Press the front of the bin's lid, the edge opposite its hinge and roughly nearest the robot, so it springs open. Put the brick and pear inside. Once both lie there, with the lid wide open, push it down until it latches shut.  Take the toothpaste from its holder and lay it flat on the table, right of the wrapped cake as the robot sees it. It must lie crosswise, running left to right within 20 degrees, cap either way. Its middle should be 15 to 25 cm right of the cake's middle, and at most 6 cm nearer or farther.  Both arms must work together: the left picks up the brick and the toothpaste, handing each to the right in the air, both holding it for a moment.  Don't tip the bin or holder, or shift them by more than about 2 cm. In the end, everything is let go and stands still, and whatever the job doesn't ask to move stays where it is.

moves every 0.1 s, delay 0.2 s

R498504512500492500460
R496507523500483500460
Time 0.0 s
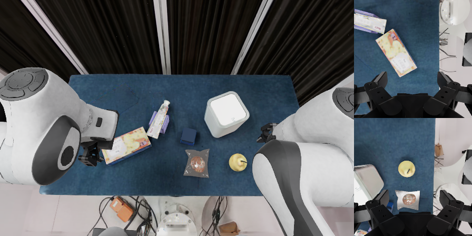C567 R567645278499600497496497400085e562557162 L447642288501600499492499400085e437557171

R494511533500476500460
R493516540499473500460
R494519544498472500460
R496520545497472499460
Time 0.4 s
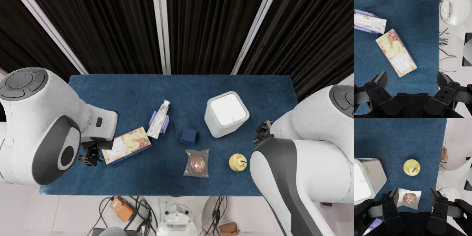C567 R566645282499600500512500401047e563556165 L447642288501600499492499400085e437557171

R497520546497471498473
R497519546497471498488
R496518545498471498500
R496517545498471498500
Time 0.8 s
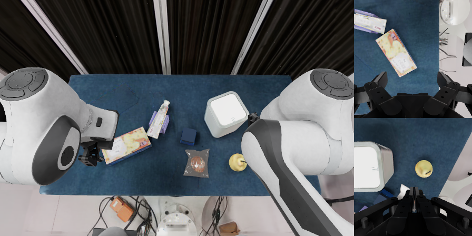C567 R563649294498600501539501408001e566551179 L447642288501600499492499400085e437557171

R497517545498471498500
R497517545499471497499
R498519544499471497499
R497520543499471497499
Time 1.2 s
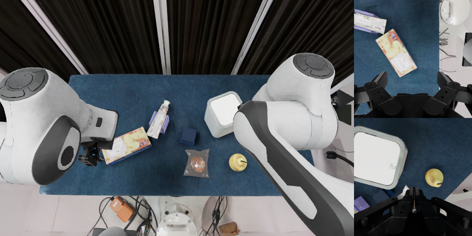C567 R561653307498600501567502426001e566549194 L447642288501600499492499400085e437557171

R498526539499475497499
R499531535499478498499
R500526525498486498499
R501528516498492498499
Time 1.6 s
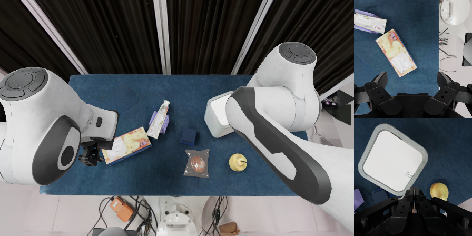C567 R560657316499600501583502444001e565549204 L447642288501600499492499400085e437557171

R501526510498496499499
R501525506
R501524504
R501522503
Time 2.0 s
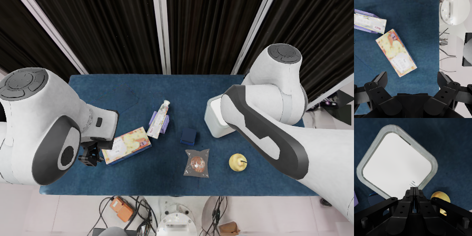C567 R560664321500600500587500451001e564550213 L447642288501600499492499400085e437557171

R501520502
R500519501
R500518500
R500518499
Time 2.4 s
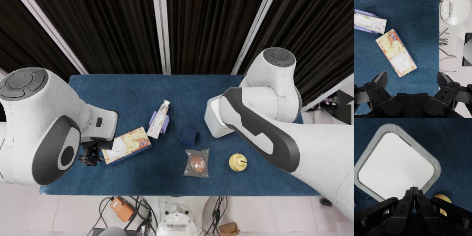C567 R560668322500600500588500452001e564551216 L447642288501600499492499400085e437557171

R500518499
R500515498
R500513498
R500510498
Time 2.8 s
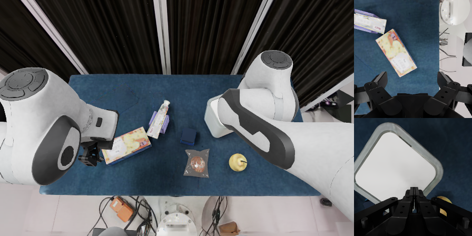C567 R560671322500600500588500452001e564551218 L447642288501600499492499400085e437557171

R500509498
R500508498
R500508498
R500508498
R499506499
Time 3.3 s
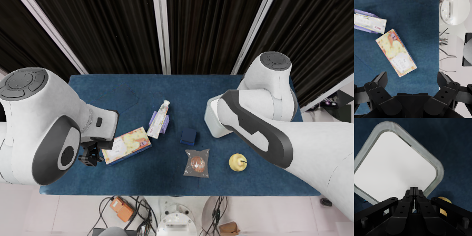C567 R560672322500600500588500452001e564552218 L447642288501600499492499400085e437557171

R499504499
R499504499
R499504499
R499503499
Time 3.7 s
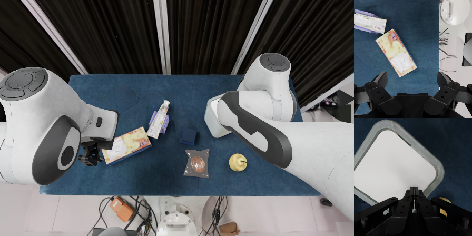C567 R561673322500600500588500453001e564552219 L447642288501600499492499400085e437557171

R499503499
R499503499
R499503499
R499503499
R499503499
R499503499
R499489499500500500540 L512508505500501499500
R499475499500500500540 L523517510500502498500
R499460499500500500540 L534525515500503498500
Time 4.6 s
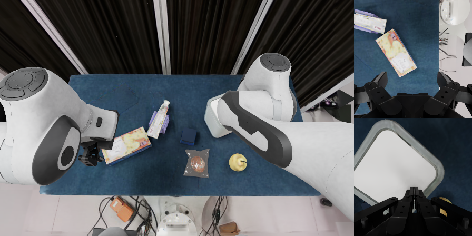C567 R561673322500600500588500452002e564552219 L447642288501600499491499400085e437557171

R499458498500500500540 L533526513498502498500
R501451497500500500537 L535531514497502498500
R503450495500500499525 L537532515497501497500
R504449493500500499513 L540533517498501497500
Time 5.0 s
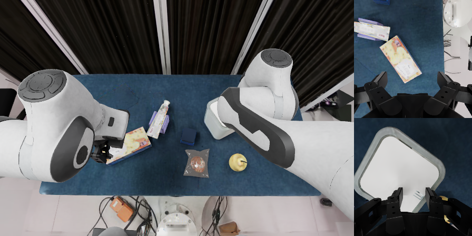C567 R560669322500600499588500453045e564551217 L454646291502600501488501401085e437555175

R504455494 L533527514498501497500
R507466489498503501500 L534527514498501498500
R510477484496505503500 L536527516498501497500
R512484480493507504500 L540528518498501497500
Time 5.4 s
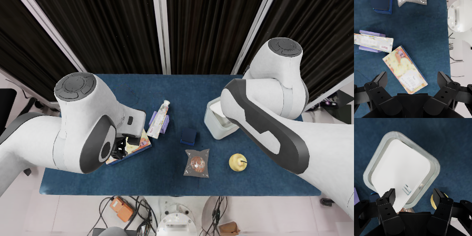C567 R560661322499600499588500453064e565550213 L463654295505600500484501401085e437552184

R512486483494506504500 L535525516497500497500
R513492479493506505500 L536527517497501497500
R514499476492507506500 L538528518497501497500
R517506471491508508500 L541530519498501497500
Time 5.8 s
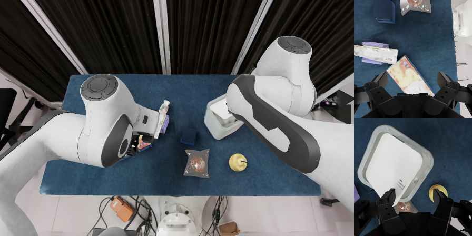C567 R561661318495600493585501448064e565550212 L472660298507600500481501402085e439550193

R515505475492507506500 L535526516498501498500
R516508474491507506500 L537527516497501498500
R515510474491507507500 L538528517497501497500
R515513472490508508500 L542530519498501496500
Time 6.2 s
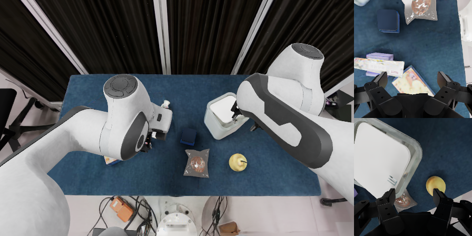C567 R565665311487598486581502442064e566550212 L482667302509600499478501402085e442549204

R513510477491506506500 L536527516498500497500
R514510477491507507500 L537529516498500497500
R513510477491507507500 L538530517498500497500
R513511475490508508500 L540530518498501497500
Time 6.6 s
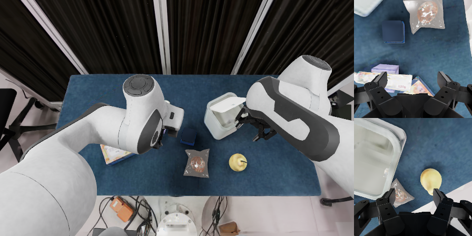C567 R569672303478595478576502435064e568551215 L492674307511599498475501403085e446550216

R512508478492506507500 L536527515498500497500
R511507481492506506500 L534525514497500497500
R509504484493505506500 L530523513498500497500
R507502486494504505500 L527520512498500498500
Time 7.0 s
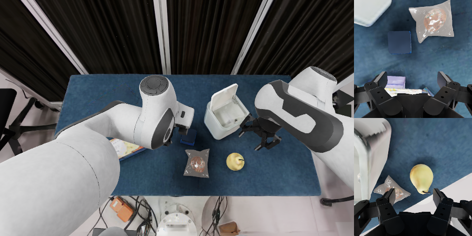C567 R572677297470591472571502430064e569552218 L500680310513599498473501404085e449552224

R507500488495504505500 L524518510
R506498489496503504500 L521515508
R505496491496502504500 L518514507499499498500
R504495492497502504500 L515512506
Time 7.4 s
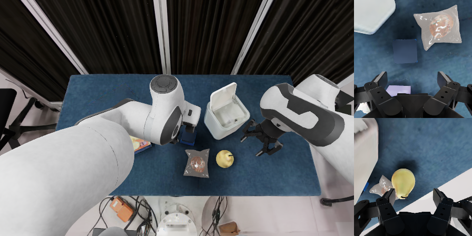C567 R574681293465588469568500426064e569552220 L506685313514599497471501404085e452554231

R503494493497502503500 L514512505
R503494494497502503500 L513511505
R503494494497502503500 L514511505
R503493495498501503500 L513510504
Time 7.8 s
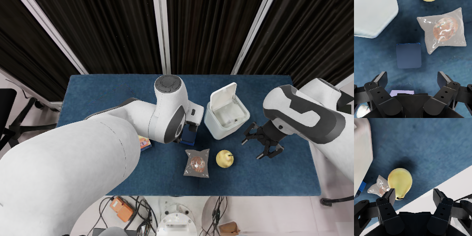C567 R575683290463587467566500425064e570553222 L509687314515599497470501404085e454555234

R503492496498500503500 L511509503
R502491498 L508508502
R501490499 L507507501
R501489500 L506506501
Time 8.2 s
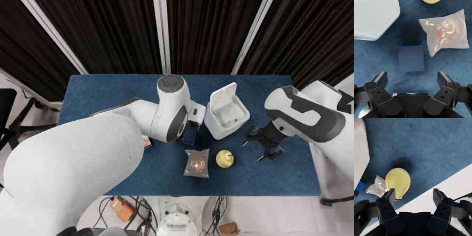C567 R575684289461586466565499424064e570553223 L511688315515599497470501405085e454556236

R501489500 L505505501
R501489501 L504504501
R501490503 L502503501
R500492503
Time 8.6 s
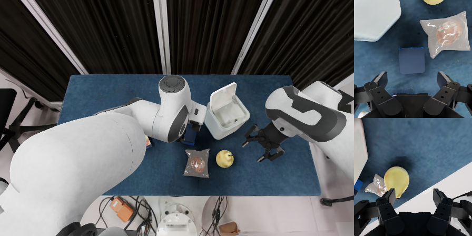C567 R575683288460585465565499424064e570553223 L512689315515599496471501404085e455557237

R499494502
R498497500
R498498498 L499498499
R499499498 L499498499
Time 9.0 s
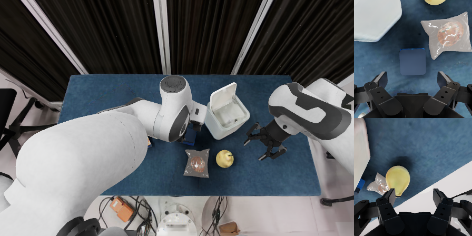C567 R576682289459584465565500424064e571553223 L513690316515599496472500404085e455557238

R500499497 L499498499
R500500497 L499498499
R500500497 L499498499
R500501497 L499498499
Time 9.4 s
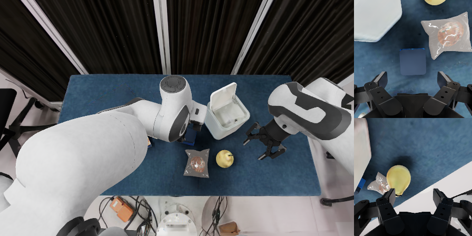C567 R575681290459584465565500424064e571553223 L513690316515599496472501404085e455557238

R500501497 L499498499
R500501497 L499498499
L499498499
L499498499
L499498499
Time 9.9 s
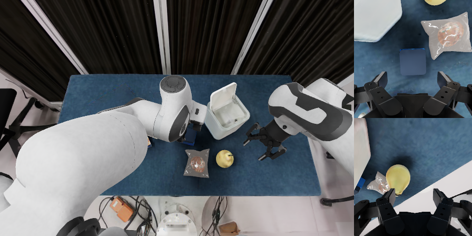C567 R575681289459584465565500424064e571553222 L513690316515599496472500404085e455557238

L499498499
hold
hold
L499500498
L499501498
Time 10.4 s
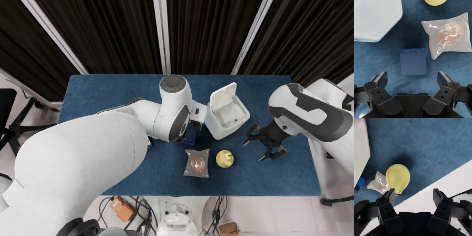C567 R575681289459584465565500424064e571553222 L513689316516599496472501404085e455557238

L499501498
L499501498
L499501498
hold
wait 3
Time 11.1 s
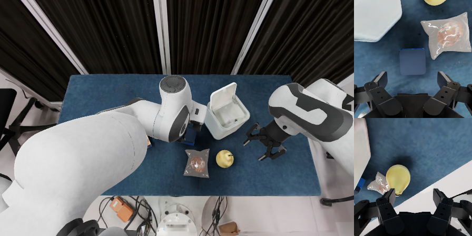C567 R575681289459585465565500424064e571553222 L512690315515599496472501404085e455557238

hold
R493503502499507502500 L501509500
R485506504497514505500 L502519499500499500500
R478508506496519507500 L504529499
R475510507496522510500 L506537501500498499500
R474515507496521510500 L509543503
R474519507496520509500 L510545504500497499500
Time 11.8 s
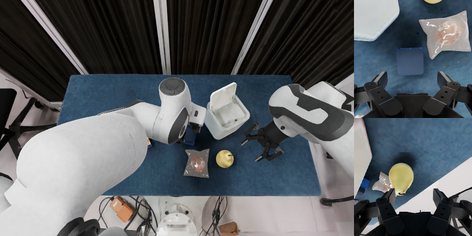C567 R572682289454583468556499417064e571553222 L512692314515599496472500404085e456558239

R477524504497514506500 L510540505500497499500
R480525503498509504500 L510532505500497499500
R482524503498505503500 L509524506
R484521504499503503500 L509518508
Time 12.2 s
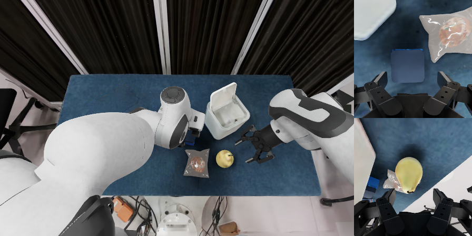C567 R565685289444578474541500409064e571553223 L512702313516599496474500404085e458561244

R486518505499502503500 L509514508
R487516506500502503500 L509513509
R488515506500502502500 L509514509
R488514506 L509514508
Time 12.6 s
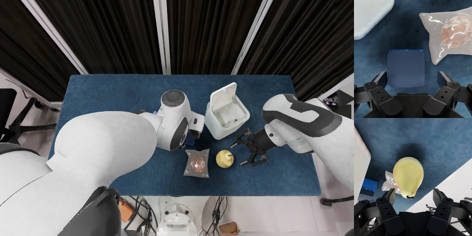C567 R562690287443578474539499408064e570554225 L513705313516599495474500403085e459562246

R488514506 L509515508
R489513506501501503500 L509515508501498500500
R491511506501501503500 L509513509
R493510507501501503500 L509512509
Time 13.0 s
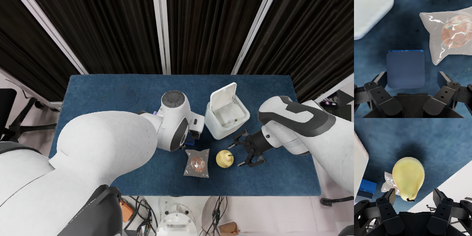C567 R560692287443578474539498408064e570554226 L513706312516599496474500403085e459563247

R494509508501501503500 L507511509
R494508508501501503500 L506511510
R494508508501501503500 L506511510
R496508507 L505510509
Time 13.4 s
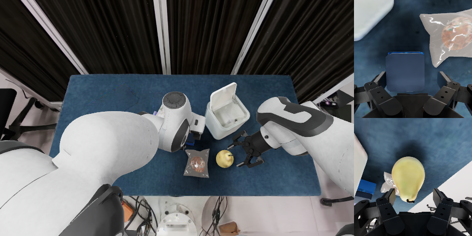C567 R559692286442578475538498408064e570555227 L514707312516599496475500403085e460563247

R498506506 L504508507
R500503506 L502505504
R501500506 L500501502
R501498504 L498498500
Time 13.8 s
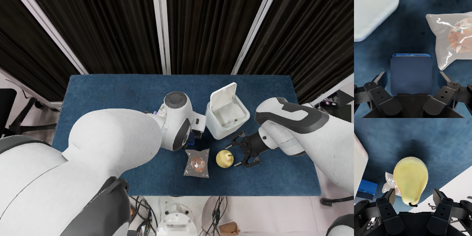C567 R558695287441577475538500407064e569555229 L515709314516599496476500403085e461565250

R501497502 L498496499
R500497499 L498496499
R500497498 L498496498
R500497497 L498496498
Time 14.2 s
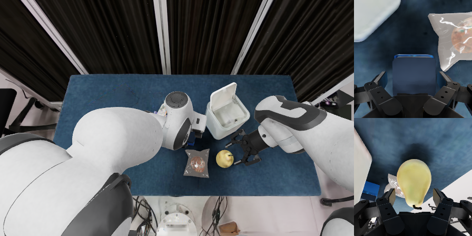C567 R558695289441577476538500407064e569556230 L516710315516599496476500403085e462566251

R500497497 L498496498
R500497498 L498496498
R500498498 L498497498
R500498499 L498497498
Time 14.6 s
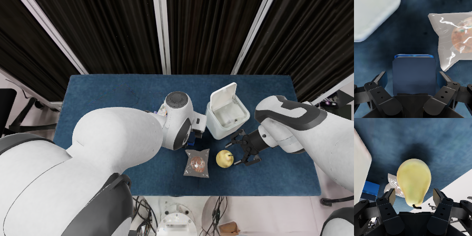C567 R558695289440577475538500407064e569556230 L516710315516599497476501403085e461566251

R500498499 L497499497
R500498499 L497500497
L498500497
L498500498
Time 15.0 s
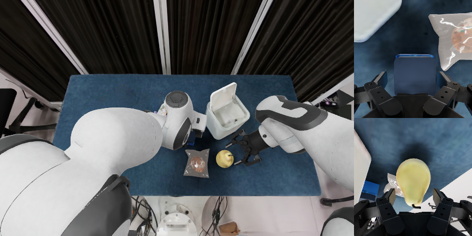C567 R558695289440576475538500407064e569556230 L516709315516599497476501403085e461565250

hold
hold
hold
hold
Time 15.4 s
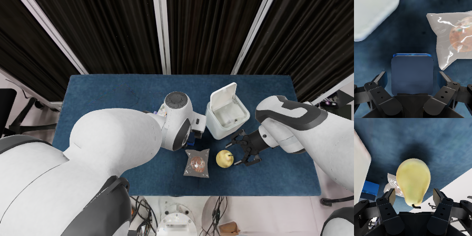C567 R558695289440576475538500407064e569556230 L515709314516599497476501403085e461565250

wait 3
R500501498
R500501498
R500501498
R497501497502500496500
R495500497503500492500
R493499497505500488500
R494498497504500490500
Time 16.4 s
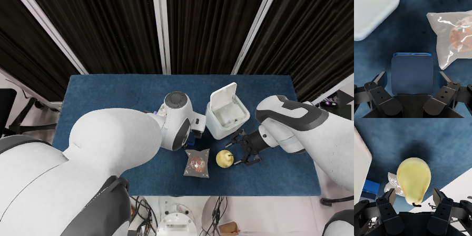C567 R558694289441577476538500407064e569556229 L515709315516599497476501403085e461565250

R496497497502500493500
R499498498501500496500
R503501500500500496500
R504503501500500496500
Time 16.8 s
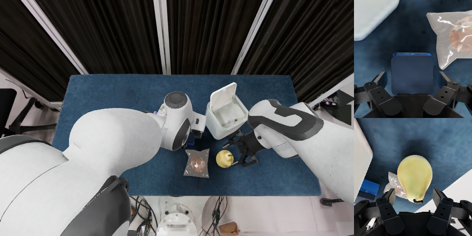C567 R555693288446581478538501408064e568554225 L515709315516599497476501403085e461565250

R504504501500500496500
R502503501
hold
hold
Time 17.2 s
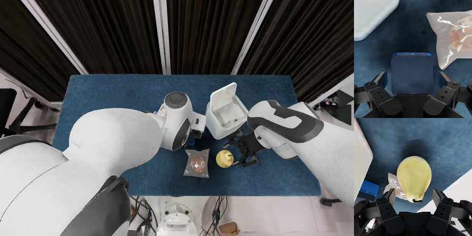C567 R556694288448583479539500408064e568553224 L515709315516599497476501403085e461565250

hold
R502500500
hold
hold
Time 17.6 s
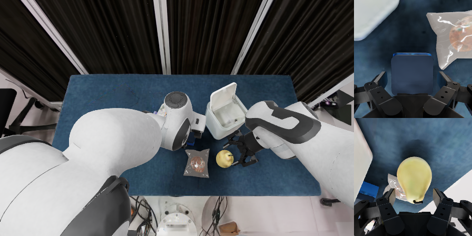C567 R556694288449583478539500408064e568553224 L515709315516599497476501403085e461565250

hold
hold
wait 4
R500500500500500501460 L500501500500500500460
R500500500500500501460 L501501500500500500460
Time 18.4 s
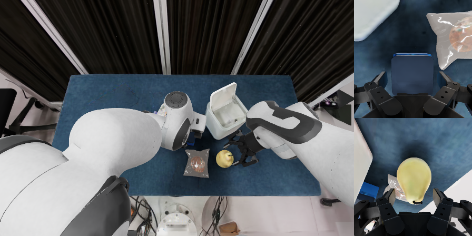C567 R556694288449583479538500408064e568553224 L515709315516599497476501403085e461565250

R500500500500500501460 L501501500500500500460
R500500500500500501460 L501501500500500500460
R500500499500500501465 L500501500500500500460
R500500499500500501466 L500502500500500500460
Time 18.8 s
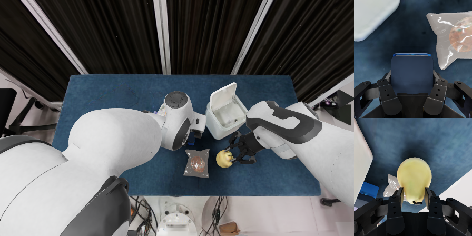C567 R556694288449583479538500408035e568553224 L515709315516599497476501403058e461565250

R500500500500500501466 L500502500500500500460
hold
hold
hold
hold
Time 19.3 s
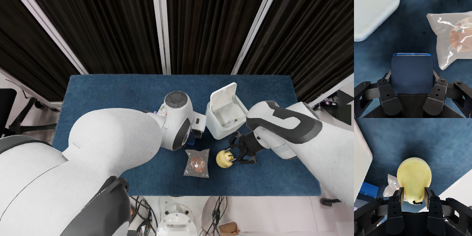C567 R556694288449583478538500408034e568553224 L515709315516599497476501403058e461565250

R499480501 L500490500
R499461501 L500478500
R502446504502497499490 L500466500
R505437508504494497490 L500456500
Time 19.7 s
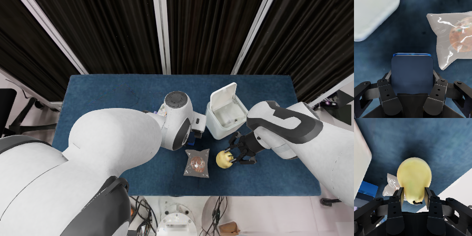C567 R556692287448582478539500408034e568553221 L515709315516599496476500403058e461564249

R508439512507488496490 L499450500
R509447514508483495490 L497449500
R511455516509479494490 L496453500500496495490
R511461518509476494490 L496458500500492491490
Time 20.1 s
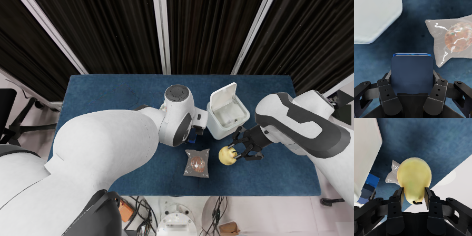C567 R557678289450584477547504412034e569550212 L515700315516599496475500403058e459561245

R510464519510474494490 L495462499500490487490
R508464520510474493490 L493466497500491486490
R507463520510474493490 L492466496500492486490
R507462520510474493490 L492466496501492486490
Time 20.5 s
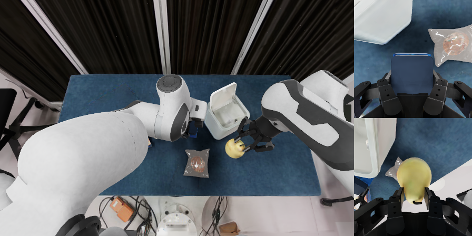C567 R561666293459588475566510425034e569550207 L515688318523597498482502402058e455557238

R507461519511473494490 L493464496501491485490
R507460519511473494490 L493463496501491485490
R506462520511473494490 L493463496501491485490
R505464520511474493490 L493463497502492485490
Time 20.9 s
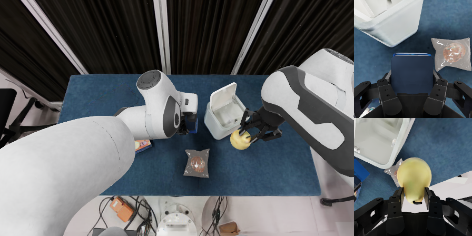C567 R564656298470592476583513446034e568549205 L514680319537593500493503400058e452554233

R503469522510474493490 L493464497502492485490
R500474523510474493490 L493464497502492485490
R497481526510474494490 L492464497502491485490
R495486528510474494490 L492464498502491485490
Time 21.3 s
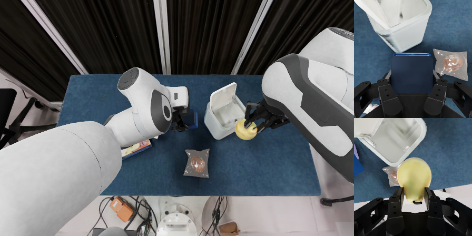C567 R566647303480596480595514471034e568549203 L513671320549587504502504400058e449552227

R492493531511474493490 L492463498502491485490
R490499535512473493490 L492463498502491485490
R487505536511475493490 L492465498502491485490
R486509535510478494490 L493468498502492487490
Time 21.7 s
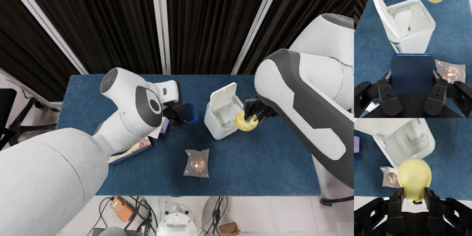C567 R566643310489599487599511502034e567549203 L511661322561579510514502401058e447551220

R487512533508481494490 L494472497502493488490
R491511526505487495490 L496479496502496491490
R492510523504489496490 L497482495502497492490
R493508522504491496490 L497484496502497493490
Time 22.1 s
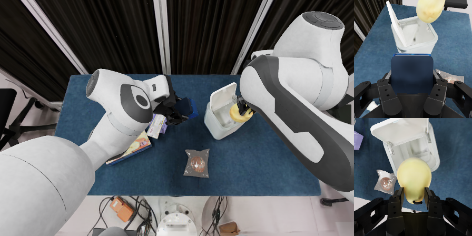C567 R563645316494600493598507520034e566549204 L510655323567573514521500402058e446550216

R493506523505491496490 L497484496503497493490
R493505522505492496490 L496484496503497493490
R492506521504492496490 L496484496503497493490
R492506520504492496490 L496484496503497493490
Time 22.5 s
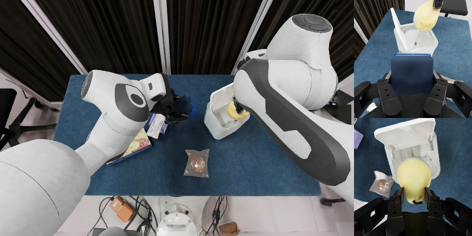C567 R562647319496600496596505529034e566549207 L510652323570570516523499403058e445550215

R492507520504492496490 L496484496503497494490
R493505518503494497490 L497486496503498495490
R494504516502496497490 L497488495502498495490
R495503514502497497490 L498490495502499496490
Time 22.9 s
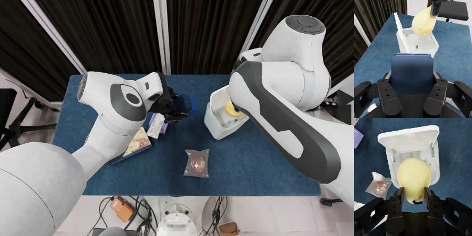C567 R561648322498600498594503535034e566550208 L509650324572568518526499403058e444549213

R496502514502498497490 L498492495502499496490
R496501514502498498490 L498492495502499496490
R496502513502499498490 L498492495502499496490
R496502512 L498493495502499497490
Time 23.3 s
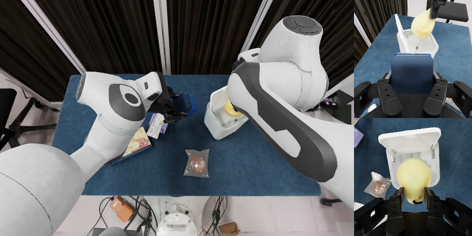C567 R560648322498600499593502537034e565550209 L509649324572567518526498403058e444549212

R497502509 L498495496
R498501505 L500497497
R500500502 L501499499
hold
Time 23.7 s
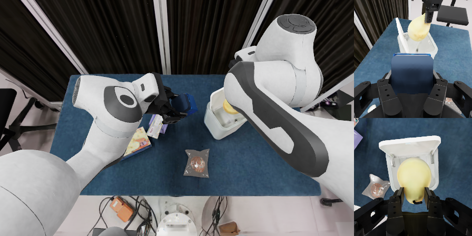C567 R559649325500600500592500539034e565550210 L508647323574564520527499404058e444549210

R501498498 L502501501
R501498498 L502502502
R501498497 L502502502
R501498497 L502502502
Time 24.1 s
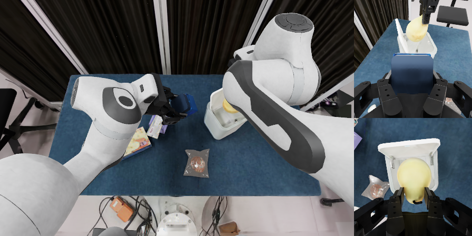C567 R559649326500600500593500538034e565550212 L508647322574564521527500404058e443549209

R501498497 L501502502
R500498497 L501502502
R500498497 L500502502
R500499497 L500502502
R502513494500495500490 L500502502
R503528490500490500490 L500502502
R503532489500488500490 L501502502
R503542491500491500490 L501501502
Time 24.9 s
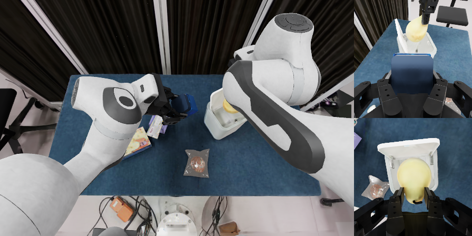C567 R559650326500600500592500539034e565550212 L508647322574564520527499404058e443549209

R503548494500494500490 L501500502
R503543498500496500490 L501499503
R502547502 L500499503
R501550505 L500499503
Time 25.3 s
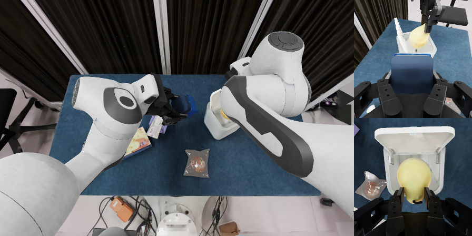C567 R559661323501600501589499545034e564550213 L508647322574564520527499404058e444549210

R501543506
R498542510
R496538512
R494534514
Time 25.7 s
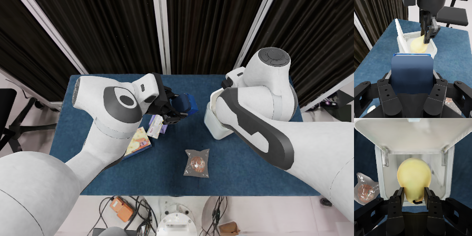C567 R560670323501600500589499546034e563552218 L509647322574564520527499404058e444549210

R494526512
R493523511
R494520511
R494519511
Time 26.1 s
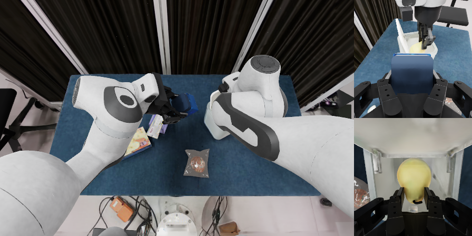C567 R559678325502600500589498546034e562553224 L509647323574564520527499404058e444549210

R494519511
R494519511
R494518510
R494518510
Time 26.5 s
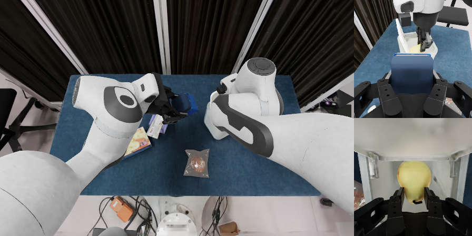C567 R559682326503600500589497546034e562554227 L509647323574564520527499404058e444549210

R494518510
R494515509
R494512508500500503490
R494510507500500503490
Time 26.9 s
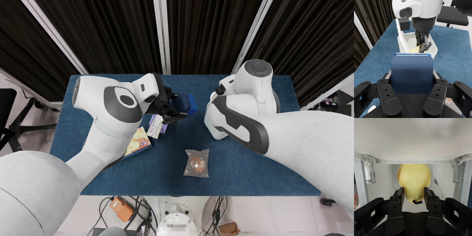C567 R559684327503600500588497547033e561555229 L509647323574564520527499404058e444549210

R495508507500500503490
R495508507500500503490
R495508506499500503490
R496508506
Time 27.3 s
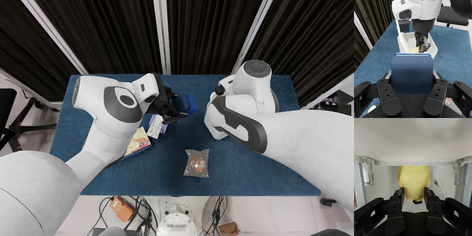C567 R558685327503600501588497547033e561556230 L509647323574564520527499404058e444549210

R497506505
R499504503
hold
hold
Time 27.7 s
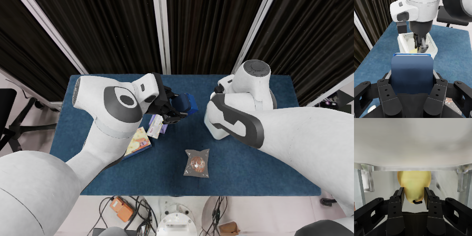C567 R557688329501600500588500547033e561557232 L509647323574564520527499404058e444549210

R500497499
R500497498
R501497498
R501497498
R501497498
R501497498
R501497498
R501498498
R501497498500500500514
R500497498500500500510
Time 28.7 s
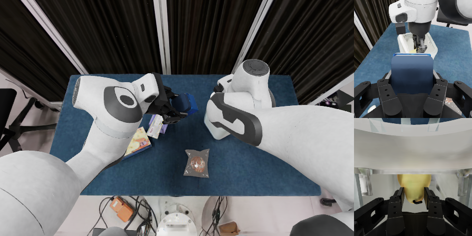C567 R557688330500600500588500547033e561557233 L509647323574564520527499404058e444549210

R500497497500500500510
R500498497
R500475496
R500452496
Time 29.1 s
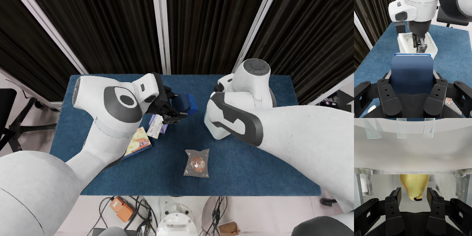C567 R557687330500600500588500547044e561557232 L509647323574564520527499404058e444549210

R499430495
R498416495
R497412491
R496416488
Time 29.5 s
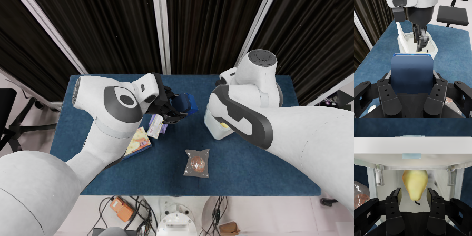C567 R556675329499600500588501547043e562554226 L509647323574564520527499404058e444549210

R498445491
R501473495500501497500
R504496499499502496500
R505509501499502496500
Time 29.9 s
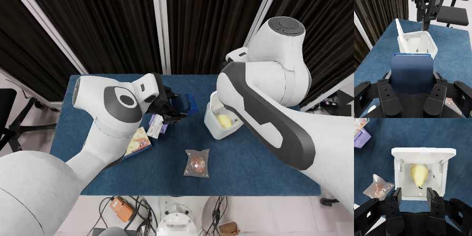C567 R554650327497600501587502548043e564550213 L509647323574564520527499404058e444549210

R506511501498502496500
R506511502498502496500
R505510502499502496500
R503507502499501497500
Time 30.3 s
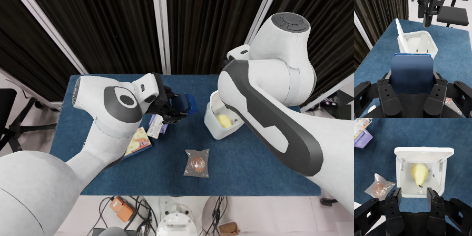C567 R554648326497600501588502548043e564550211 L509647323574564520527499404058e444549210

R501503503
R499499503
R499497504
R499496504
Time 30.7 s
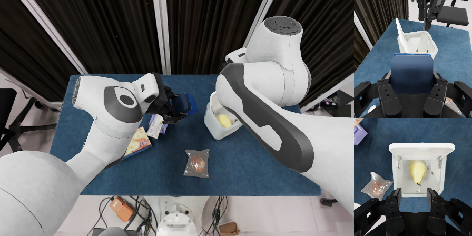C567 R555651326500600499588500547043e564550213 L509647323574564520527499404058e444549210

R499496503
R500498502
hold
hold
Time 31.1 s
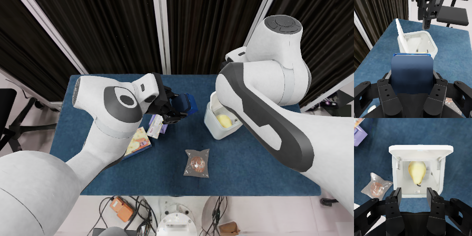C567 R555650326500600500588500547043e564550213 L509647323574564520527499404058e444549210

hold
R495498499496507502540
R491496499493514503540
R487495499489520505540
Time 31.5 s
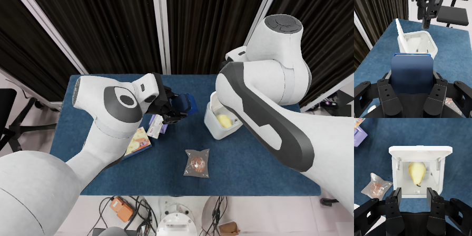C567 R555650327500600500589500546044e564550213 L509647323574564520527499404058e444549210

R482494500487522507528
R479494502486523508516
R479494502485523509500
R479494502485524509500
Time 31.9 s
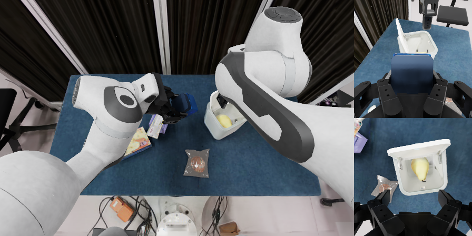C567 R553649325498600492596504529083e563551216 L509647323574564520527499404058e444549210

R480494502485524509500
R481493502486524509500
R481492502486524510500
R480491502486524510500
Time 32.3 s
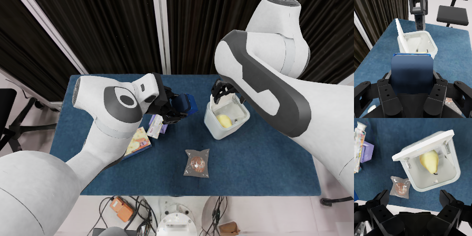C567 R548647325489598481599512504085e562553222 L509647323574564520527499404058e444549210

R481490502486524510500
R481490502486524510500
R481490502486524510500
R481489502486524509500
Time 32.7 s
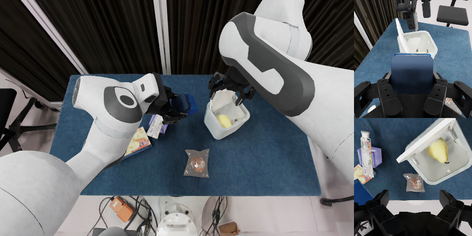C567 R543646325477594473596517478085e562554227 L509647323574564520527499404058e444549210

R480489502486523509500
R480488502486523510500
R480488502487523510500
R481487502487524510500
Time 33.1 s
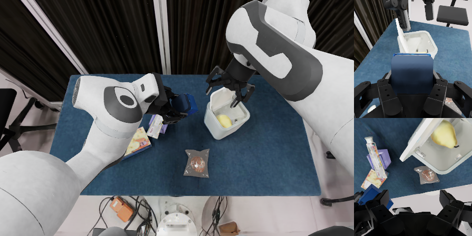C567 R539644325465588469586518453085e563556230 L509647323574564520527499404058e444549210

R481487502487524510500
R481486501487524510500
R481487500487524510500
R482488499487524510500
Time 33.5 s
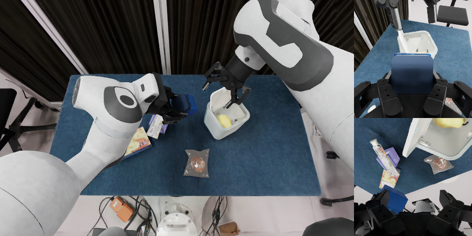C567 R534642326452582469571515431085e563556231 L509647323574564520527499404058e444549210

R482490497487524510500
R482492496487524510500
R483492496487524510500
R480494495489523509500
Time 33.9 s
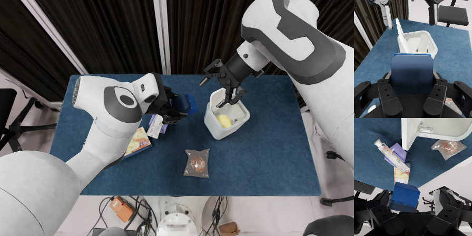C567 R529640327441575471552508415085e564556232 L508647323574564520527499404058e444549210

R477495494491521509500
R475499491495515507500
R475501488498510506500
R475502487500506504500
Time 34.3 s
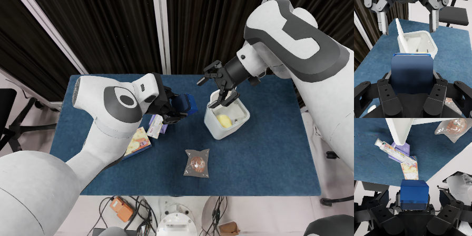C567 R524641328431568476533500406085e564556231 L508647323574564520527499404058e444549210

R477500488501504504500
R480498489502503504500
R484496491502503504500
R486495491502503504500
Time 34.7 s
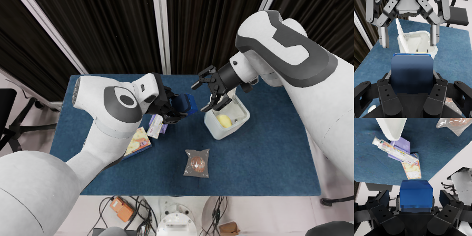C567 R519644327430567477529498404085e563556231 L508647323574564520527499404058e444549210

R487495492502503504500
R487495492502503504500
R487495492502503504500
R489494492502503504500
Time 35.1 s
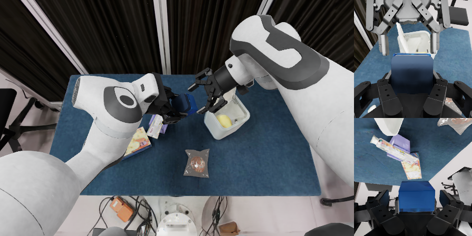C567 R516646326429567477529498404085e562556231 L508647323574564520527499404058e444549210

R491492493502503504500
R493491494502503504500
R494490494502503504500
R494490494502502504500
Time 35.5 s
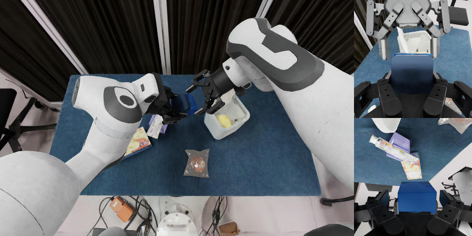C567 R515647325429567477529497404085e562556230 L508647323574564520527499404058e444549210

R494490494502502504500
R495491494502502503500
R497494495
R499497496
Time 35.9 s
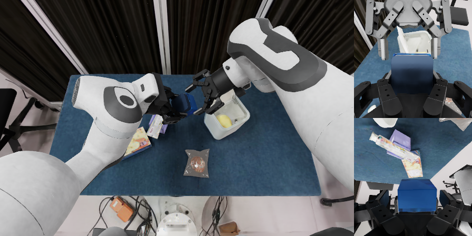C567 R514646325428566478527498404085e562555229 L508647323574564520527499404058e444549210

hold
hold
R501502503
R501502503
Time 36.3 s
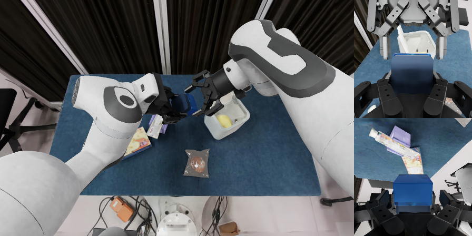C567 R513644323427565480526500403085e562554226 L508647323574564520527499404058e444549210

R501501504
R500501503
R500501503
R499501503
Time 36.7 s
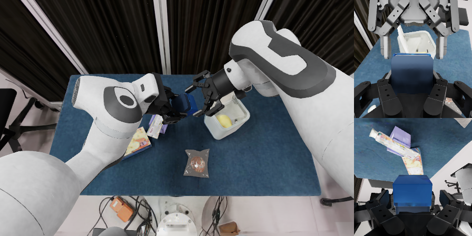C567 R513644323427565480526500403085e562554226 L508647323574564520527499404058e444549210

R499501503
R499501503
R500501503
R500501503
R500501503
R500500503
R500500502500499500460
R500499500500499500460
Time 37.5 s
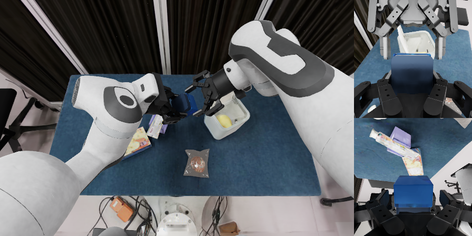C567 R513645324427565480526500403085e562554227 L508647323574564520527499404058e444549210

R500499499500499500460
R500499498500500500460
R500499499500500500460 L503500498
R500499499500500500460 L503500498
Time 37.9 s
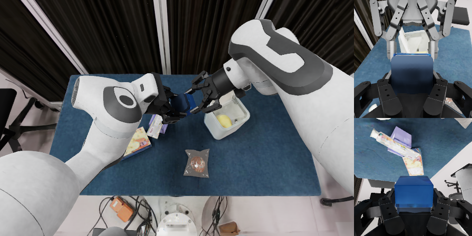C567 R513645324427565480527500404058e562555228 L508647323574564521527500404058e444549210

R500499499500500500460 L503500498
L503500498
L503500498
L503500498
L503500498
L502500498
L502500498
L502500498
L502500498
L502500498
L502500498
L502500498
L502500499
L502500499
L502500499
L502500499
L502500499
L502500499
L502499499500501500527
L501499499500501500527
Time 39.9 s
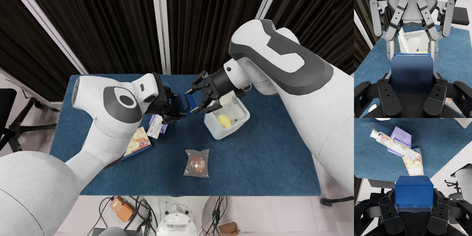C567 R513645324427565480527500404058e562555228 L508647323574564521527500404058e444549210

L501499499500501500527
L499499501501500501520
L483489502502498501509
L468480502502497502500
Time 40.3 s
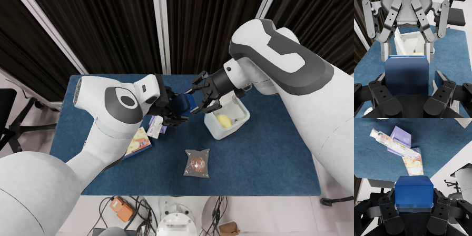C567 R513645324427565480527500404058e562555227 L510647321575564518525498403080e444549210

L462478502501497502500
L460479502501497501500
R508503499503493498490 L464488505497495503500
R515504497506486497490 L469498507493494505500
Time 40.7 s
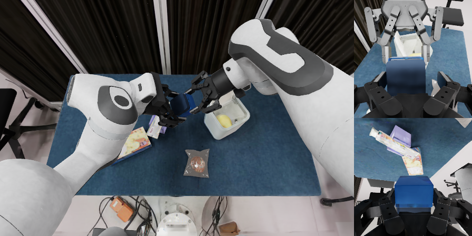C567 R513644324427565479527500404058e562555227 L507643320575563518524499403085e443549206

R522505495509479495490 L474508512489493507500
R526506494509476495490 L478513516487492508500
R527507495509474495490 L481517522487492508500
R528509497509474495490 L483520528486492508500
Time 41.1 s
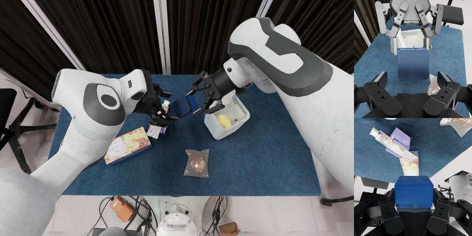C567 R515645322431568476538506408058e562555227 L501641319572567516527494404085e442549203

R528511498509473494490 L484524532485492509500
R528513499508473494490 L485527535485492509500
R527513500508473494490 L486528536485492509500
R527512501508473494490 L486528536485492508500
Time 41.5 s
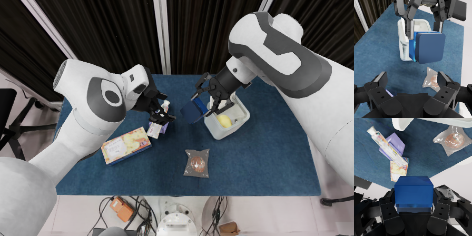C567 R523645320441575468560514421058e563555228 L498645320566574511534484407085e442549207

R526511502508473494490 L486527536485492508500
R525511503508473494490 L485527535485492508500
R524510504508473494490 L485526535485492508500
R524510505508473494490 L485527535485492508500
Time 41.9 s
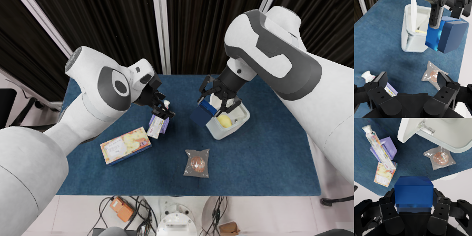C567 R530647319456582464580518443058e562555229 L496652325559581502542472413085e444550218

R524510507508473494490 L485527535485492508500
R524511509508473494490 L485527535485492508500
R524511511508473494490 L484528536486492509500
R523512514509473493490 L484528536486492509500
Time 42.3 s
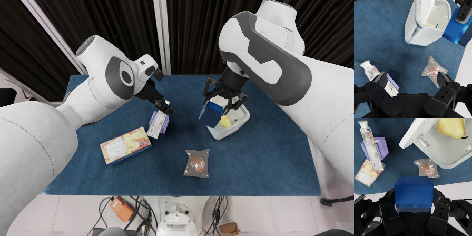C567 R536648319468587463592519464058e562556230 L495657329553584494548464420085e444552227

R523512516509474493490 L483528536486492509500
R522512517509474493490 L483529535485492508500
R521511518509474493490 L482529535485492508500
R522511519509473494490 L482530536486492509500
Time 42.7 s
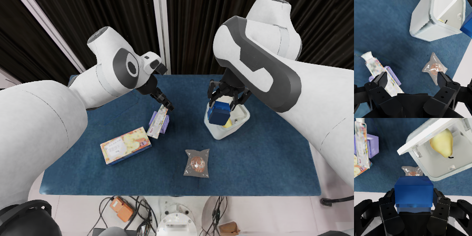C567 R543650322483593466599515494058e562556230 L493664333547587483556456430085e445556239

R521511518509473494490 L482531536486492509500
R522511518509473493490 L483531536486492510500
R521513515509474493490 L484531535486492510500
R519515512509474493490 L484532535486492510500
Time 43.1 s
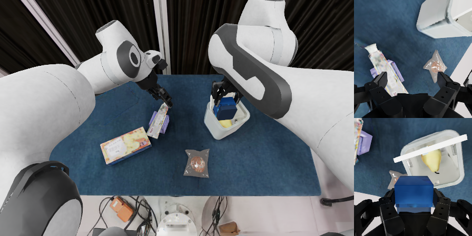C567 R548651327494596473598511517058e561556229 L491669337543587474563451439085e445561248

R518523506507478494490 L484532535486493510500
R518528502505483495490 L484533535486493510500
R515538495503489496490 L484534535487493510500
R513545491501493497490 L484534534488493511500
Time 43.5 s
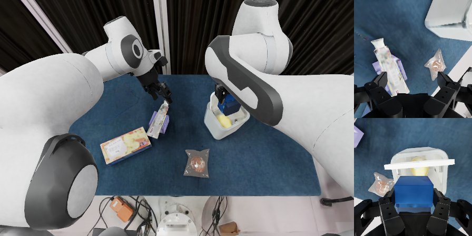C567 R553654332504598483592503540058e561556229 L490674341538585464570448451085e446568258

R512539490500496497490 L485529530491495509500
R512541490499497498490 L486528529492495509500
R512539493499497498490 L486526527492495508500
R512539495499497498490 L485525526492495509500
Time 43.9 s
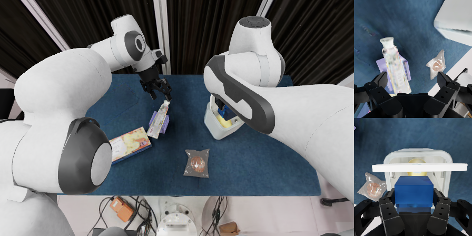C567 R554665330506599485589501545058e561556230 L489680346535582454576446462085e447579268

R511531497499498498490 L485523523495497507500
R511528497499498497490 L486523523496497507500
R510525498499498497490 L486522521497497507500
R510524498499498498490 L486521520497497507500
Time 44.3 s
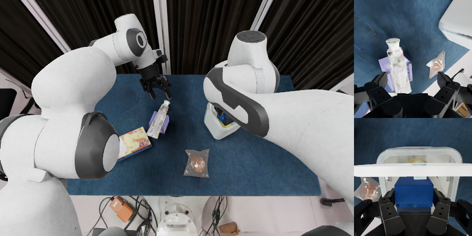C567 R555673329506599485589502545058e561556232 L488682349534579449578446469085e448585273

R510523497499498498490 L486520519498498507500
R510521497 L487520518498498506500
R510520498499498498490 L487520517498498506500
R509519498499498498490 L487520517498498506500
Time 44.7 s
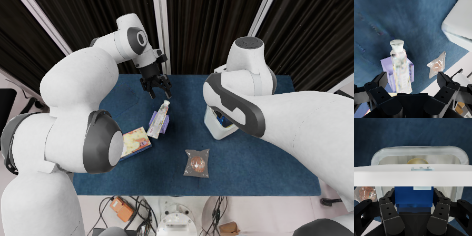C567 R555677329506599485589501546058e561557233 L487684350533578446580447472085e448589276

R509519498499498498490 L487520517498498506500
R509518498499498498490 L487520516499498506500
R509515499499498498490 L487519515500498505500
R509513499499498498490 L487518514501499505500
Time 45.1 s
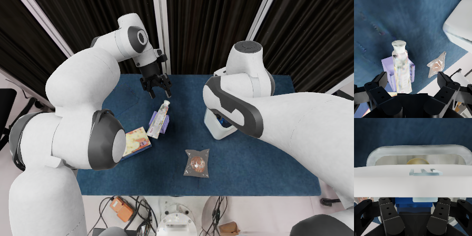C567 R555680328506599485589501545058e561558234 L487685351532576444581447475085e448593278

R509510499499498498490 L487517513501499505500
R509510499499498498490 L487515512501499505500
R509509499499498498490 L488515512501499505500
R509509499499498498490 L490514511501499503500
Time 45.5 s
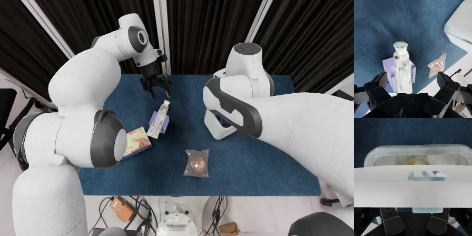C567 R555681328506599485589501545058e561558234 L487685352532576444582448475085e448595279

R508509500 L494510509
R505507500 L498505506
R503504501 L500500503
R501502500 L501497501
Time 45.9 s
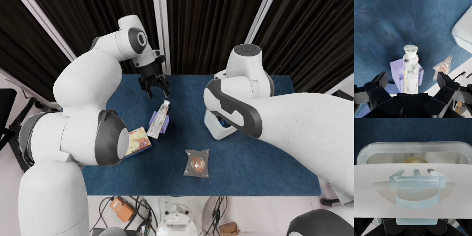C567 R557682328507599485588501547058e561558235 L484690354530578444583451476085e448598280

L500495499
L500496498
L500498497
L500498497
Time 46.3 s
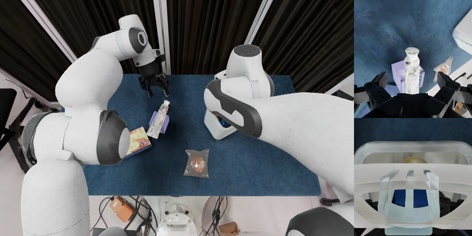C567 R558683328508599485588500547058e561558235 L484690356529578445584451475085e449599281

L500498497
L500498497
L500498497
L500498497
R500501500500500500514 L501504494500500500477
R500501500500500500508 L503509491500500500477
R500500500500500500508 L505514489500500500479
L507518489501501500493
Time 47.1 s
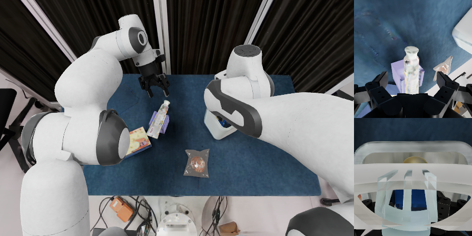C567 R558683328508599485588500547064e561558236 L484690354529578444584451476069e449599281

R497481504 L507518490
R496465506 L507516492
R495450508 L505514494
R495451507 L503509497
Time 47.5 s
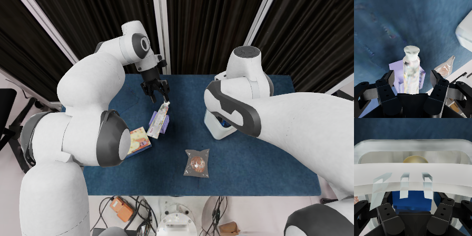C567 R558684327508598484588501547066e561559236 L486694351528577443584451476062e449598280

R495443504 L503508497
R495439500 L503509497
R495438498 L504510496502501499500
R495445497 L504509497502502498500
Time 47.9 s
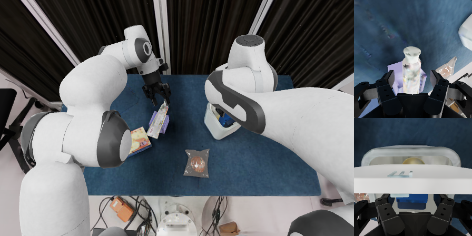C567 R558675330508598484588500547066e561558234 L486697349528577443585452476062e450597280

R495450496 L504509498502502498500
R495455495 L504508499503502498500
R494459495 L503508500503502498500
R494462495 L503507500503502498500
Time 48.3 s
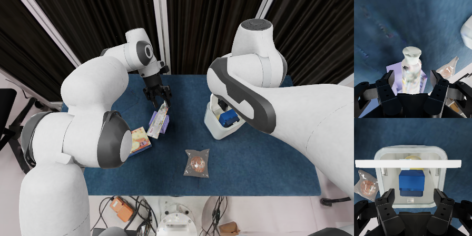C567 R558663331508598485588500547066e561556230 L487699347528577443585452477062e451596279

R494464495 L502506500503502498500
R494467495 L502506501503502498500
R495468495 L502505501503502498500
R495469495 L502505501503502498500
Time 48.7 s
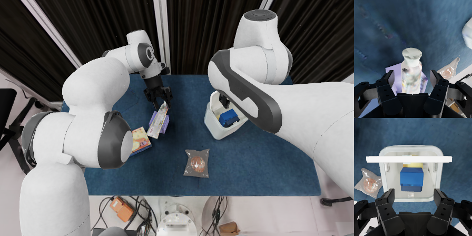C567 R558658331508598484589500547066e562555229 L488700347527577443585453476062e451596279

R494470494 L502505501503502498500
R494470494 L502505501503502498500
R494472493 L501504502502502497500
R494475493 L501503502502502497500
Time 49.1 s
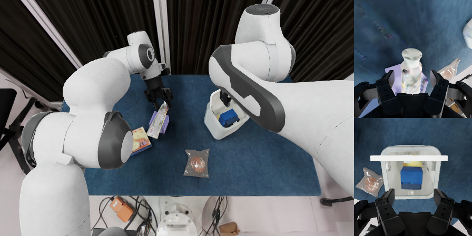C567 R558655332508598484589500546066e562555228 L488701346527577443585453476062e451596279

R494477493 L501503503502502497500
R494479493 L501503503502501497500
R494479493 L501503503502501498500
R495481494 L501502502
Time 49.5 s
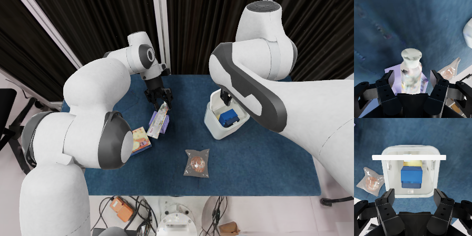C567 R558654332508598484589500547066e562554227 L488701346527578443584452475062e451596279

R496486495
R498493497
hold
R500505500
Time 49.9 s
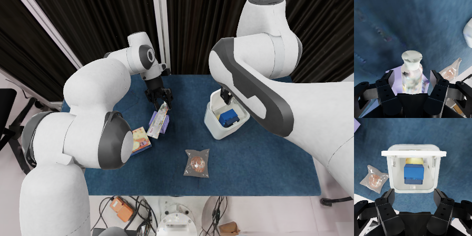C567 R557648330508599485588500547066e562554225 L488702346527578444584452474062e451596279

R500507500
R500507500
R500506501
R500505502
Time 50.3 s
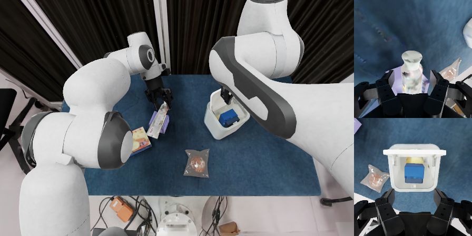C567 R556647330508599485588500547066e562553224 L488702346528578444584452474062e451596279

R500503503
R500502504
R500501504
R499500503
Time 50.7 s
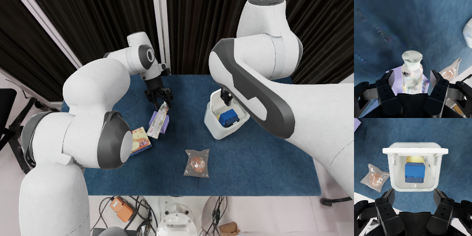C567 R557649329508598484588500547066e562553224 L488702347528578444584452474062e451596279

R499500503
R498499502
R498499501
hold
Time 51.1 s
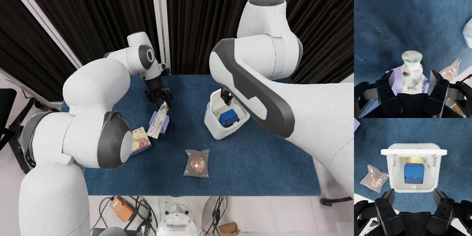C567 R557649330508599485588500547066e562554224 L488702347528578444584452474062e451596279

hold
hold
R493497514498500498460 L500500500500500500460
R486494527496500497460 L500500500500500500460
R480492538494500496460 L500500500500500500460
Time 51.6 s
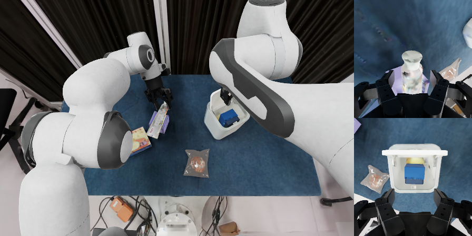C567 R556649330508599485588500547065e562554225 L488702347528578444584452474060e451596279

R484494533494500496460 L500500500500500500460
R483498537493501495466 L500500500500500500466
R483500539493502494478 L500500500500500500465
R481498542492502494492 L500500500500500500466
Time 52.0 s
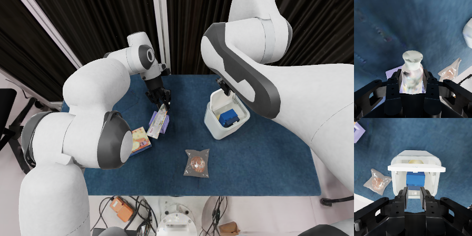C567 R552647338509598482587501549015e560558234 L488702346528578444584452474035e451596279

R483503538493502493500
R486508533494502493500
R495523519497502494500 L500488500
R502533507498501494499 L500475500
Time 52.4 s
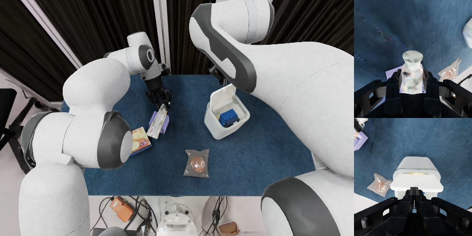C567 R546648348510596475587504549001e557566246 L488702346528578444584452474034e451596279

R506530498499501494499 L500472500
R511516489500501495499 L501460498
R515503481501501495499 L501453495
R521490471502501495499 L505453490499493502490
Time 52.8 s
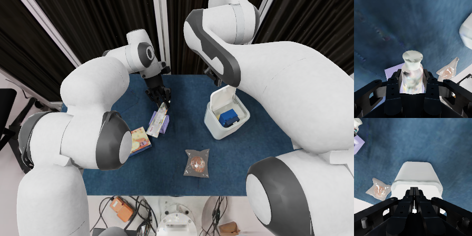C567 R544657351510595472587505548001e556572253 L489698347528578445583451473034e451594278

R526482461502501495499 L509456486500486504490
R529482452502501495499 L514463479500480506490
R531486447502500495499 L517468474501477507490
R532496445502499495499 L520472470501475508490
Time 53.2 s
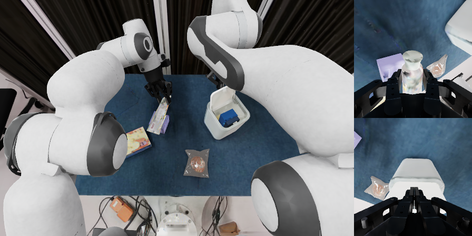C567 R547658347510595471588505547001e557569250 L491686347531579447585452478034e450586274

R532505444502499495499 L521473468501475509490
R530516447501498495499 L520473468501474509490
R529522450501498495499 L519473470502474509490
R526527456501498495499 L518472471502474508490
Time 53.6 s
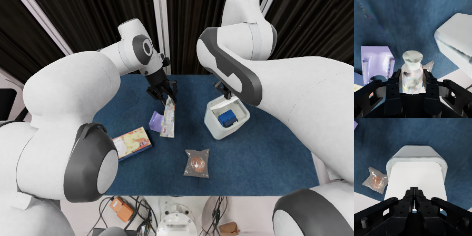C567 R553658336510595472589504546001e560561240 L497678341538582457590457498034e451574263

R523529461501498496499 L518472472502474508490
R519528470501498496499 L517473473502475507490
R516524478501498496499 L516475476502477507490
R513519483501498496499 L513479480502481506490
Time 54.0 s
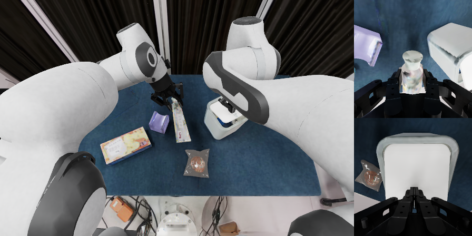C567 R558668326511595472589504546001e561558235 L504670333542586470590464523034e451562249

R512512486501498496499 L508484486501487504490
R511507487501498496499 L507487490501489503490
R511504488500498496499 L506489493500490502490
R511504488500498496499 L507490495500490502490
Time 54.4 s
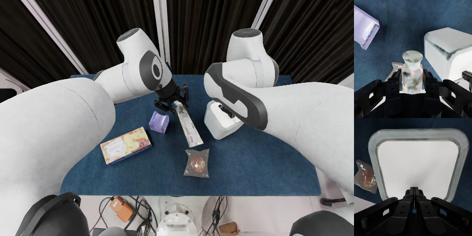C567 R558672324511596472589503546001e561558235 L507666328542588477588467535034e451557240

R511504488500498496499 L508489495501491502490
R511504488500498496499 L509488495501491502490
R511504488500499496499 L510487494501492502490
R509504489500499497499 L510487494501492502490
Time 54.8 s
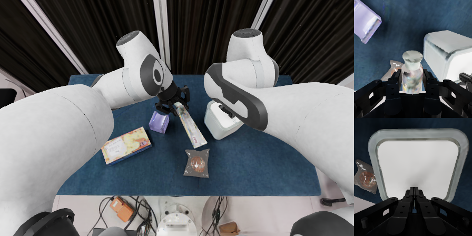C567 R559672324511596473588503547001e561558234 L508665327542589481585469542034e450555236

R506505491 L508489495501494501490
R505505493 L506491497501496501490
R504505494 L504492499
R504505495 L504493500
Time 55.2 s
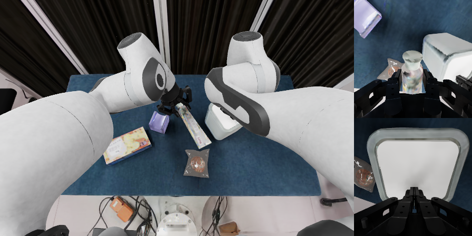C567 R560672323514596474588501548001e561557232 L510663325541590484583470546034e450554233

R504505495 L504494501
R504505495 L504494501
R504505495 L504494501
R504505495 L504495500
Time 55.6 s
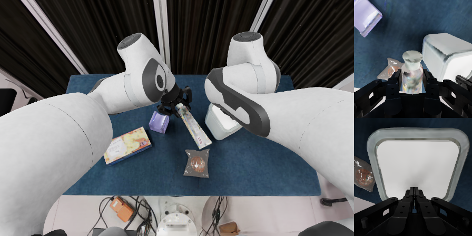C567 R560672322514596474587500548001e561557232 L510663325541590485583470547034e450554232

R504505495 L502497500
R504505495
R504505495
R504505495 L499502501
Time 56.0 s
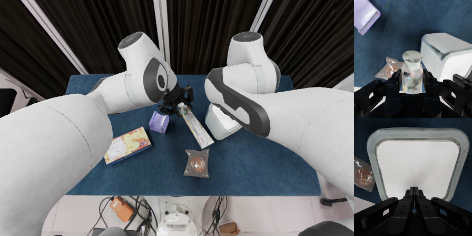C567 R560672322514596474587500548001e561557232 L511661325541590485582470548034e450554231

R504505495 L499502501
R504505495 L499502501
R504505495 L499502501
R504505495 L499502501
R504505495 L499502501
R504505495 L499502501
R504505495 L499502501
R501485497498501499540 L499502501
R499465500498501499540 L499502501
R490456496500501501540 L499502501
R481450496503501504540 L499502501
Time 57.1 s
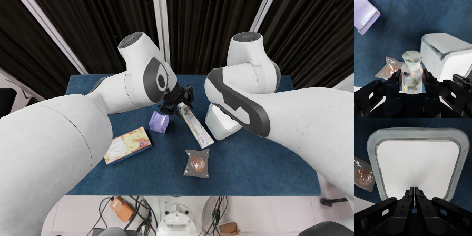C567 R560671322514596474588501548009e561556231 L511661325541590485582470548034e450554231

R467453492507501509540 L499501501
R456460484509502513539 L499501501
R451468478509502515527
R450473474510502516515
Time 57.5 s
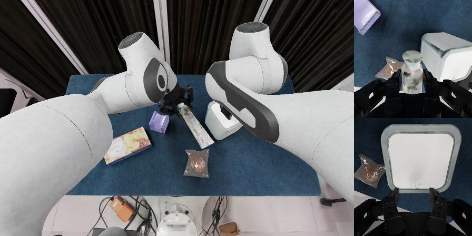C567 R557662321511597477588501548057e562554225 L511661325541590485582470548034e450554231

R450475473511501516500
R450475473511501516500
R450475473512501517500
R449475474512502517500
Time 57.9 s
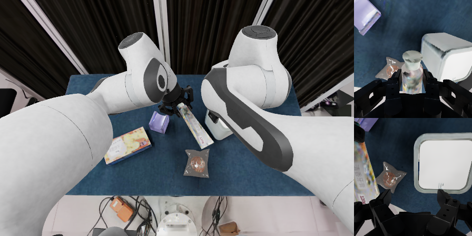C567 R545656315498599486588508547078e562551213 L511661325541590485583470548034e450554231

R455477477511501516500
R459487480509501513500
R462496483508501512500
R470499489505501509500
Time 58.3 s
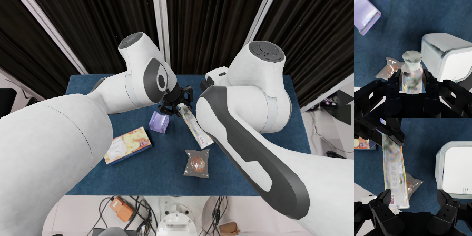C567 R532652309485599497587515548078e563549201 L511661325541590485583470548034e450554231

R476505494503501506500
R481506498502500505500
R482506501501500505500
R483506503501500504500
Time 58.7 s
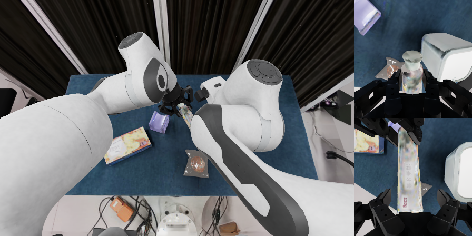C567 R527656305480598502586517548078e564549196 L511661325541590485583470548034e450554231

R483505504500500504500
R482504506500501504500
R481504507500501504500
R481504507500500504500
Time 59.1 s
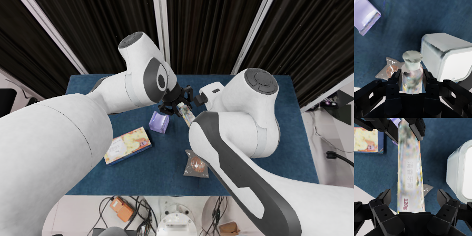C567 R526659304479598503586517548078e564549196 L511661325541590485583470548034e450554231

R481505507499500504500
R482503507499500504500
R483500508499500504500
R484497508500501504500
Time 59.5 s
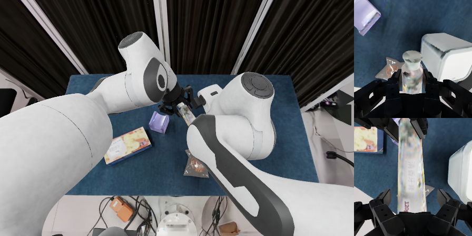C567 R525662304479598503586517549078e563549197 L511661325541590486583470548034e450554231

R485496508500501504500
R485495508500501504500
R485495507499500504500
R487495507499500503500
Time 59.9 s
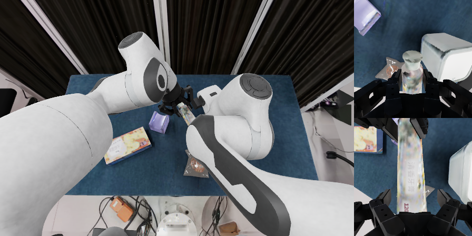C567 R525663304479598503586517548078e563549198 L511661325541590485583470548034e450554231

R490496507
R494497507
R497499504
hold
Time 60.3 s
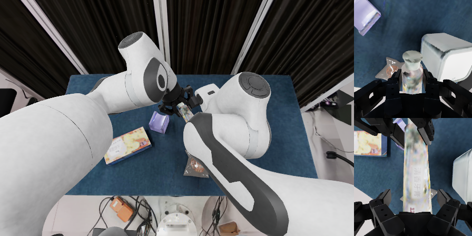C567 R521662305476597504586519548078e562549199 L511661325541590485583470548034e450554231

hold
R501499498
R502498498
R502498498
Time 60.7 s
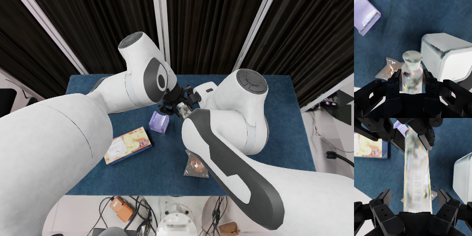C567 R521662306476597503585520548078e562549201 L511661325541590485583470548034e450554231

R502498498
R502498499
R502498499
R502498499
R502498499
R505500499
R507502499
R507502499
R506502498
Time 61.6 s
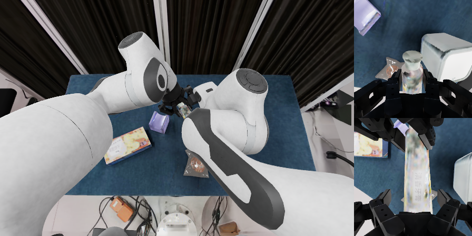C567 R521662306476597502585520548078e562549201 L511661325541590485583470548034e450554231

R504502498
R503502497
R503502497
R503502497
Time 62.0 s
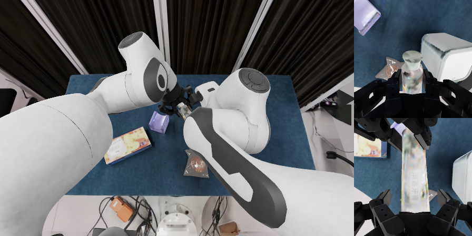C567 R522662306476597503586520548078e562549201 L511661325541590485583470548034e450554231

R503502497
R502502497
R502501497
hold
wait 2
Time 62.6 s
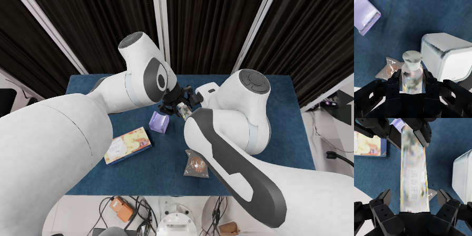C567 R522663306476597502585520548078e562549201 L511661325541590485583470548034e450554231

hold
hold
hold
hold
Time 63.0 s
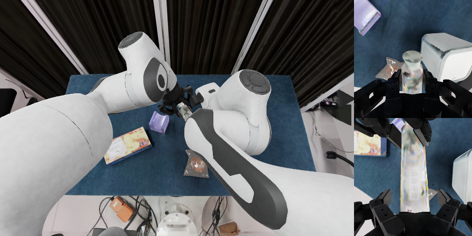C567 R522662305476597502585520548078e562549200 L511661325541590485583470548034e450554231

R500501501501500500460
R500501502501500500460
R499501501500500500460
R499501501500500500460
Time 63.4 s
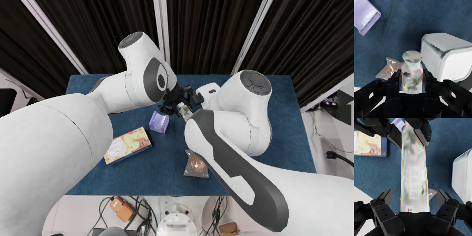C567 R522662305476597503585520548068e562549200 L511661325541590485583470548034e450554231

R499501501500500500460
R499501501500500500460
R499501501500500500460
hold
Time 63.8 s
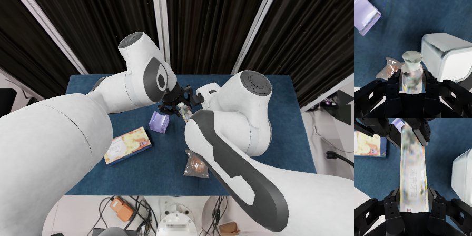C567 R523662305476597503585520548047e562549200 L511661325541590485583470548034e450554231

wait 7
L500500500500500499540
L500499500500500500540
L500499500500500500540
L500499500499500500540
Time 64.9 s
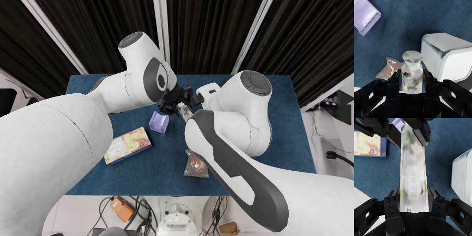C567 R523662306476597503585520548047e562549200 L511661325541590485583470548039e450554231

L493487502499499500530
L486474504499499500519
L481465506500499500508
L472463502502501500500
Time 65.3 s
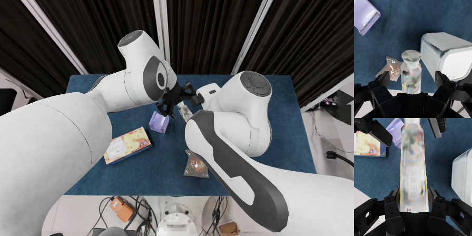C567 R523663305476597503586520548047e562549200 L511659326542590484583470548084e449553231

L465465496504503500500
R510505493501494499490 L458475487507507500500
R521511485502489499490 L453485481510511499500
R529516479502486499490 L453494476511512499500
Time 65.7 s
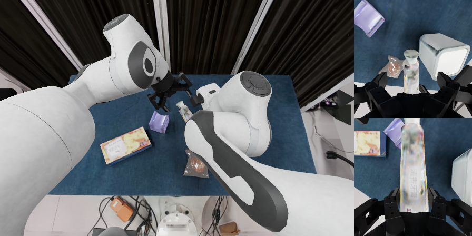C567 R523663305476597503585520549047e563549200 L505650328543589485583468547085e447552229

R537518474503485499490 L452499472511513498500
R541517470503484499490 L451500470512513498500
R540513469504484499490 L452500471512513498500
R540511468505483499490 L451499471513513498500
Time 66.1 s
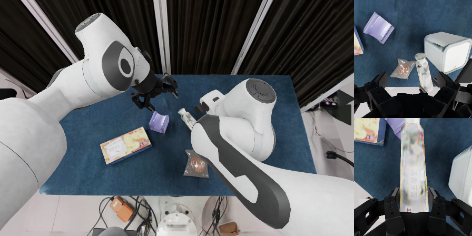C567 R529669302477597501578518560047e563549200 L492647325544589488586462533085e443551221

R541509468505483498490 L451498471513513498500
R541509469505483498490 L453498472513513498500
R543509471505483497490 L453499472513513498500
R545510474505482497490 L453499471513513498500
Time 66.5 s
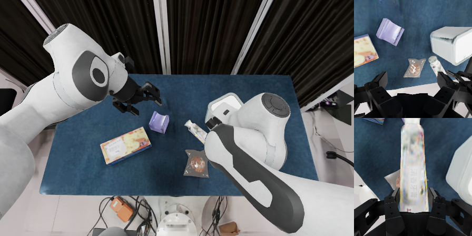C567 R540676294477597499565516574047e566549197 L477647319546589492588456515085e439549212

R544511477505483497490 L454499472513513498500
R546512481505482497490 L454499471513513498500
R546512485505482497490 L455499470513514498500
R545512487504482498490 L457499470512513497500
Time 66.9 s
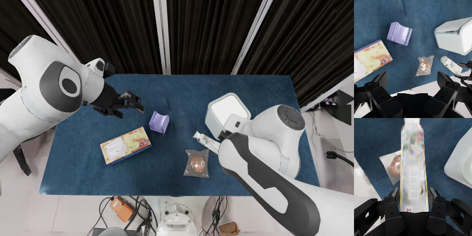C567 R550680289478598499553513584047e568549195 L464646315547588497588453501085e436549205

R547513490504482498490 L471499475509510498500
R548516492504481497490 L485500481505506499500
R547518494503482497490 L496501486503503500500
R546523494502482496490 L502502489
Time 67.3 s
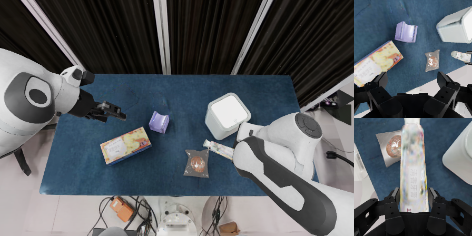C567 R562684287479598500538508592047e570549195 L452646311550587500586451487085e433549199

R546527495502481496490 L502502490
R539525496501483496490 L502502491
R531532496500488496490 L502501492
R523537498499492497490 L502500494
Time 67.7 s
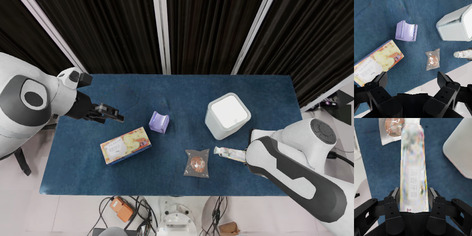C567 R574689286480598501521503598047e571549200 L451646309550587500586451485085e433550197

R515535499499496498490 L501500497
R508535500498497499490
R504531501498498499490 L499500502
R503527503 L498501503
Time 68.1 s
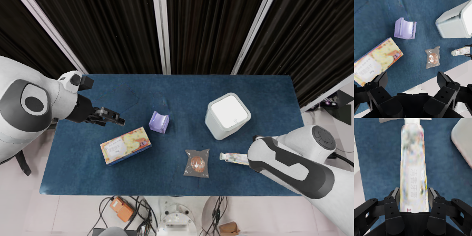C567 R581698285482598501514501599047e571550210 L452646307550587500586451483085e432550195

R502522504 L499501503
R501518505 L499501502
R501515504 L500501502
R502513503 L500501502
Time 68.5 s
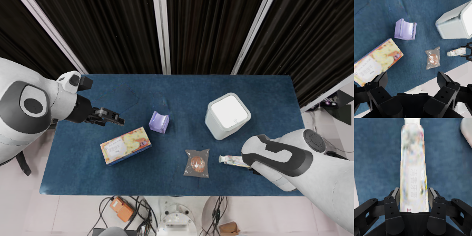C567 R581706284484599500513502599047e569552220 L452646307550587502586451483085e432550194

R504511503 L500501502
R504511503 L499501502
R503510503 L499501502
R502508503 L499501502
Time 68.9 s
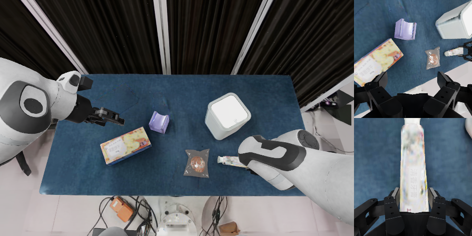C567 R581710285484599499513503599047e570554224 L452646307550587502586451483085e432550194

R501505503 L499501502
R501503503 L499501502
R502501504 L499501502
R502501503 L499501502
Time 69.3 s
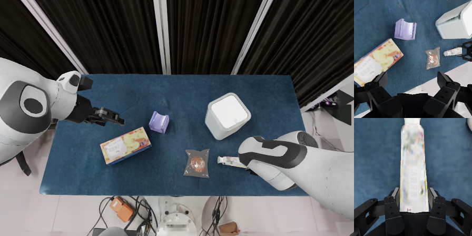C567 R581712284483599500513503599047e572555226 L452646307550587502586451483085e432550194

R503501503
R502501502
R502501501
hold
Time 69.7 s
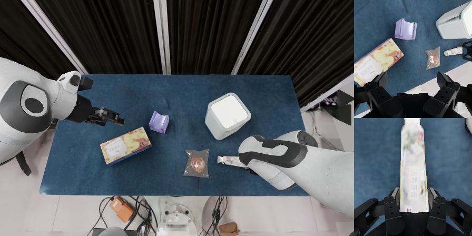C567 R581712285483599500513502599047e573555227 L452646307550587501586451484085e432550195

hold
hold
hold
hold
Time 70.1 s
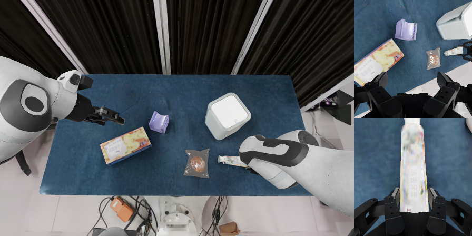C567 R582712285483599500512502599047e573555227 L452646308549587501586451484085e432550195

hold
R499499499499501500514
R499498500499501500512
R500498500500501500512
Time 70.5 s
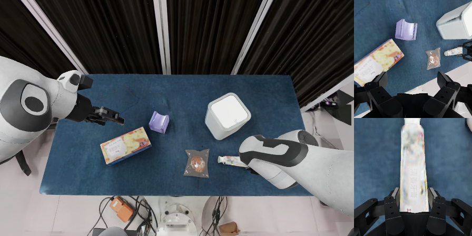C567 R582713285483599499512503599047e573555227 L452646308549587501586451484085e432550195

R500498500500501500506
R500478499
R500459499
R501439499
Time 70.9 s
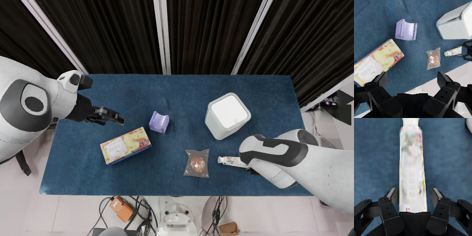C567 R581712286483599499512503599059e573555226 L452646308549587501586451484085e432550195

R503425498
R504419496
R503420494502501498500
R502423493502501498500
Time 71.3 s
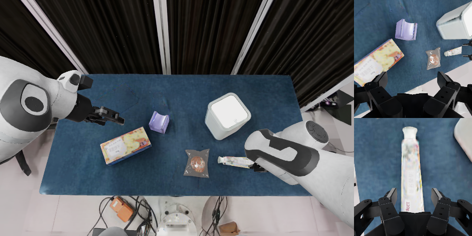C567 R581699287481598497512505599059e568551215 L452646308549587501586451484085e432550195

R501427493
R501449494
R501470495
R500488495
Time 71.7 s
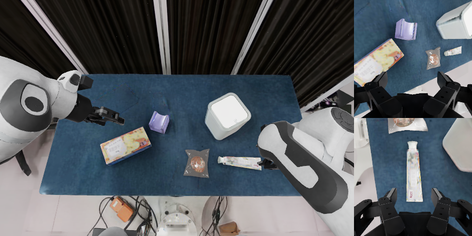C567 R581677287482598498512505599059e559549196 L452646308549587501586451484085e432550195

R500499495
R499502496
R499502496
R498501498
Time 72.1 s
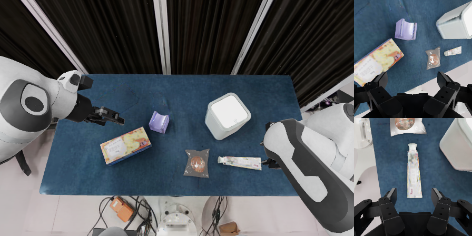C567 R582672286483599499513504599059e556550190 L452646308549587501586451484085e432550195

R498500499
R498499500
R498499501
R499498501
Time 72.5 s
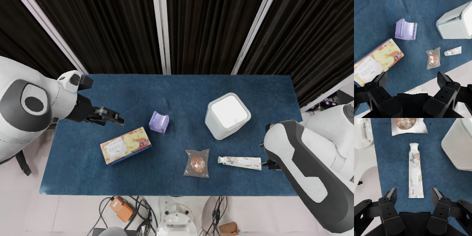C567 R582673285483598498513504599059e556550190 L452646308549587501586451484085e432550195

hold
hold
hold
hold
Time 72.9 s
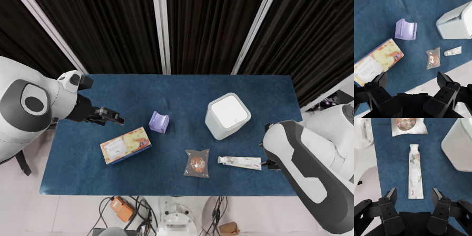C567 R581672285483598498513504599059e557550190 L452646308549587501586451484085e432550195

hold
hold
hold
hold
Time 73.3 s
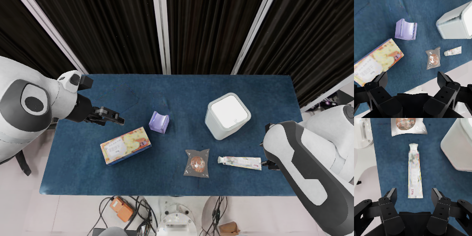C567 R582672285483599499513503599059e556550189 L452646308549587501586451484085e432550195

hold
hold
hold
hold
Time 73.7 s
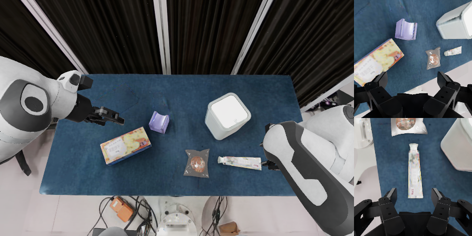C567 R582672285483599499513503599059e556550189 L452646308549587501586451484085e432550195

hold
hold
hold
hold
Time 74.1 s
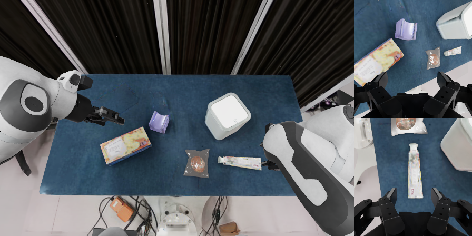C567 R582672285483599499513503599059e556550189 L452646308549587501586451484085e432550195

hold
hold
hold
hold
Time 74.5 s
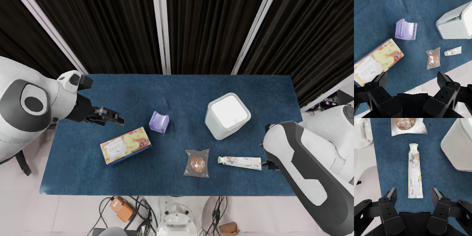C567 R582672285483599499513503599059e556550189 L452646308549587501586451484085e432550195

done
